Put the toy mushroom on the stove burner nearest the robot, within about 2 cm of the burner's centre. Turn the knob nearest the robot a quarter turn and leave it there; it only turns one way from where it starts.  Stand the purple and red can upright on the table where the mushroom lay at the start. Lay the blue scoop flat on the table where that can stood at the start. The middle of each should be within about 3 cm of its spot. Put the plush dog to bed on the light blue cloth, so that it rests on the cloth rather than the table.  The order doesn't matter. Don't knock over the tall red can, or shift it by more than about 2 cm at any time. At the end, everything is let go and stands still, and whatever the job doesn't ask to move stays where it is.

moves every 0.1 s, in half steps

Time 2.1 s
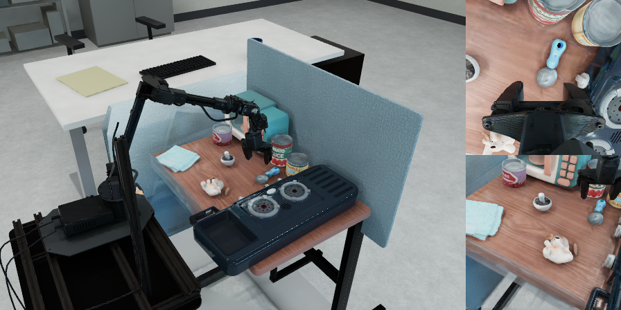C533 R519671505513599502585490448050

R487490509500498500488
R475486510495500503487
R459492528495490505493
R445506543495478509500
R448512538493480511500
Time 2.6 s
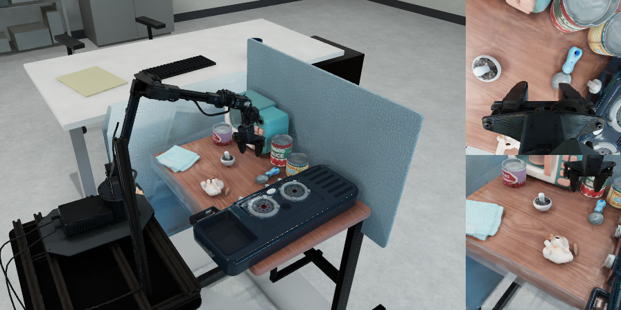C533 R513669512512599503589490455038

R448518538495480511500
R446522539495478509500
R449524536495480509500
R456514532497476512500
R463510523494474513500
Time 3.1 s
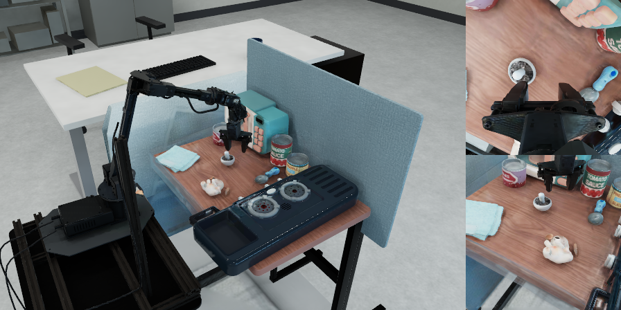C533 R502672521506600502596495473038

R472508513495482511500
R476510512497486510500
R482510512497488510500
R488510507496492507500
R488512505497498505500
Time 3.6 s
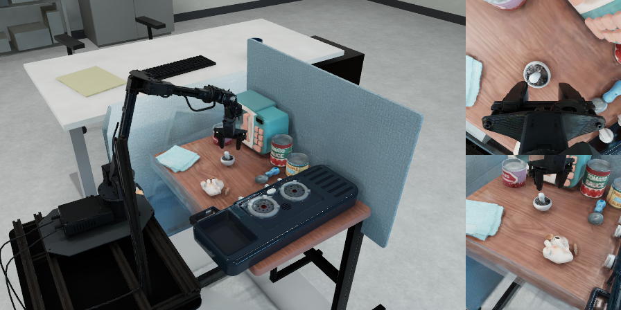C533 R498672524502600502599499484038

R488512505
R489514503497502503500
R489518503
R489520503
R490520499497502503500
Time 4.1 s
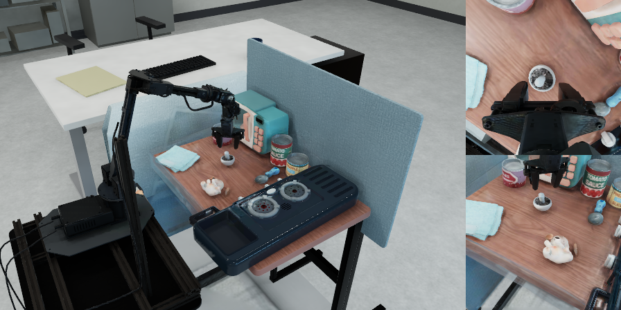C533 R496672526501600502599499486038

R493518496
R495514495497502503500
R495514495495502505500
R495514495497502505500
R495512495
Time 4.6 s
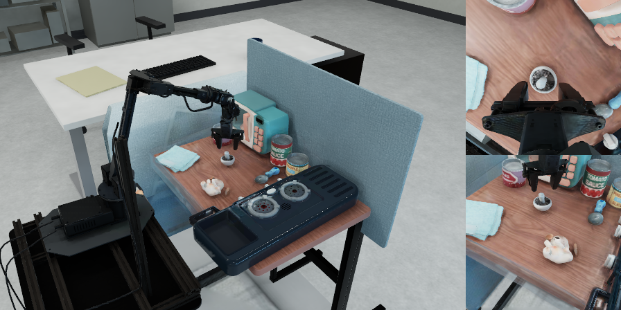C533 R496673526501600501599500485038

R497510495
R499506498
hold
hold
hold
R500508500
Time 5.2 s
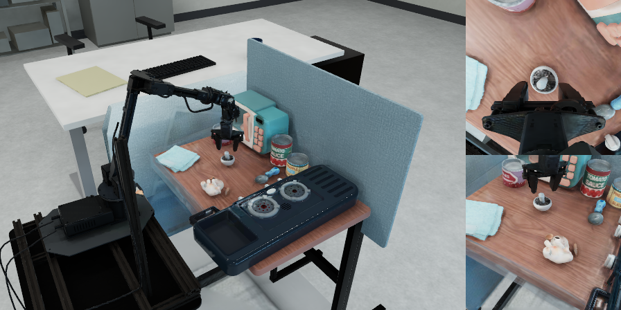C533 R496674526500600501599500485038

R498516499
R499514498
R500512500
R500514500
R500512500
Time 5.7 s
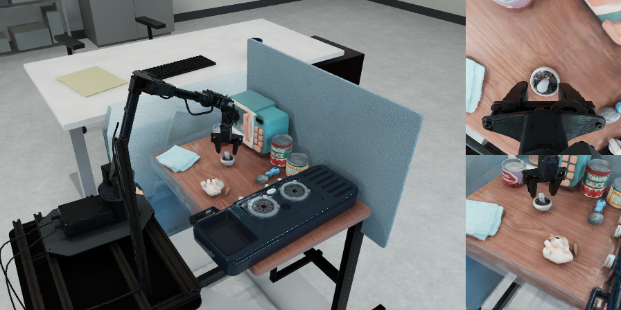C533 R495678525499600500599501485038

R498514499
R499514502
R500514500
R500508500
hold
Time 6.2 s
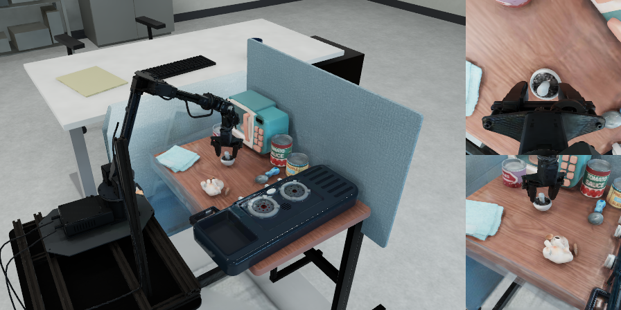C533 R495680525499600500599501485038

hold
hold
R502500501500500500463
R499500502500500500463
R500500500500500500478
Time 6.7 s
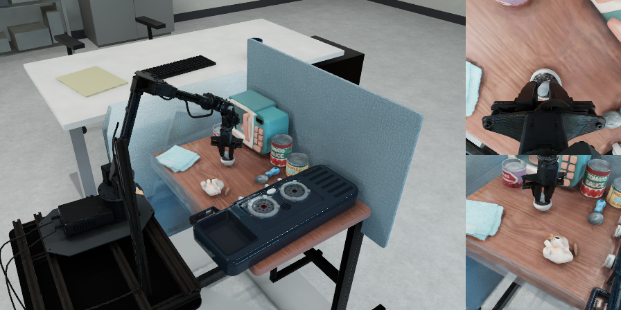C533 R495680525499600500599501485014

R500500500500500500488
R501500502500502500488
R500500500500502500488
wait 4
R506484487
R512468472
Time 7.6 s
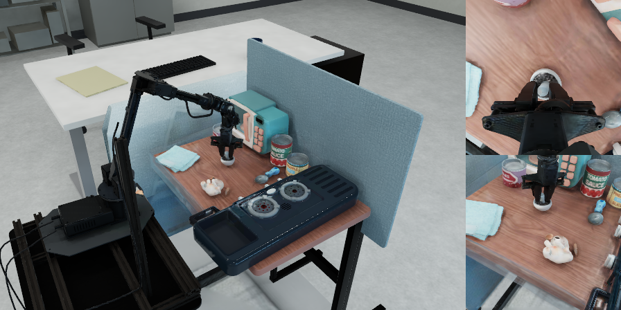C533 R495680525499600500599501484014

R522466450
R527468431
R526476434
R524480432
R524480428
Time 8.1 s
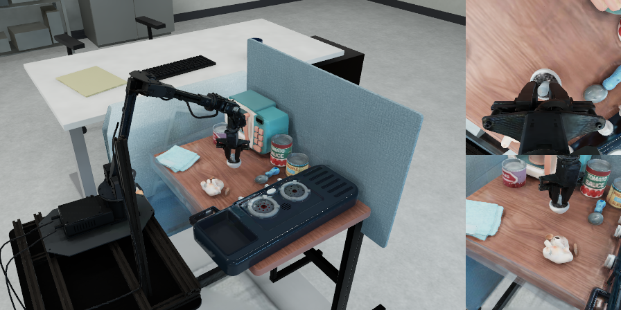C533 R500675513500600500599500486014

R525482424
R527478422502504499490
R529476423
R529474425
R529470425
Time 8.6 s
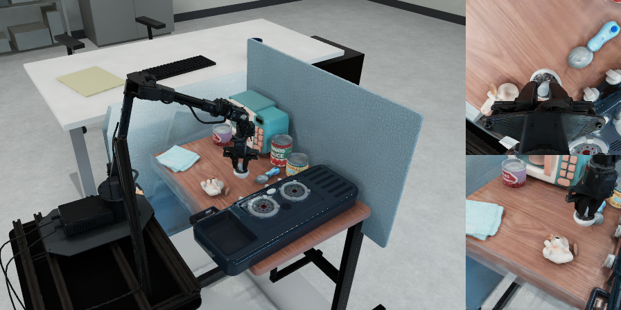C533 R506672496499600500599501486014

R530464425
R530462427501504496490
R529472425501506496490
R529480423
R527482424500504500490
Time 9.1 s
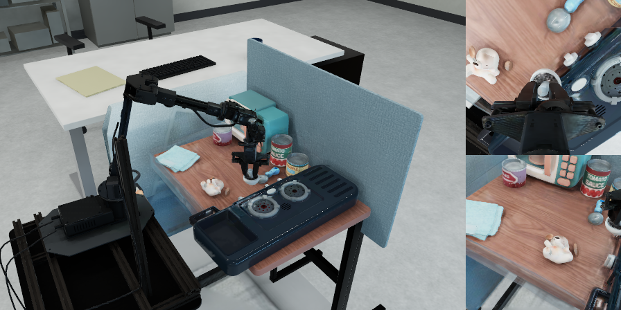C533 R512666481501600501599499485014

R528486420
R527494422
R522498435
R517500445
R514502454
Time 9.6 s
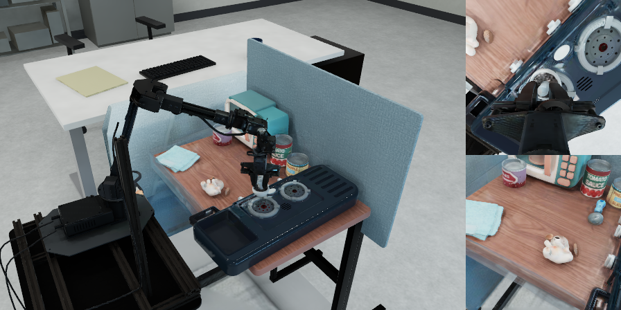C533 R518665467501600500599500484014

R509500467
R507502473
R509502475
R506502479
R505502481501500498490
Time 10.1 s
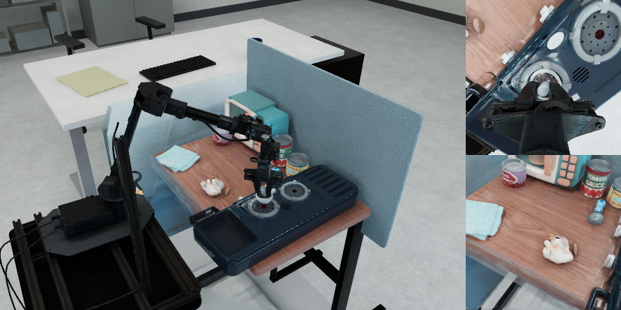C533 R519667463500600500599500484014

R507504481
R504502485
R501506488
R501506488500502500490
R499510489
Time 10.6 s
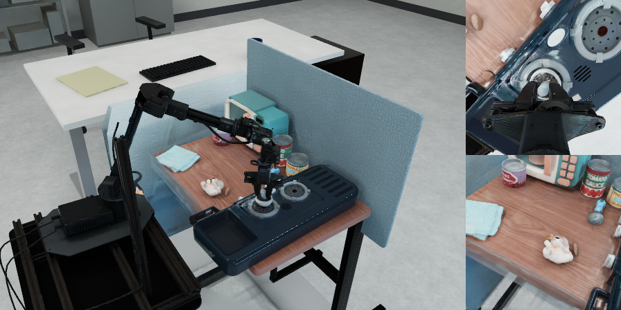C533 R520668462499600500599501484014

R499510489
R499504489
R496502491
R498502493
R498502493
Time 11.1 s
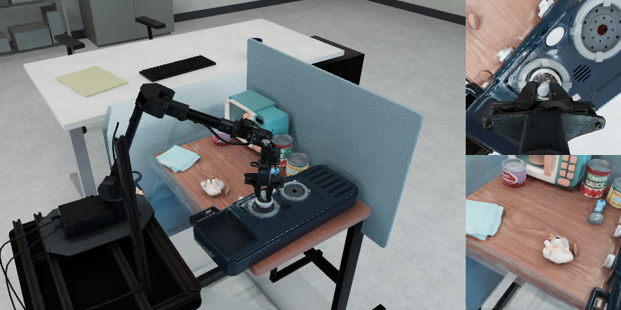C533 R520669461499600500599501484014

R498502491
R500500494
hold
hold
hold
R500500500501500502525
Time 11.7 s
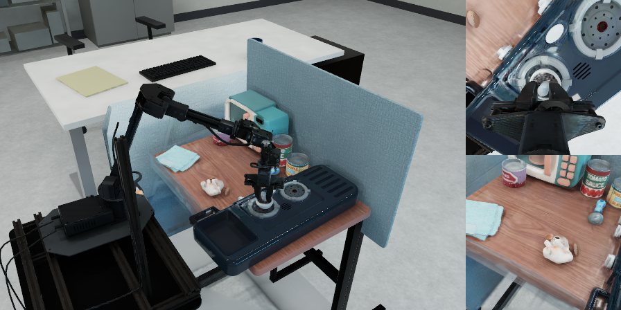C533 R520669460500600501599500483016

R500500500501500502525
R500500500500500500518
hold
hold
hold
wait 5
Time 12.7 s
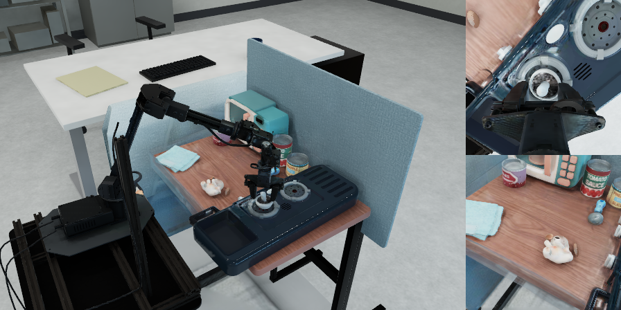C533 R520669460499600501599501483037

R501480513498498499511
R502460523499496498511
R496470538495484503506
R490480551490472508500
R478494560491464512500
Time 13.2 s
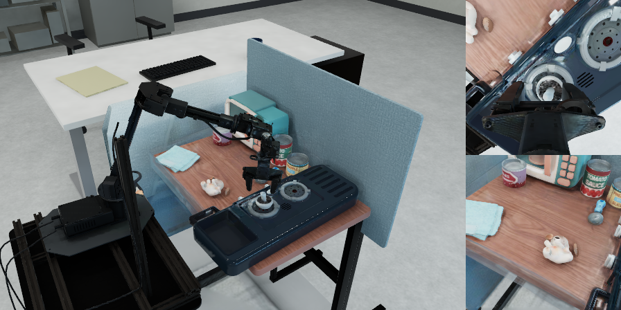C533 R518666466495600498600505493048

R468502558492462514500
R456504546491464516500
R448506538491464516500
R455520536493464517500
R465530532494466515500
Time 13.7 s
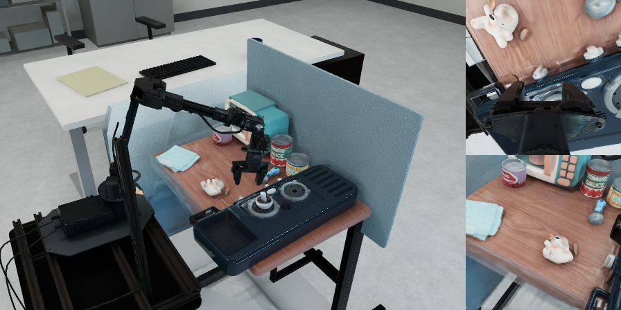C533 R508669475484598490596518521048

R477524523495478511500
R482526520496478514500
R486528515496474514500
R486526513496478514500
R489522511496474515500
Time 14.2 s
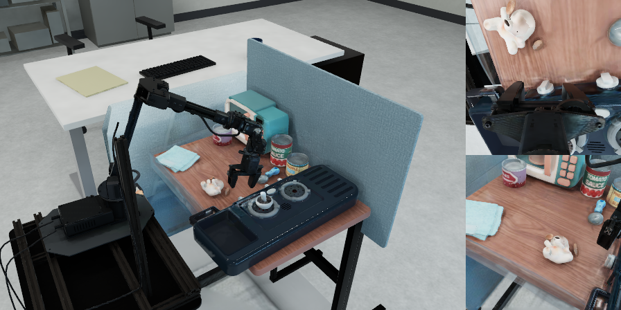C533 R505674478477596486588527538048

R495518509496468515500
R496518507497470518500
R496516507498474516500
R498510506497484510500
R497508503497492505500
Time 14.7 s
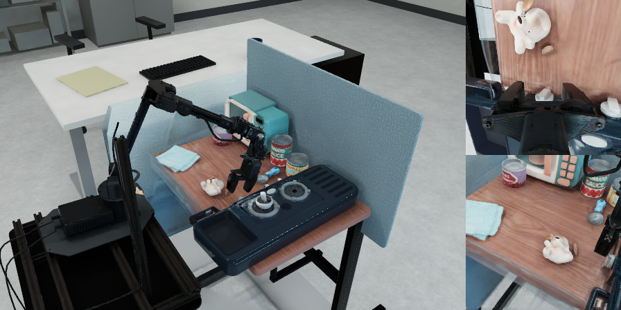C533 R503678478469593480576537553048

R497510503498494501500
R495514503
R495512503
R497508503
R499506504
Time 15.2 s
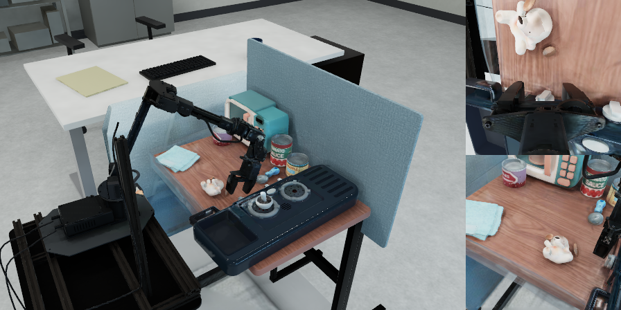C533 R503679478468592479575538554048

R499504504
R499504504
R499504504
hold
hold
hold
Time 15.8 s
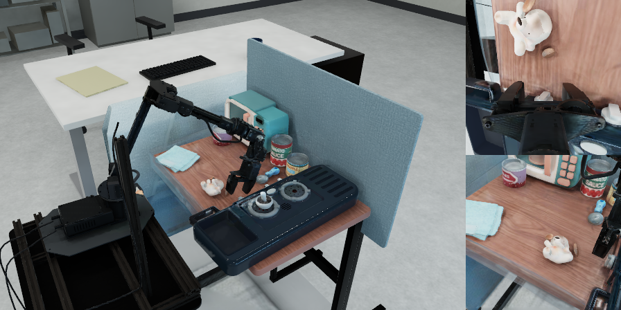C533 R503680478468592478574539554048

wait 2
R503504488
R503510480
R503508482499504502500
R503508482
R505508481
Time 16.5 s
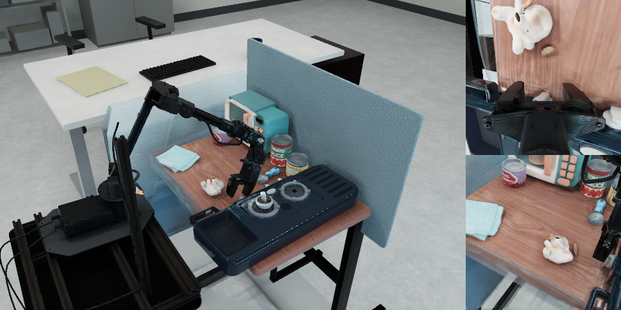C533 R503682477467592477573540555048

R507506481
R507506481
R508506479
R507506481
R506502485
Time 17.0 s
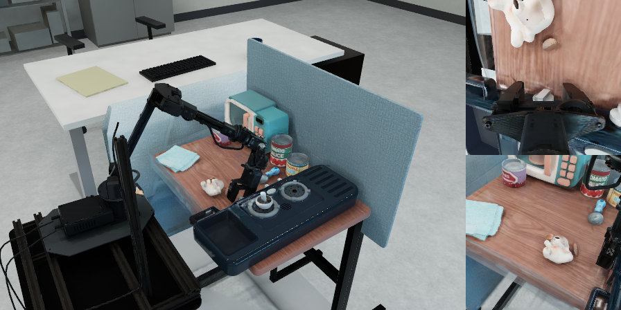C533 R503684475467592477573540555048

R505500489
R505498491
R504498493
R504496493
R504496493
R504498493
R503498497
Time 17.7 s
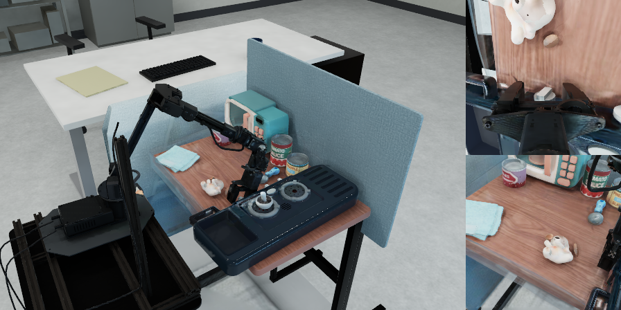C533 R503684473466592478574540554048

hold
hold
R502500501501498498460
R501500498501500498460
R500500500500500500467
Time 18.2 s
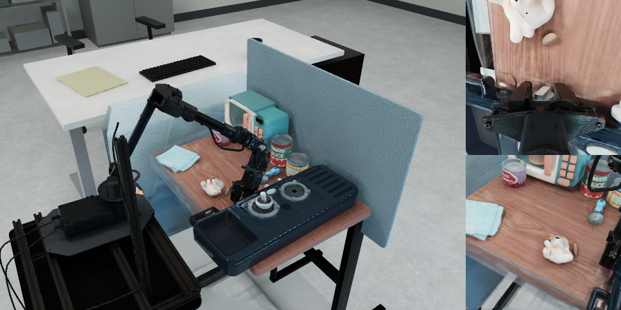C533 R504684473467592478574539555028

R500498500500500500474
R498498499500500500474
R498500499500500500474
R498496501510502486490
R497492503519502474490
R498492499523502467490
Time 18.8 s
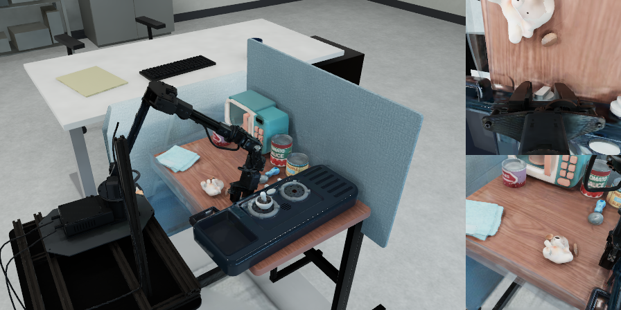C533 R504684473478596485577527558028

R498492499523502469490
R498492499520502470490
R498494499521502468490
R499494498521502468490
R499492498520502470490
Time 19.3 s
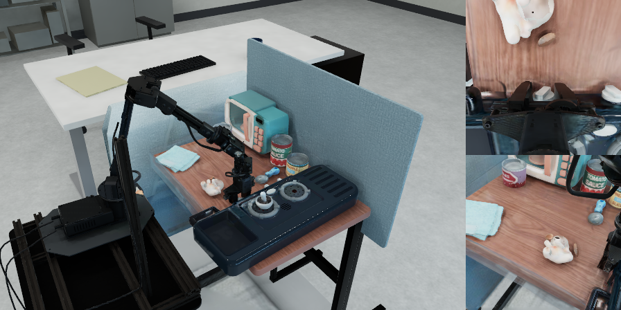C533 R504685474504600505580494560028

R499494498520502470490
R499494498520502470490
R499494498520504470490
R501494498520504470490
R501494498513502483490
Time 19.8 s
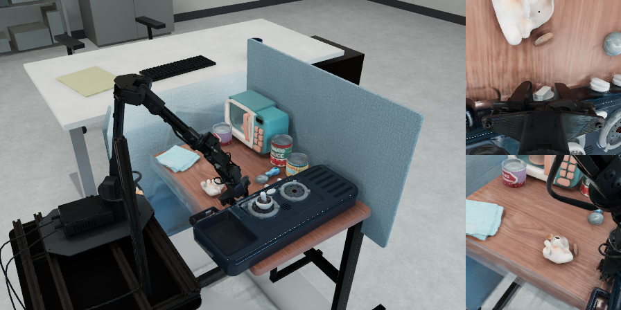C533 R505685474528593523575464556028

R499494498503504495490
R500494500
R498496499
R500494500
R500494500
R500496500
hold
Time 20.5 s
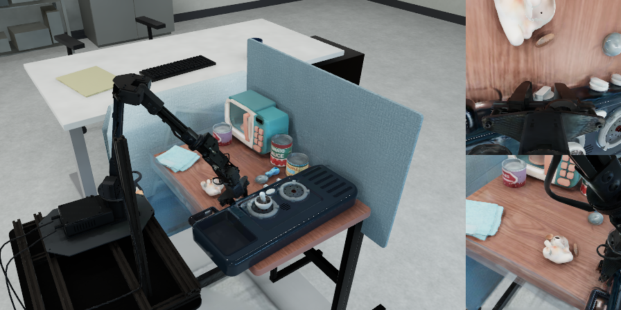C533 R504685474529593523574463556028

hold
hold
R500498500501500498522
R502498501501500498522
R501498498500500500517
R498506501
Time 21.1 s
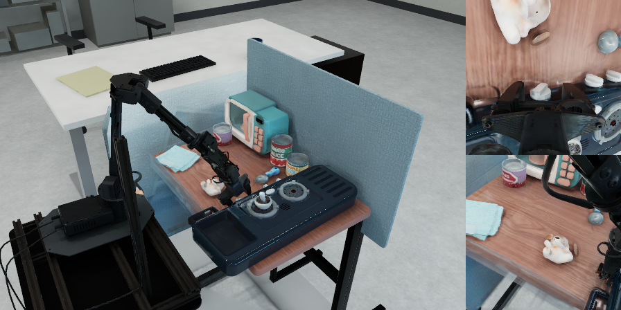C533 R505683474531592523574461554048

R498506499
R498506501
R499504502
R501504504493498512500
R502508509486496523500
R509504513487494519500
R508504510484496521500
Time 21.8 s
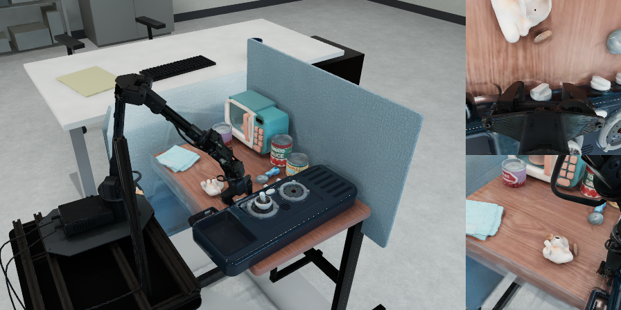C533 R505684473520597515578475557048

R505500505478498527500
R504502507478496529500
R507502506478496527500
R505502505478496529500
R505502505478496529500
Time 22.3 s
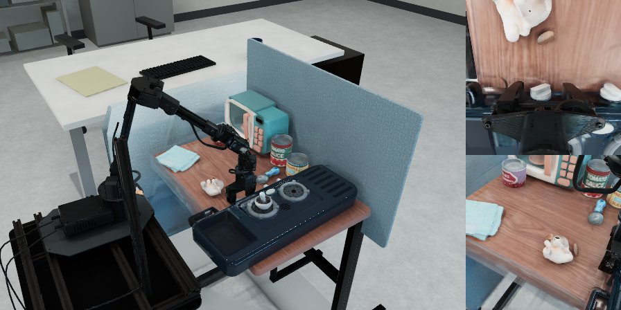C533 R505683474493600497580507559048

R503504505478498527500
R501504504478498527500
R499504502478496529500
R499504502478498529500
R501506502485498517500
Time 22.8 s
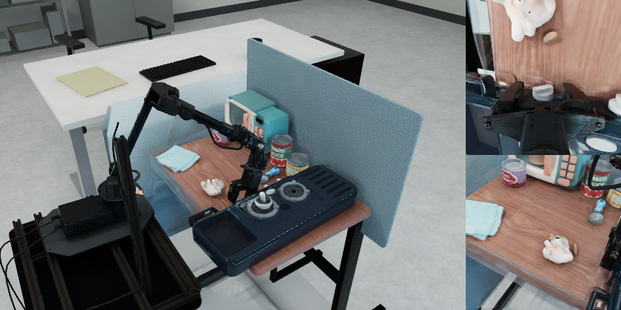C533 R504683473470593480575536556048

R503504503495498505500
hold
R503498503
hold
hold
hold
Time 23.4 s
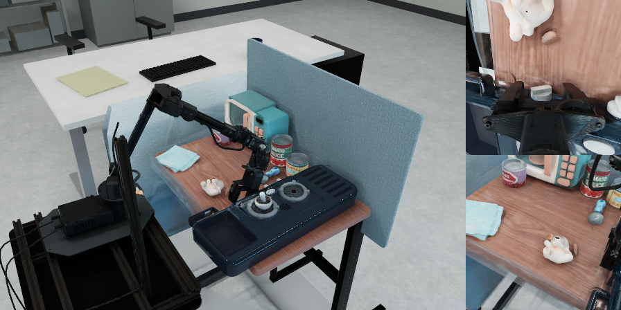C533 R505684473469593479574538555048

hold
hold
R500500500498500499460
R499502502500500500460
R500500500500500500467
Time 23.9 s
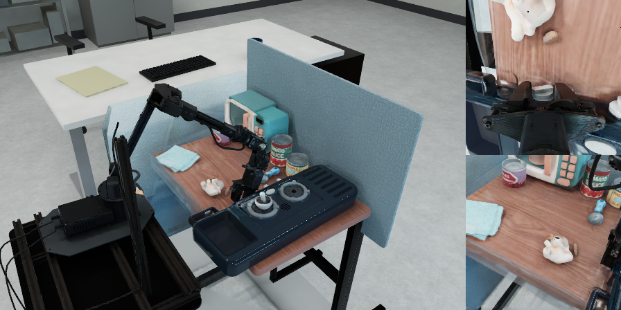C533 R504683473468592477574540555029

R499502502500500500472
R499502502502500501472
R501500502502500499472
R497498497510500486490
R495498495521502475490
R497496495525502467490
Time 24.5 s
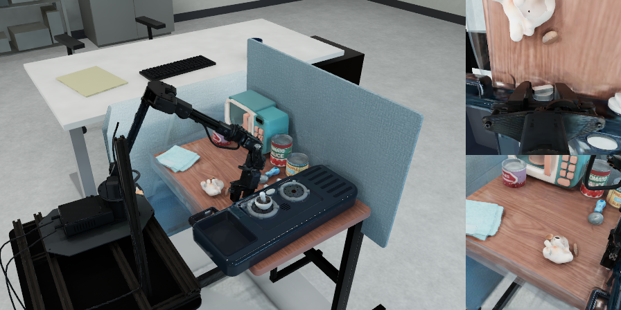C533 R504683473478596484577527557029

R497494495523504469490
R497494497523502469490
R497496497523502469490
R497496497523504469490
R499496496523502469490
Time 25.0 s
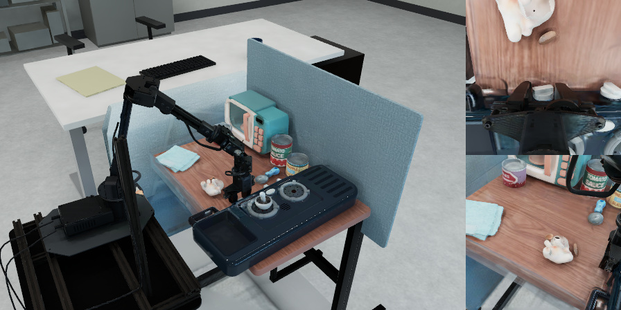C533 R504683473502600502580497560029

R499496498522502471490
R499496496520504470490
R499496496520504470490
R499498496520504470490
R497498495511504482490
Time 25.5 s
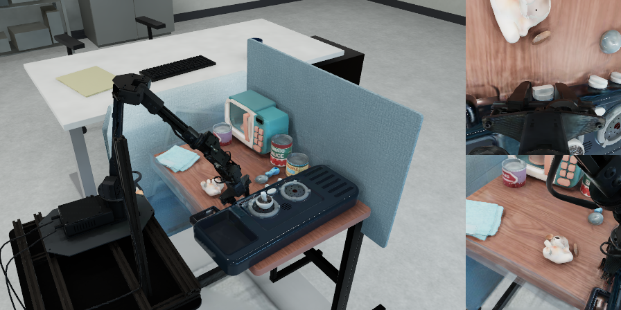C533 R505683474529593523575463555029

R496498493503504495490
R497500495
R497500497
R497500497
R497500497
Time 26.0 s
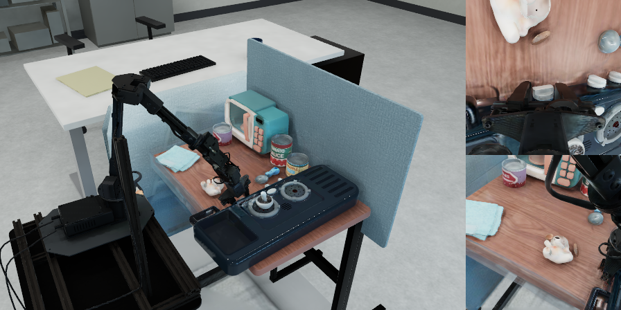C533 R505683474531592524574461555029

R496500499
hold
hold
R498500499499500502520
R498500499499500502520
R498500499500500500516
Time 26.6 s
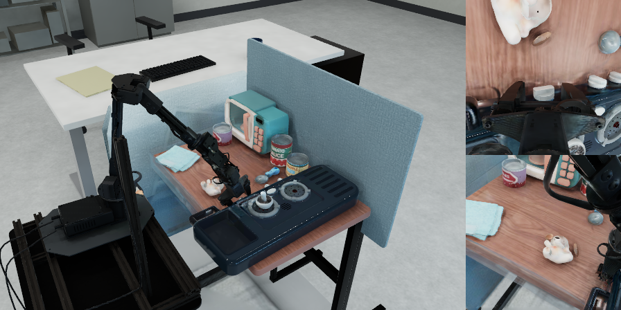C533 R505684474531592524574461554047

hold
hold
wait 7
R491494512498496501500
R481488524498494501500
R477480525493484502500
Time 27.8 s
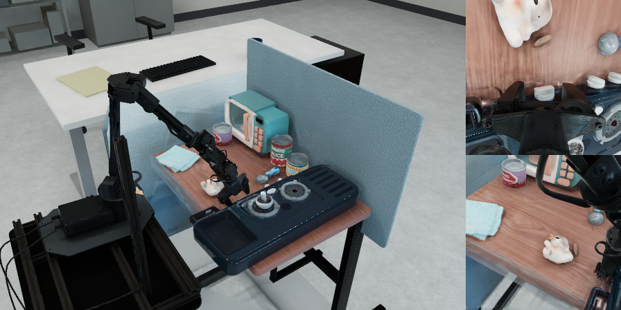C533 R503682474531592522573462556048

R476474529487472503500
R484468527485468502500
R494460523485466500500
R495460517485466500500
R498456514486464498500
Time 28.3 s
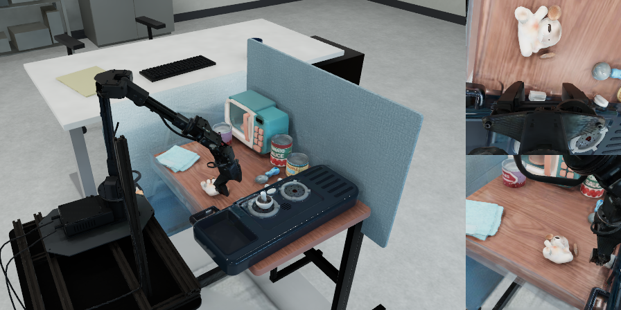C533 R499674478523596517557473577048

R486462513487464503500
R478466513487464503500
R470478513487464503500
R463486513486464505500
R461494514488464505500
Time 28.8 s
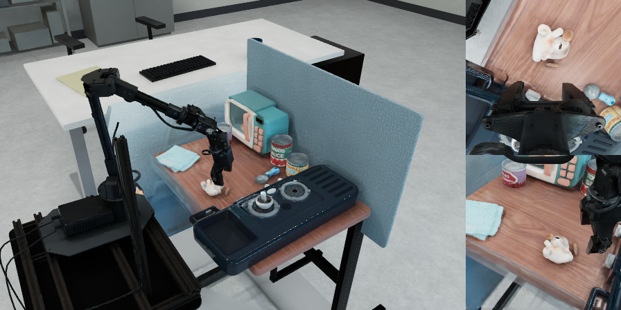C533 R493668480516598511533484593048

R458500518488462507500
R458504518488464507500
R459506520490462508500
R462510519492462508500
R466512518492464508500
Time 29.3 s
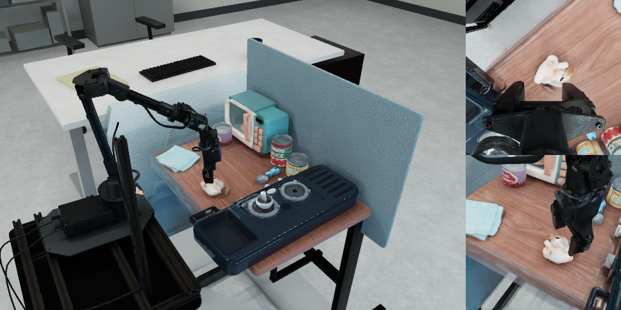C533 R484670484508599506504493600048

R475508514492476506500
R480510511494476509500
R483512510494472509500
R484514506494478509500
R484514506493476511500
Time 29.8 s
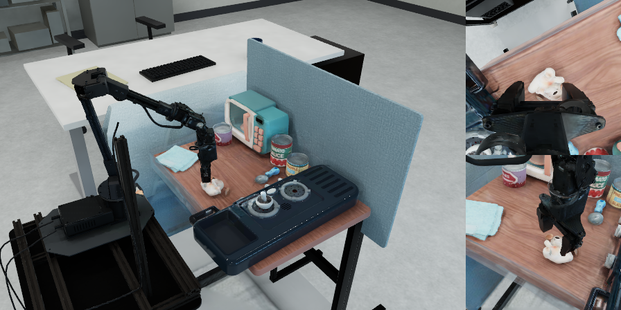C533 R481671486504600503485498599048

R483514508493472511500
R486512507494480509500
R490514506497490505500
R492518506499494504500
R493514504499494502500
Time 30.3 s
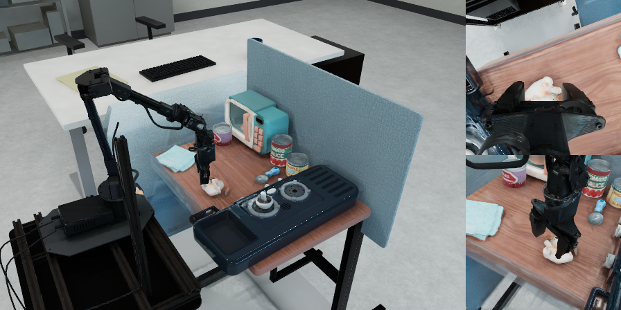C533 R479673486500600500476500597048

R493510504
R497506503
R497504503
R497504503
R497504503
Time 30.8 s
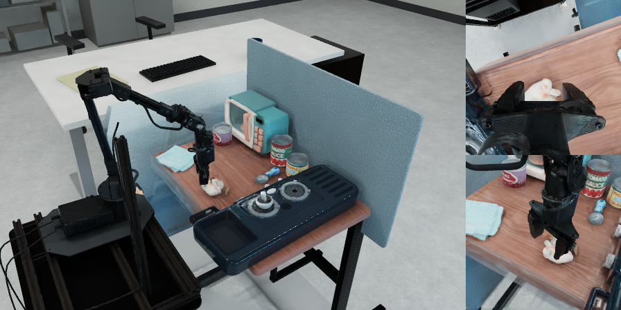C533 R478674487499600500475500597048

R499504502
hold
hold
hold
hold
R500508500500500500492
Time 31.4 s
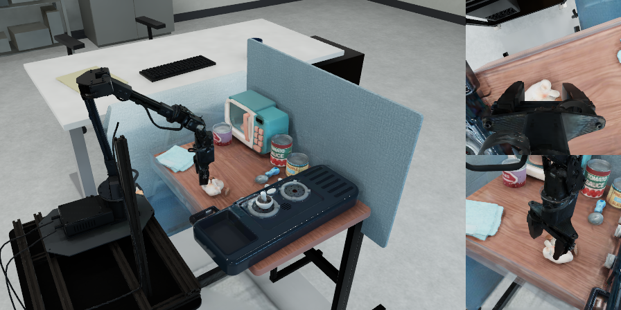C533 R478674487499600500474500597046

R500516500500500500492
R496520501499500502495
R496520501
R498512501
R498510499
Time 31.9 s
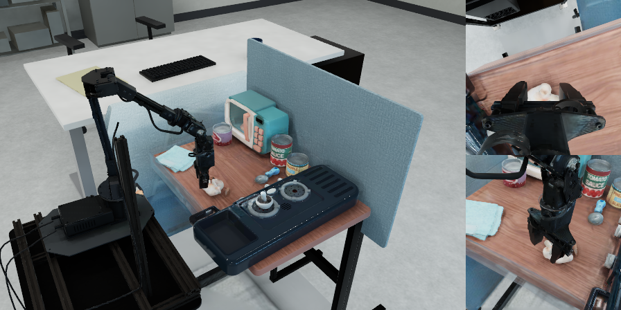C533 R478678487499600500474500596040

R499512502
R498514501
R498514499
R498514499
R498512501
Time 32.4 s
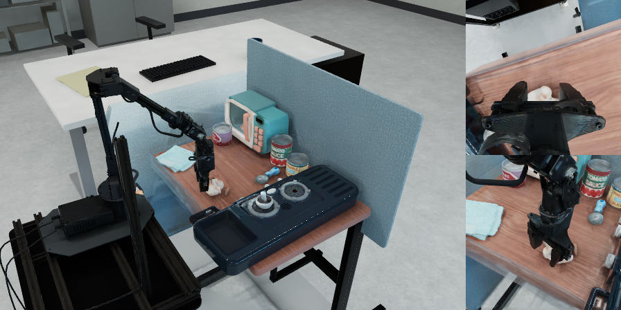C533 R478681487499600500473500596040

R498508501
hold
hold
hold
hold
R500500500500502500461
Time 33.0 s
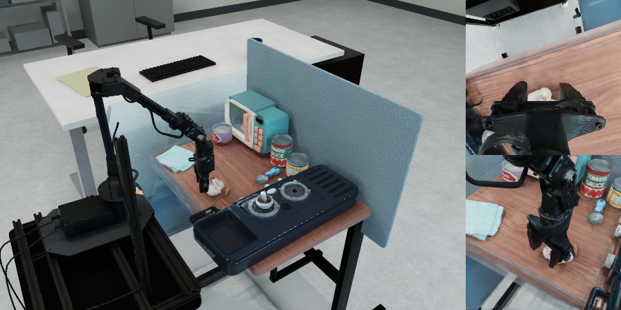C533 R478682487499600499473500596032

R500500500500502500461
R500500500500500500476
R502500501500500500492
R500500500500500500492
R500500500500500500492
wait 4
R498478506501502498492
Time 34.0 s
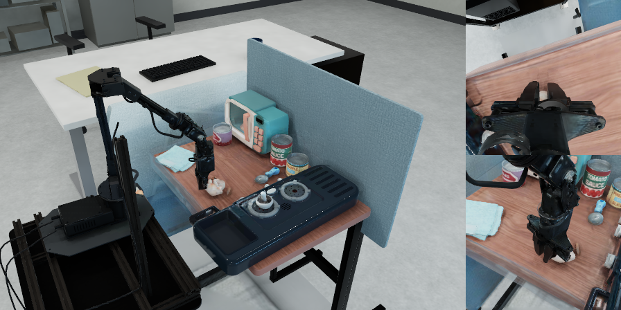C533 R478682487499600499473500596009

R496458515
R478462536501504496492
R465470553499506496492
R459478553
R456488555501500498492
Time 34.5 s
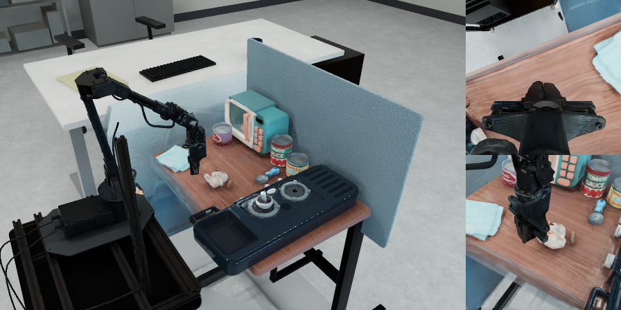C533 R471676497500600500480500598000

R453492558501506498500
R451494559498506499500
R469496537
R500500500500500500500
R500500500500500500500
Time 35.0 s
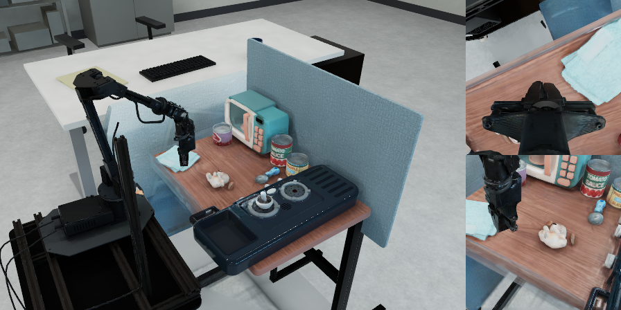C533 R464676506499600501484499599000

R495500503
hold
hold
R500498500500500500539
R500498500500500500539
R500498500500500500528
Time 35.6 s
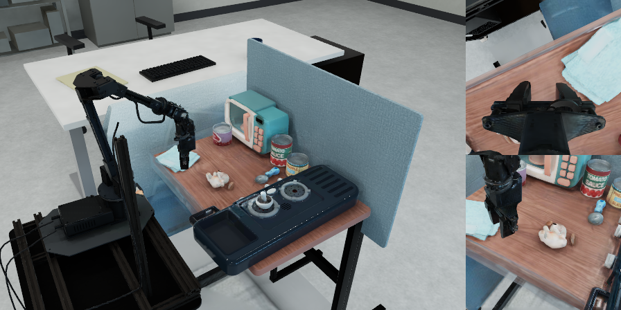C533 R464676506499600501485499599035

R500498500500500500508
hold
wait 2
R510486494
R522472487
R544488481
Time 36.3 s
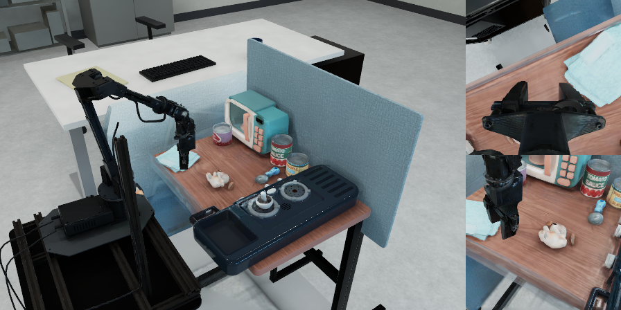C533 R465674505497600499483501599039

R566506478505502495500
R560514477505504497500
R553518479502504501500
R546516481502500501500
R537512487
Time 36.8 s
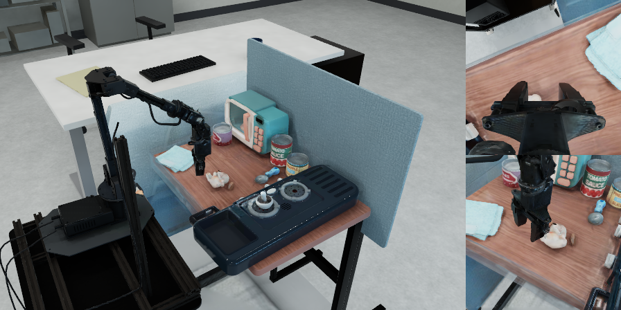C533 R476677500498600499479501598039

R532510490502502499500
R531506492
R522504494
R516508494
R514512495
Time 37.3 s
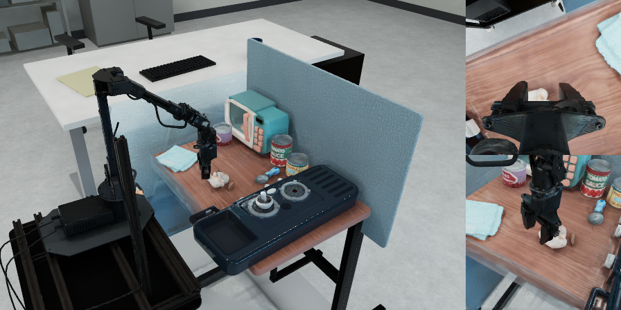C533 R479679498498600499479501598039

R511512497
R509512496
R505514497
R503516495500502500500
R503510495
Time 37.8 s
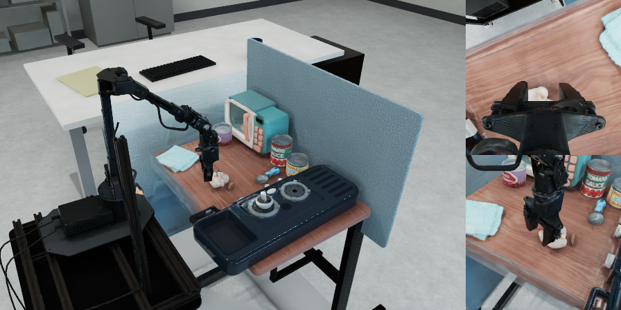C533 R481681498499600499479500598039

R502506494
R503504495
R502504494
R503502497
R503504497
R503502497
hold
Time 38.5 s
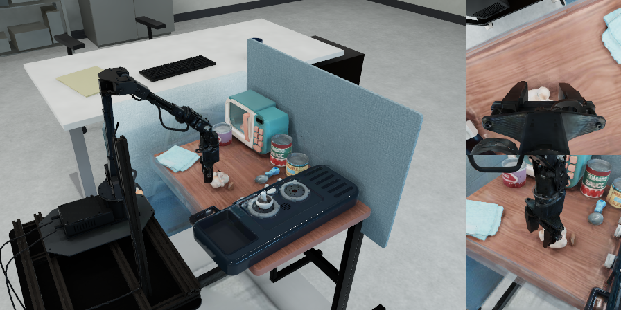C533 R481682498499600499480500598039

hold
hold
R500500500500500500462
R500500500500500500462
R500500500500500500477
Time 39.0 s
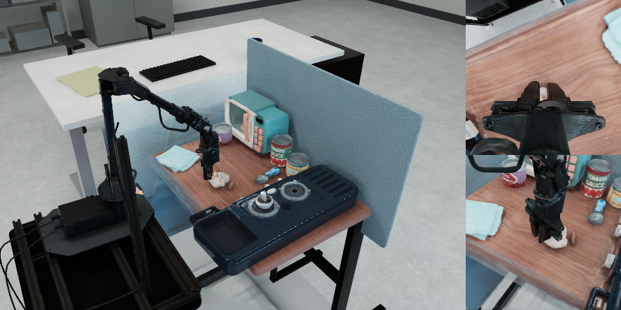C533 R481682498499600499480500598009

R500500500500500500493
R500500500500500500493
R500500500500500500493
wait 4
R498478508
R493456517501498498493
R480454536501504496493
R469454554502512494493
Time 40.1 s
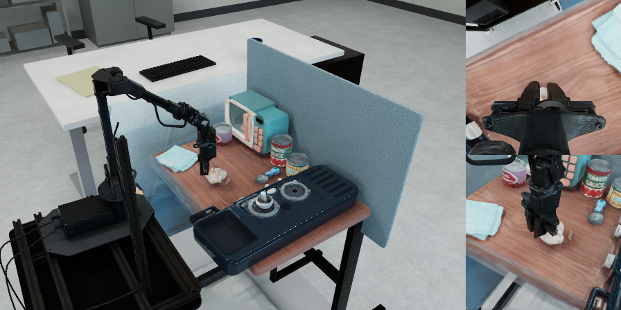C533 R478677500498600499485501599009

R469464552500506494493
R464476557499508496493
R458484563501516496493
R453486568501514496493
R471486546501504496493
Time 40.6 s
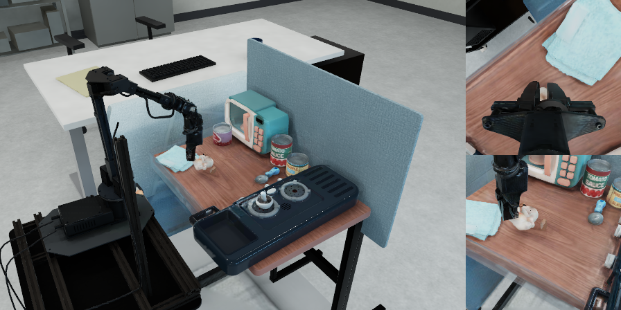C533 R468675513498600500502500600009

R469490546499504496493
R461496554499518498493
R450500563498514499493
R466498543
R466498543499506498493
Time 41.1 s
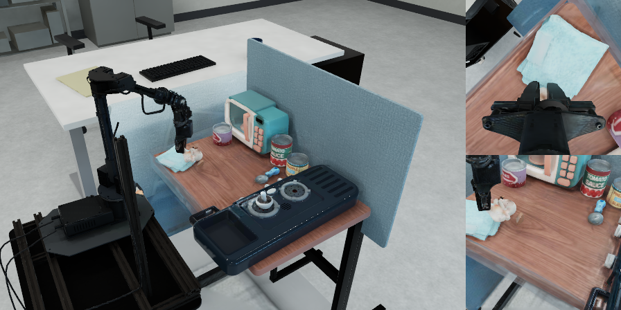C533 R460674523498600501518500598009

R458498555499520496493
R453500558499516498493
R457500553499518498493
R466500543499520498493
R475500533499512498493
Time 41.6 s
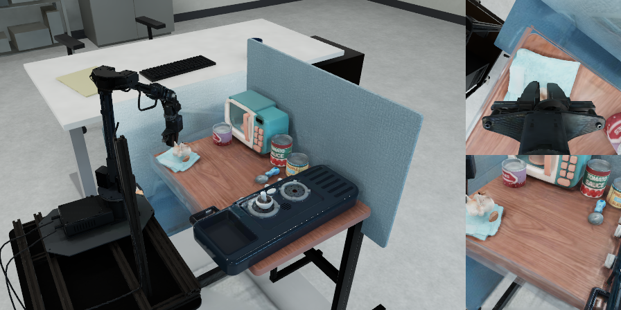C533 R451675534498600501540500592009

R481504526501512496493
R486504523501512496493
R491502518501506496493
R492504514
R493506512
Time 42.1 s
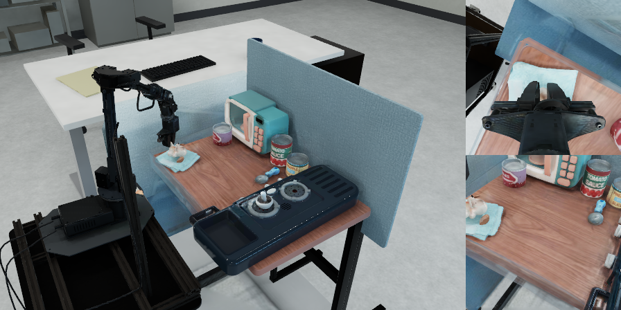C533 R448678536498600499548502588009

R494504513
R495506509
R496508507
R495510503499496498493
R495506503
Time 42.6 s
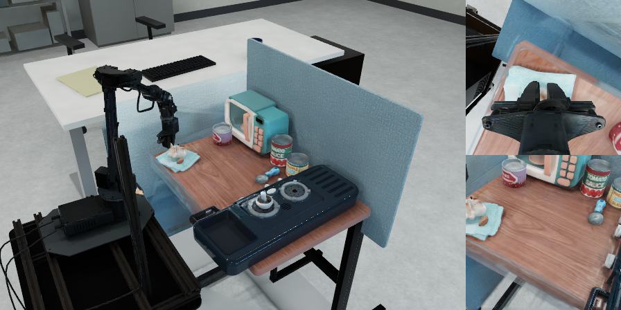C533 R448679537498600500547501588009

R495502503
R497500503
R497500503
R497500503
hold
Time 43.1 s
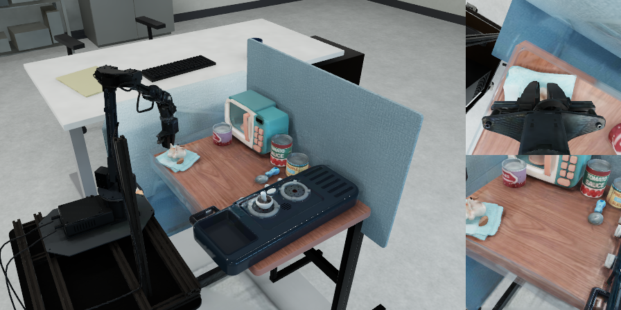C533 R447680538499600499547501588009

hold
hold
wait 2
R499500502500500500519
R500500500500500500519
R500500500500500500513
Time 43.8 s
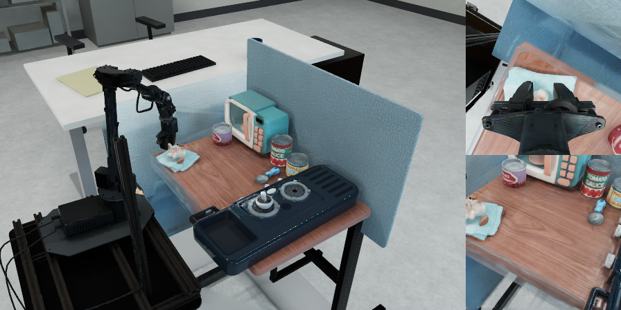C533 R447680538499600499546501589025

hold
hold
hold
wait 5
R509476505502500501524
R518452509502500501524
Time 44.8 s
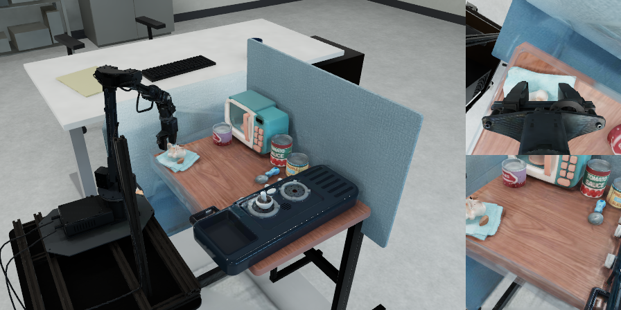C533 R447679538499600499546501589043

R537454524501502498513
R554460539501502496500
R553476533497502497500
R556492530494502498500
R561496535495500497500
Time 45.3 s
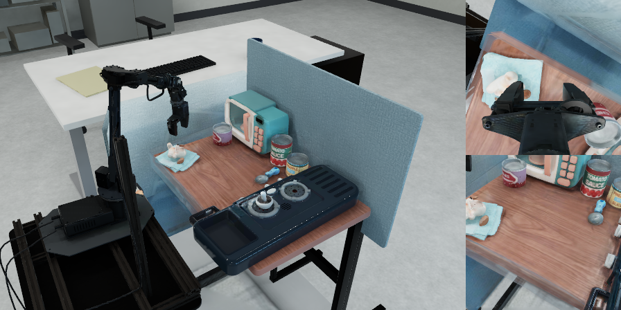C533 R457670548502600500546499589050

R566498539493502494500
R546500523
R546500523
R558490532495500497500
R565490536495502495500
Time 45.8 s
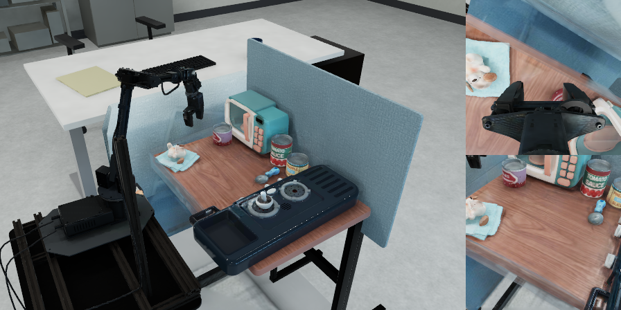C533 R469667558506600498547499588050

R543500518
R538504512497502497500
R540500515495500495500
R538500514495500495500
R533508509495500497500
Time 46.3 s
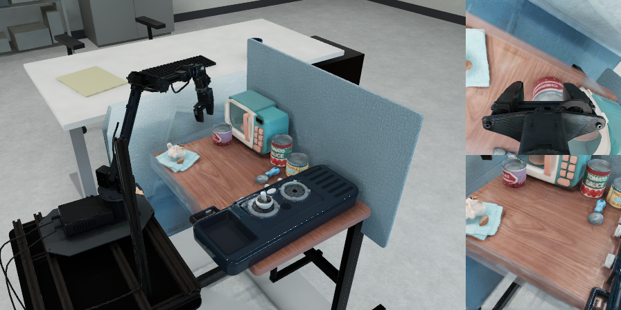C533 R477667563511599496547499588050

R529510506
R520506501496502499500
R517508498
R517510498
R516510496
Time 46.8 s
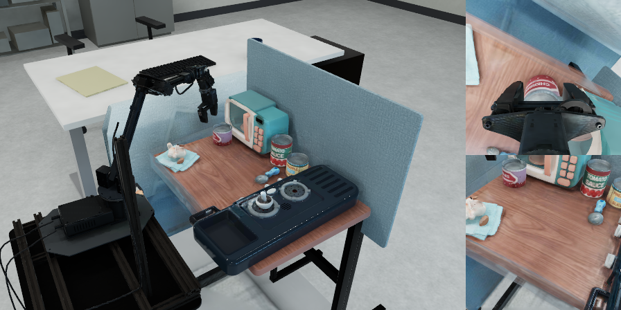C533 R480669565512599495547499588050

R514510493
R514512495
R512514495
R512510495
R508504494
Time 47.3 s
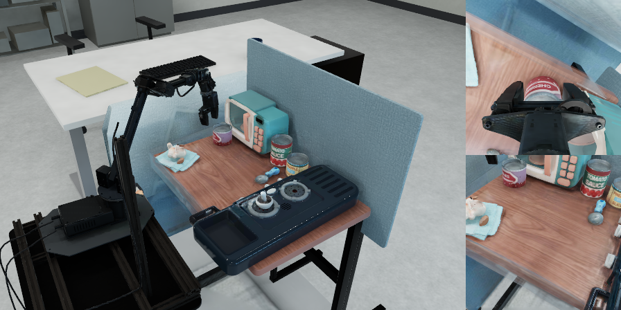C533 R481672565511599493548501588050

R510502494
R510502494
R508502494
R508502494
R507500496
R505500497
hold
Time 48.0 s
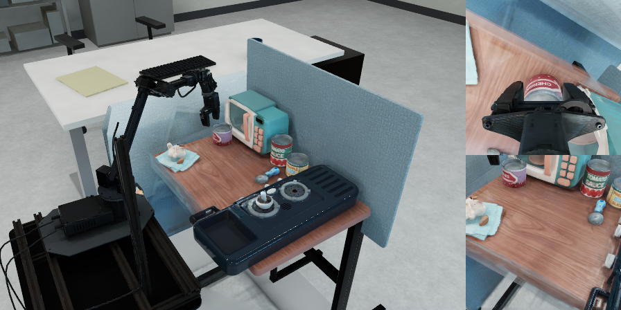C533 R482672564511599492548502588050

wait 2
R502518499
R502534499
R502544499
R502548492
R507536489
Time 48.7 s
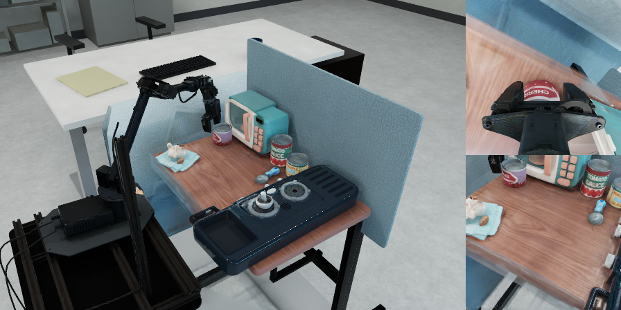C533 R483678565512599494547500588050

R514520487500500500500
R516508479500506500500
R518504470500512500500
R524504457498520501500
R528506450498526501500
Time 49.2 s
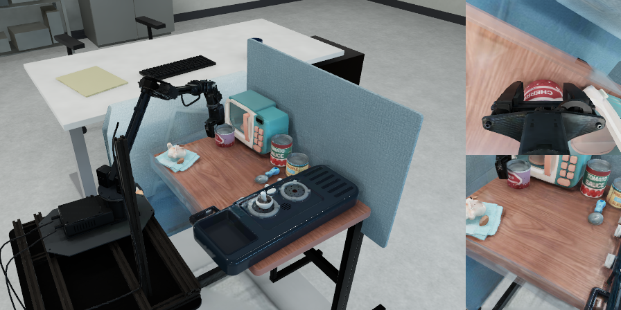C533 R487681559511599492552501585050

R528500451500532500500
R524494450502536501500
R521494452502538501500
R519494453502540501500
R511496453502540501500
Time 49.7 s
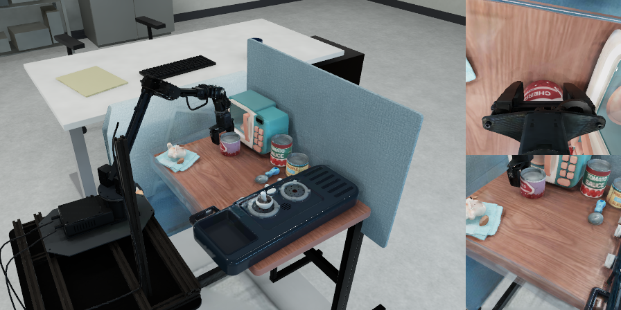C533 R492682548508599489576501565050

R508496455504538501500
R506496456504534501500
R505494460502528501500
R500494471502520501500
R497494479504516501500
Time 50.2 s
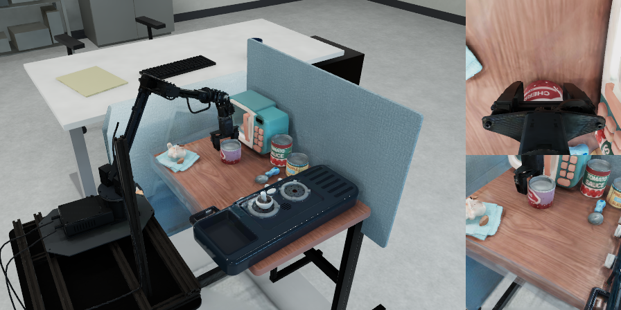C533 R494682538506599487588501547050

R497496481504514501500
R495496486502510501500
R495496486502508501500
R495498486502508501500
R497496489502508499500
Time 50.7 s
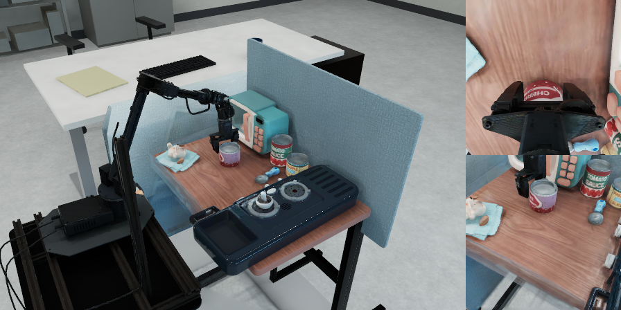C533 R494682535505599487591501542050

R497496489502508501500
R495496486502508501500
R497496489502508501500
R496498493502506501500
R497498497
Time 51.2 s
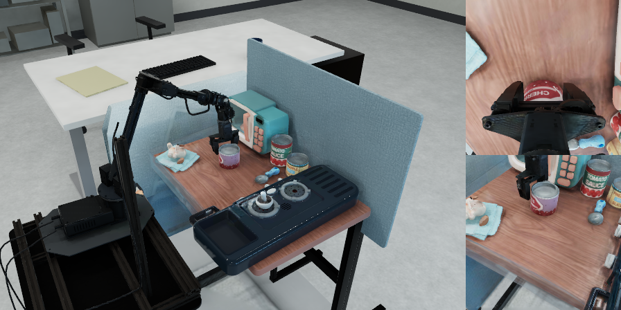C533 R494681533505599487592501540050

R496498499
R498496499
R496498499
hold
hold
hold
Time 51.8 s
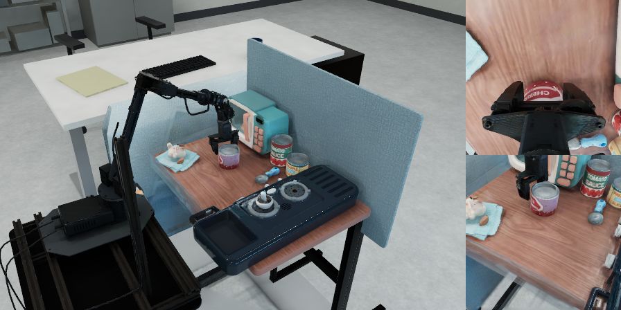C533 R493681532505599487592500538050

hold
R493484512
R487468524500502500500
R489448534505514495500
R493432540510524492500
R509440519513526491500
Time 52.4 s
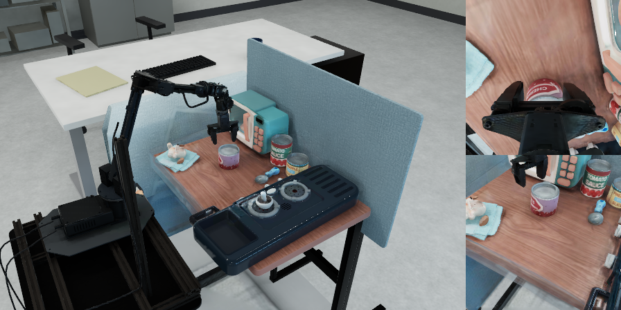C533 R493672536506599491597496523050

R528458495513530489500
R545476471512532493500
R556490455512532495500
R543494462507522496500
R547498463507522496500
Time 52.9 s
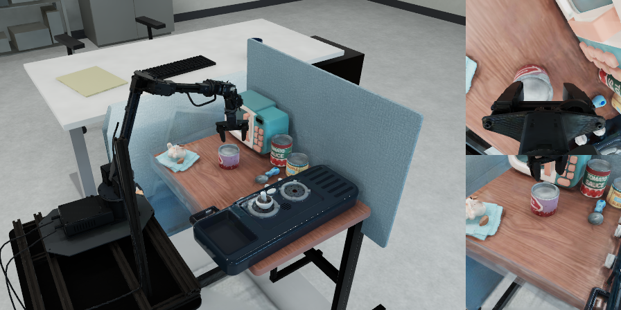C533 R501669530508600497600492500050

R555498465510528494500
R543502470505522497500
R547498463507524496500
R551502458511528497500
R540502465507520498500
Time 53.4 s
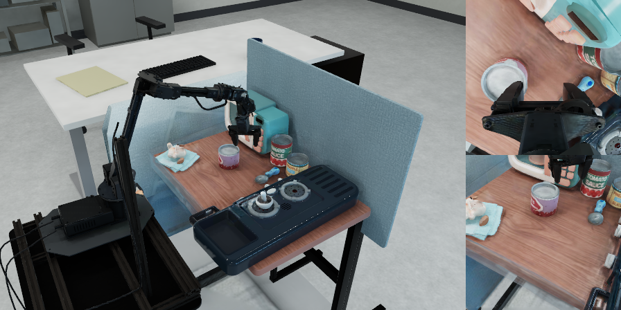C533 R511668521511599503597490478050

R544504460507524498500
R551508456511530497500
R540508465509520498500
R541516461507522498500
R544522466509526498500
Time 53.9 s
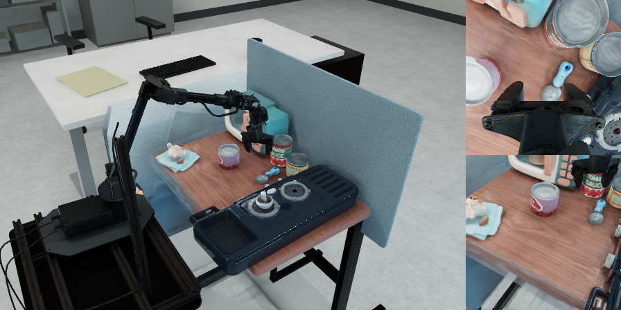C533 R521670513514599508590490458050

R534522472508522500500
R527530478508522500500
R521530483508526500500
R515528490508520502500
R510526492510524503500
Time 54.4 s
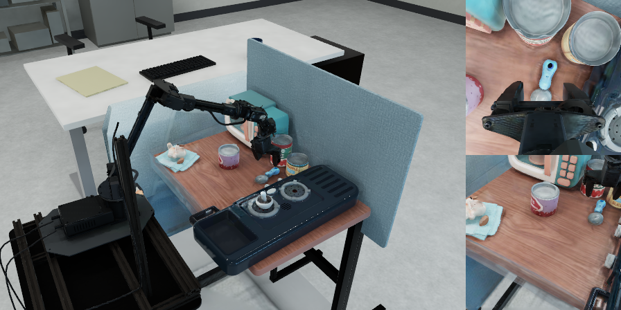C533 R527675509517598513579494439050

R509526496512528501500
R505518497506516502500
R501520496503514503500
R501522498507518504500
R501518498505512503500
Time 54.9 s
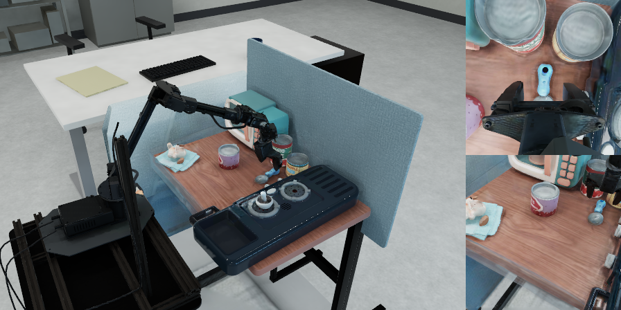C533 R528678509520596518568499426050

R501520498
R500520500
R498520499
R498516499
R498510501
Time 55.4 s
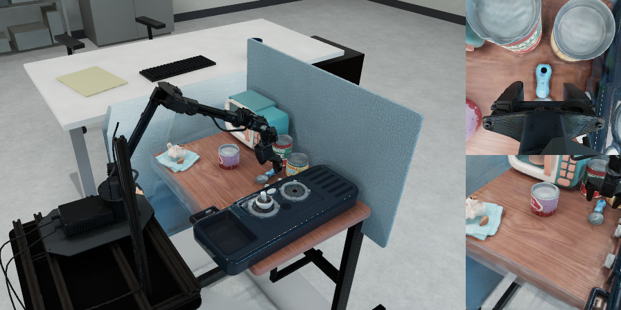C533 R529680509520596518567500425050

R498508499
R498508499
R498506499
R499506502
R500504500
hold
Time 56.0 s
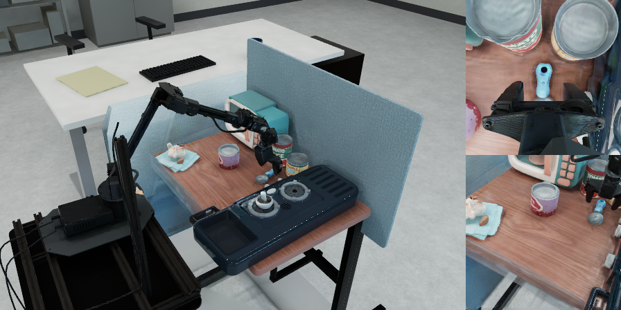C533 R529681509519597518567500425050

hold
hold
R501506502501502498490
R503512505501500498490
R502516507500500500495
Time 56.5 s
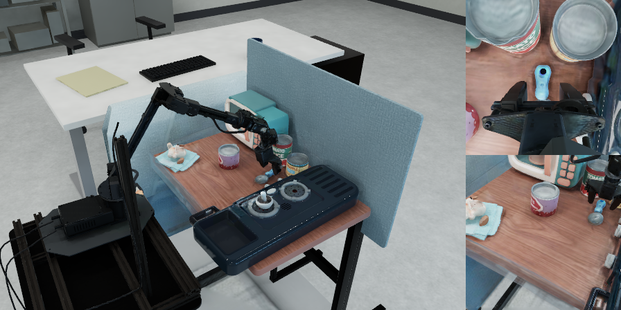C533 R529682509520596518566500425041

R502516509
R502514509
R502510509
R504510509
R504512509
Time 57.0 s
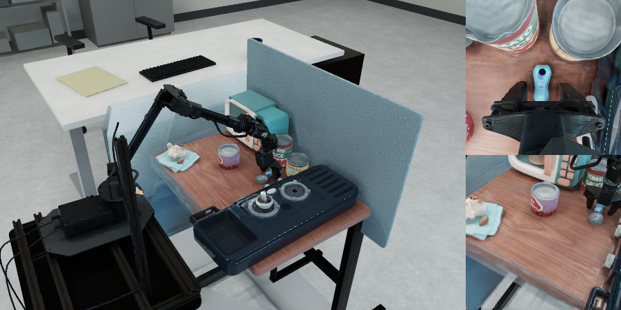C533 R529686509519597517565501424041

R502508507
R502498507
R502498507
R502498507
R502498507
R502498509
R502498507
R500500506
R501498504
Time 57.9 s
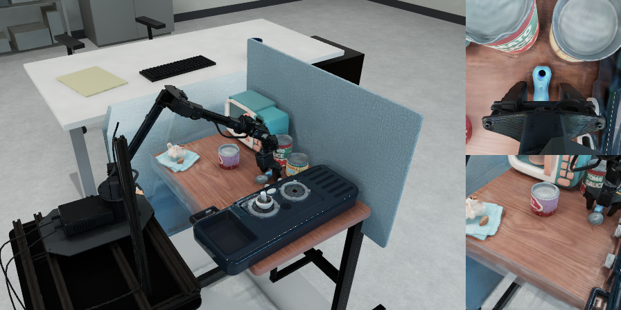C533 R530687509519597517565500424041

R501498504
hold
R500500500500498500460
R501498498501500498460
R500500500500500500476
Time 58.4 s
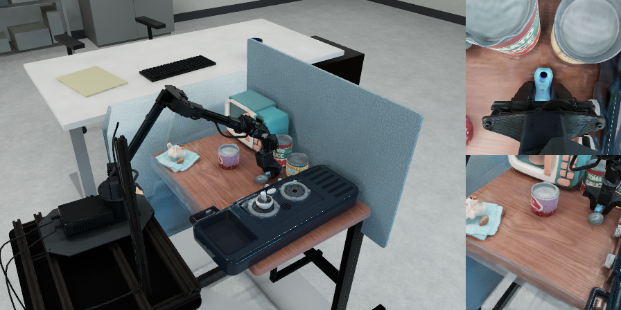C533 R530687510520596517565500424021

R498500499500500500480
R498500499500498500480
R498500499500500500480
R499500498
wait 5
R494480498498498501490
R486458496
R475436508498494499490
R465418522498490499490
R458434540498488499490
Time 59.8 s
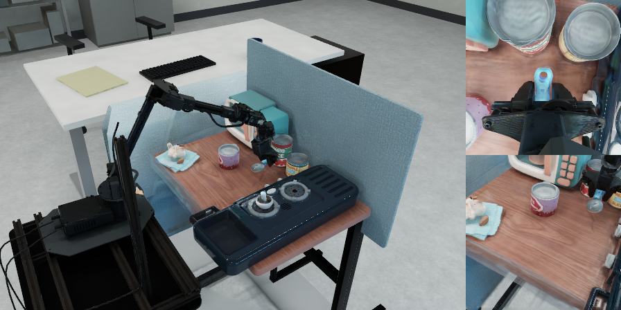C533 R526675513520596519568501426021

R452458553498486499490
R450470557496486501490
R449480559496484501490
R450484561498484499490
R448488563498486501490
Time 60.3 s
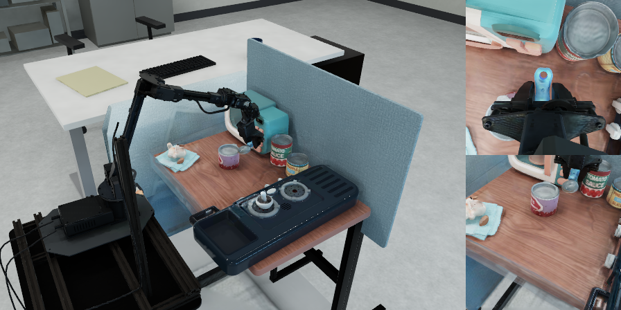C533 R515669527518596521575500434021

R464492540498490501490
R467492539498490499490
R460492547496488499490
R453492558496486499490
R466494541498490499490
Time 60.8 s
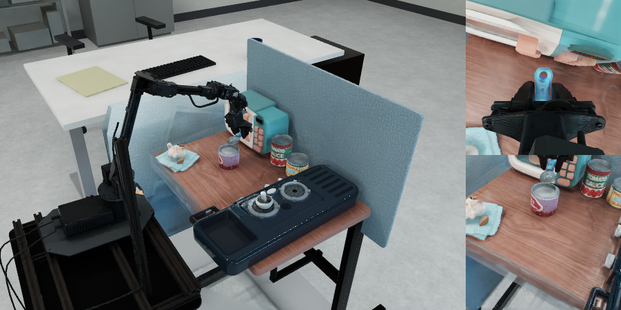C533 R506668539516596522580500440021

R468504541498490499490
R468514549498490499490
R462520558498488499490
R469514546498490499490
R474522543498488499490
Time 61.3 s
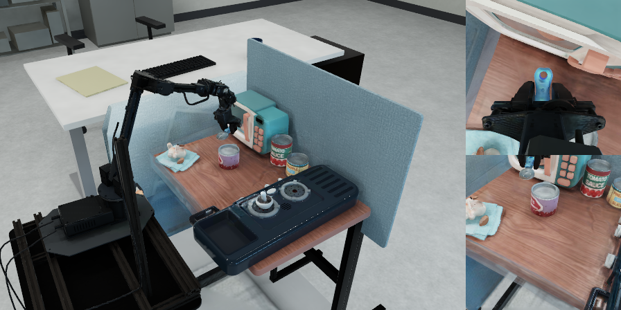C533 R497671549513597523585501447021

R474528551499490498490
R471534552499490498490
R478524536499490498490
R487524525
R496526524
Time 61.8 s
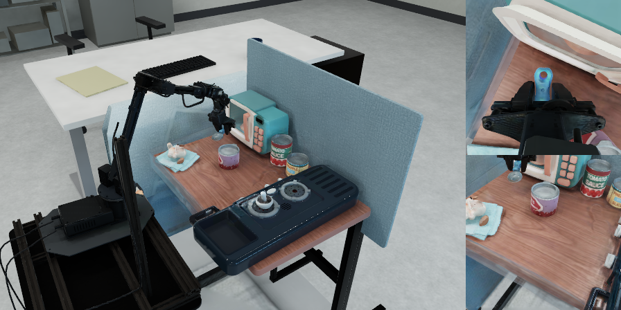C533 R492677558513596523587501451021

R495528519
R494528515
R499522512
R502514507
R502512507
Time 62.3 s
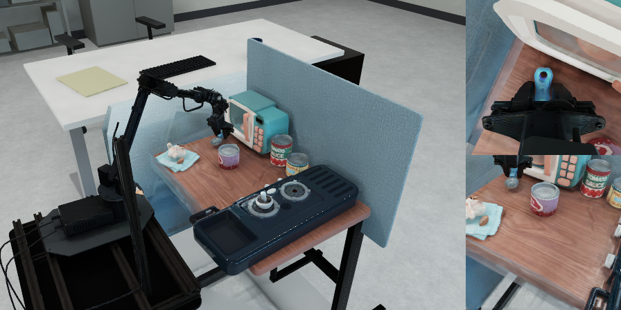C533 R491683561512597523587501451021

R502512507
R503512505
R503512505
R503512505
R505510503
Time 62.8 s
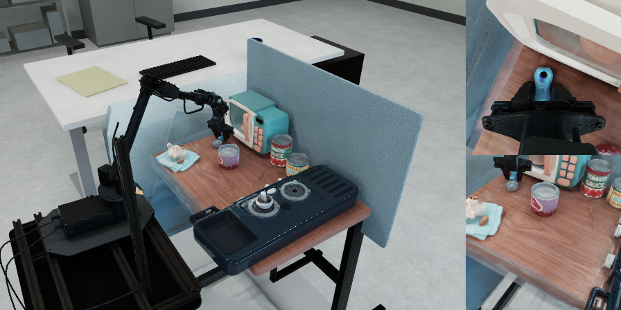C533 R491686561512597523587501451021

R503506503
R503502503
R503498503
hold
hold
R503500503
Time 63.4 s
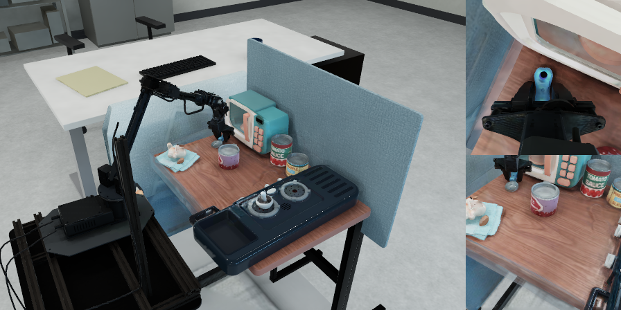C533 R492687562513597523587500451021

hold
hold
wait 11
R500498500500500500521
R500498500500500500520
R500498500500500500515
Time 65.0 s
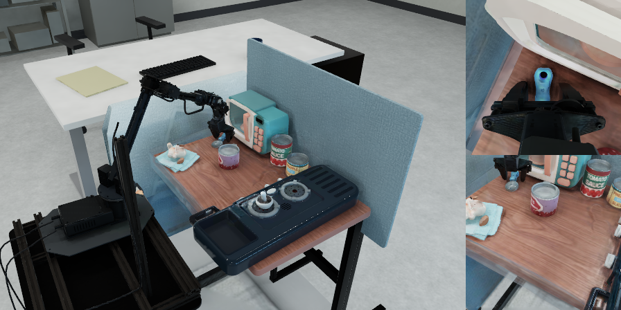C533 R492687562513596523587500451039

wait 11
R500478494
R497456489
R497434489
R499414489
R503424490
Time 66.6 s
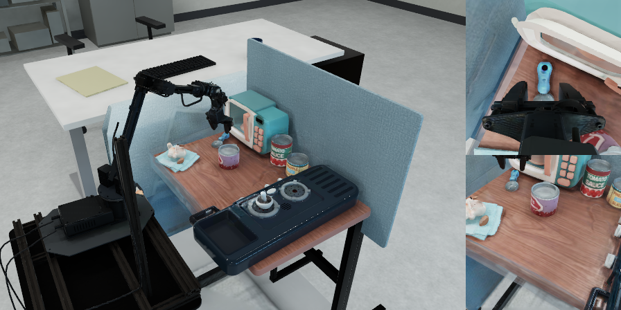C533 R490675561513597522588500452040

R505438495
R505464497
R505486497
R503494495
R503496495
R503496495
R503494495
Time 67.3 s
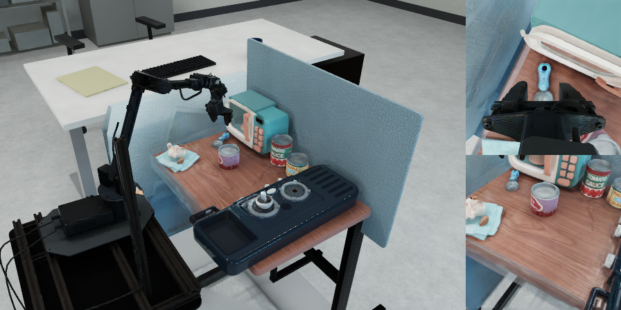C533 R490669561513596523588500452040

R503498497
hold
hold
hold
hold
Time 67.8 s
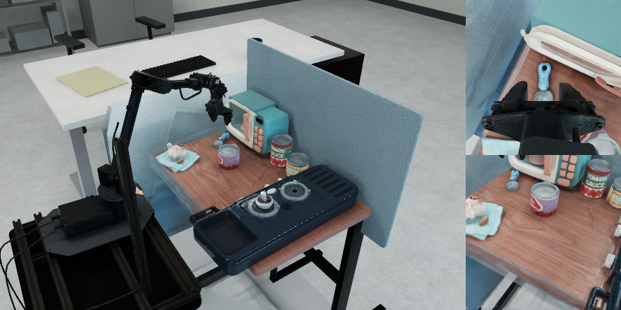C533 R490669561513596523588500452040

hold
hold
hold
hold
hold
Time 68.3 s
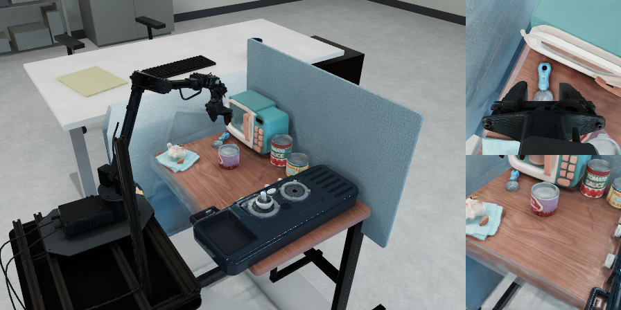C533 R490669561513596523588500452040

hold
hold
hold
hold
hold
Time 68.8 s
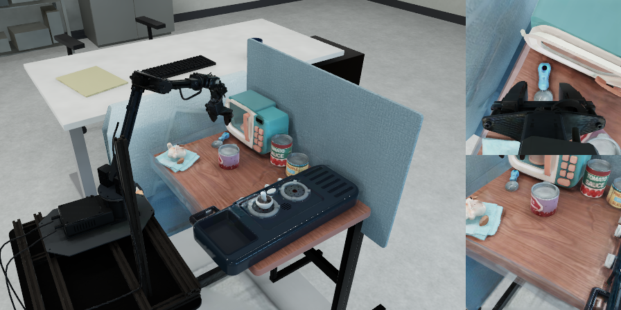C533 R490669561513596523588500452040

done
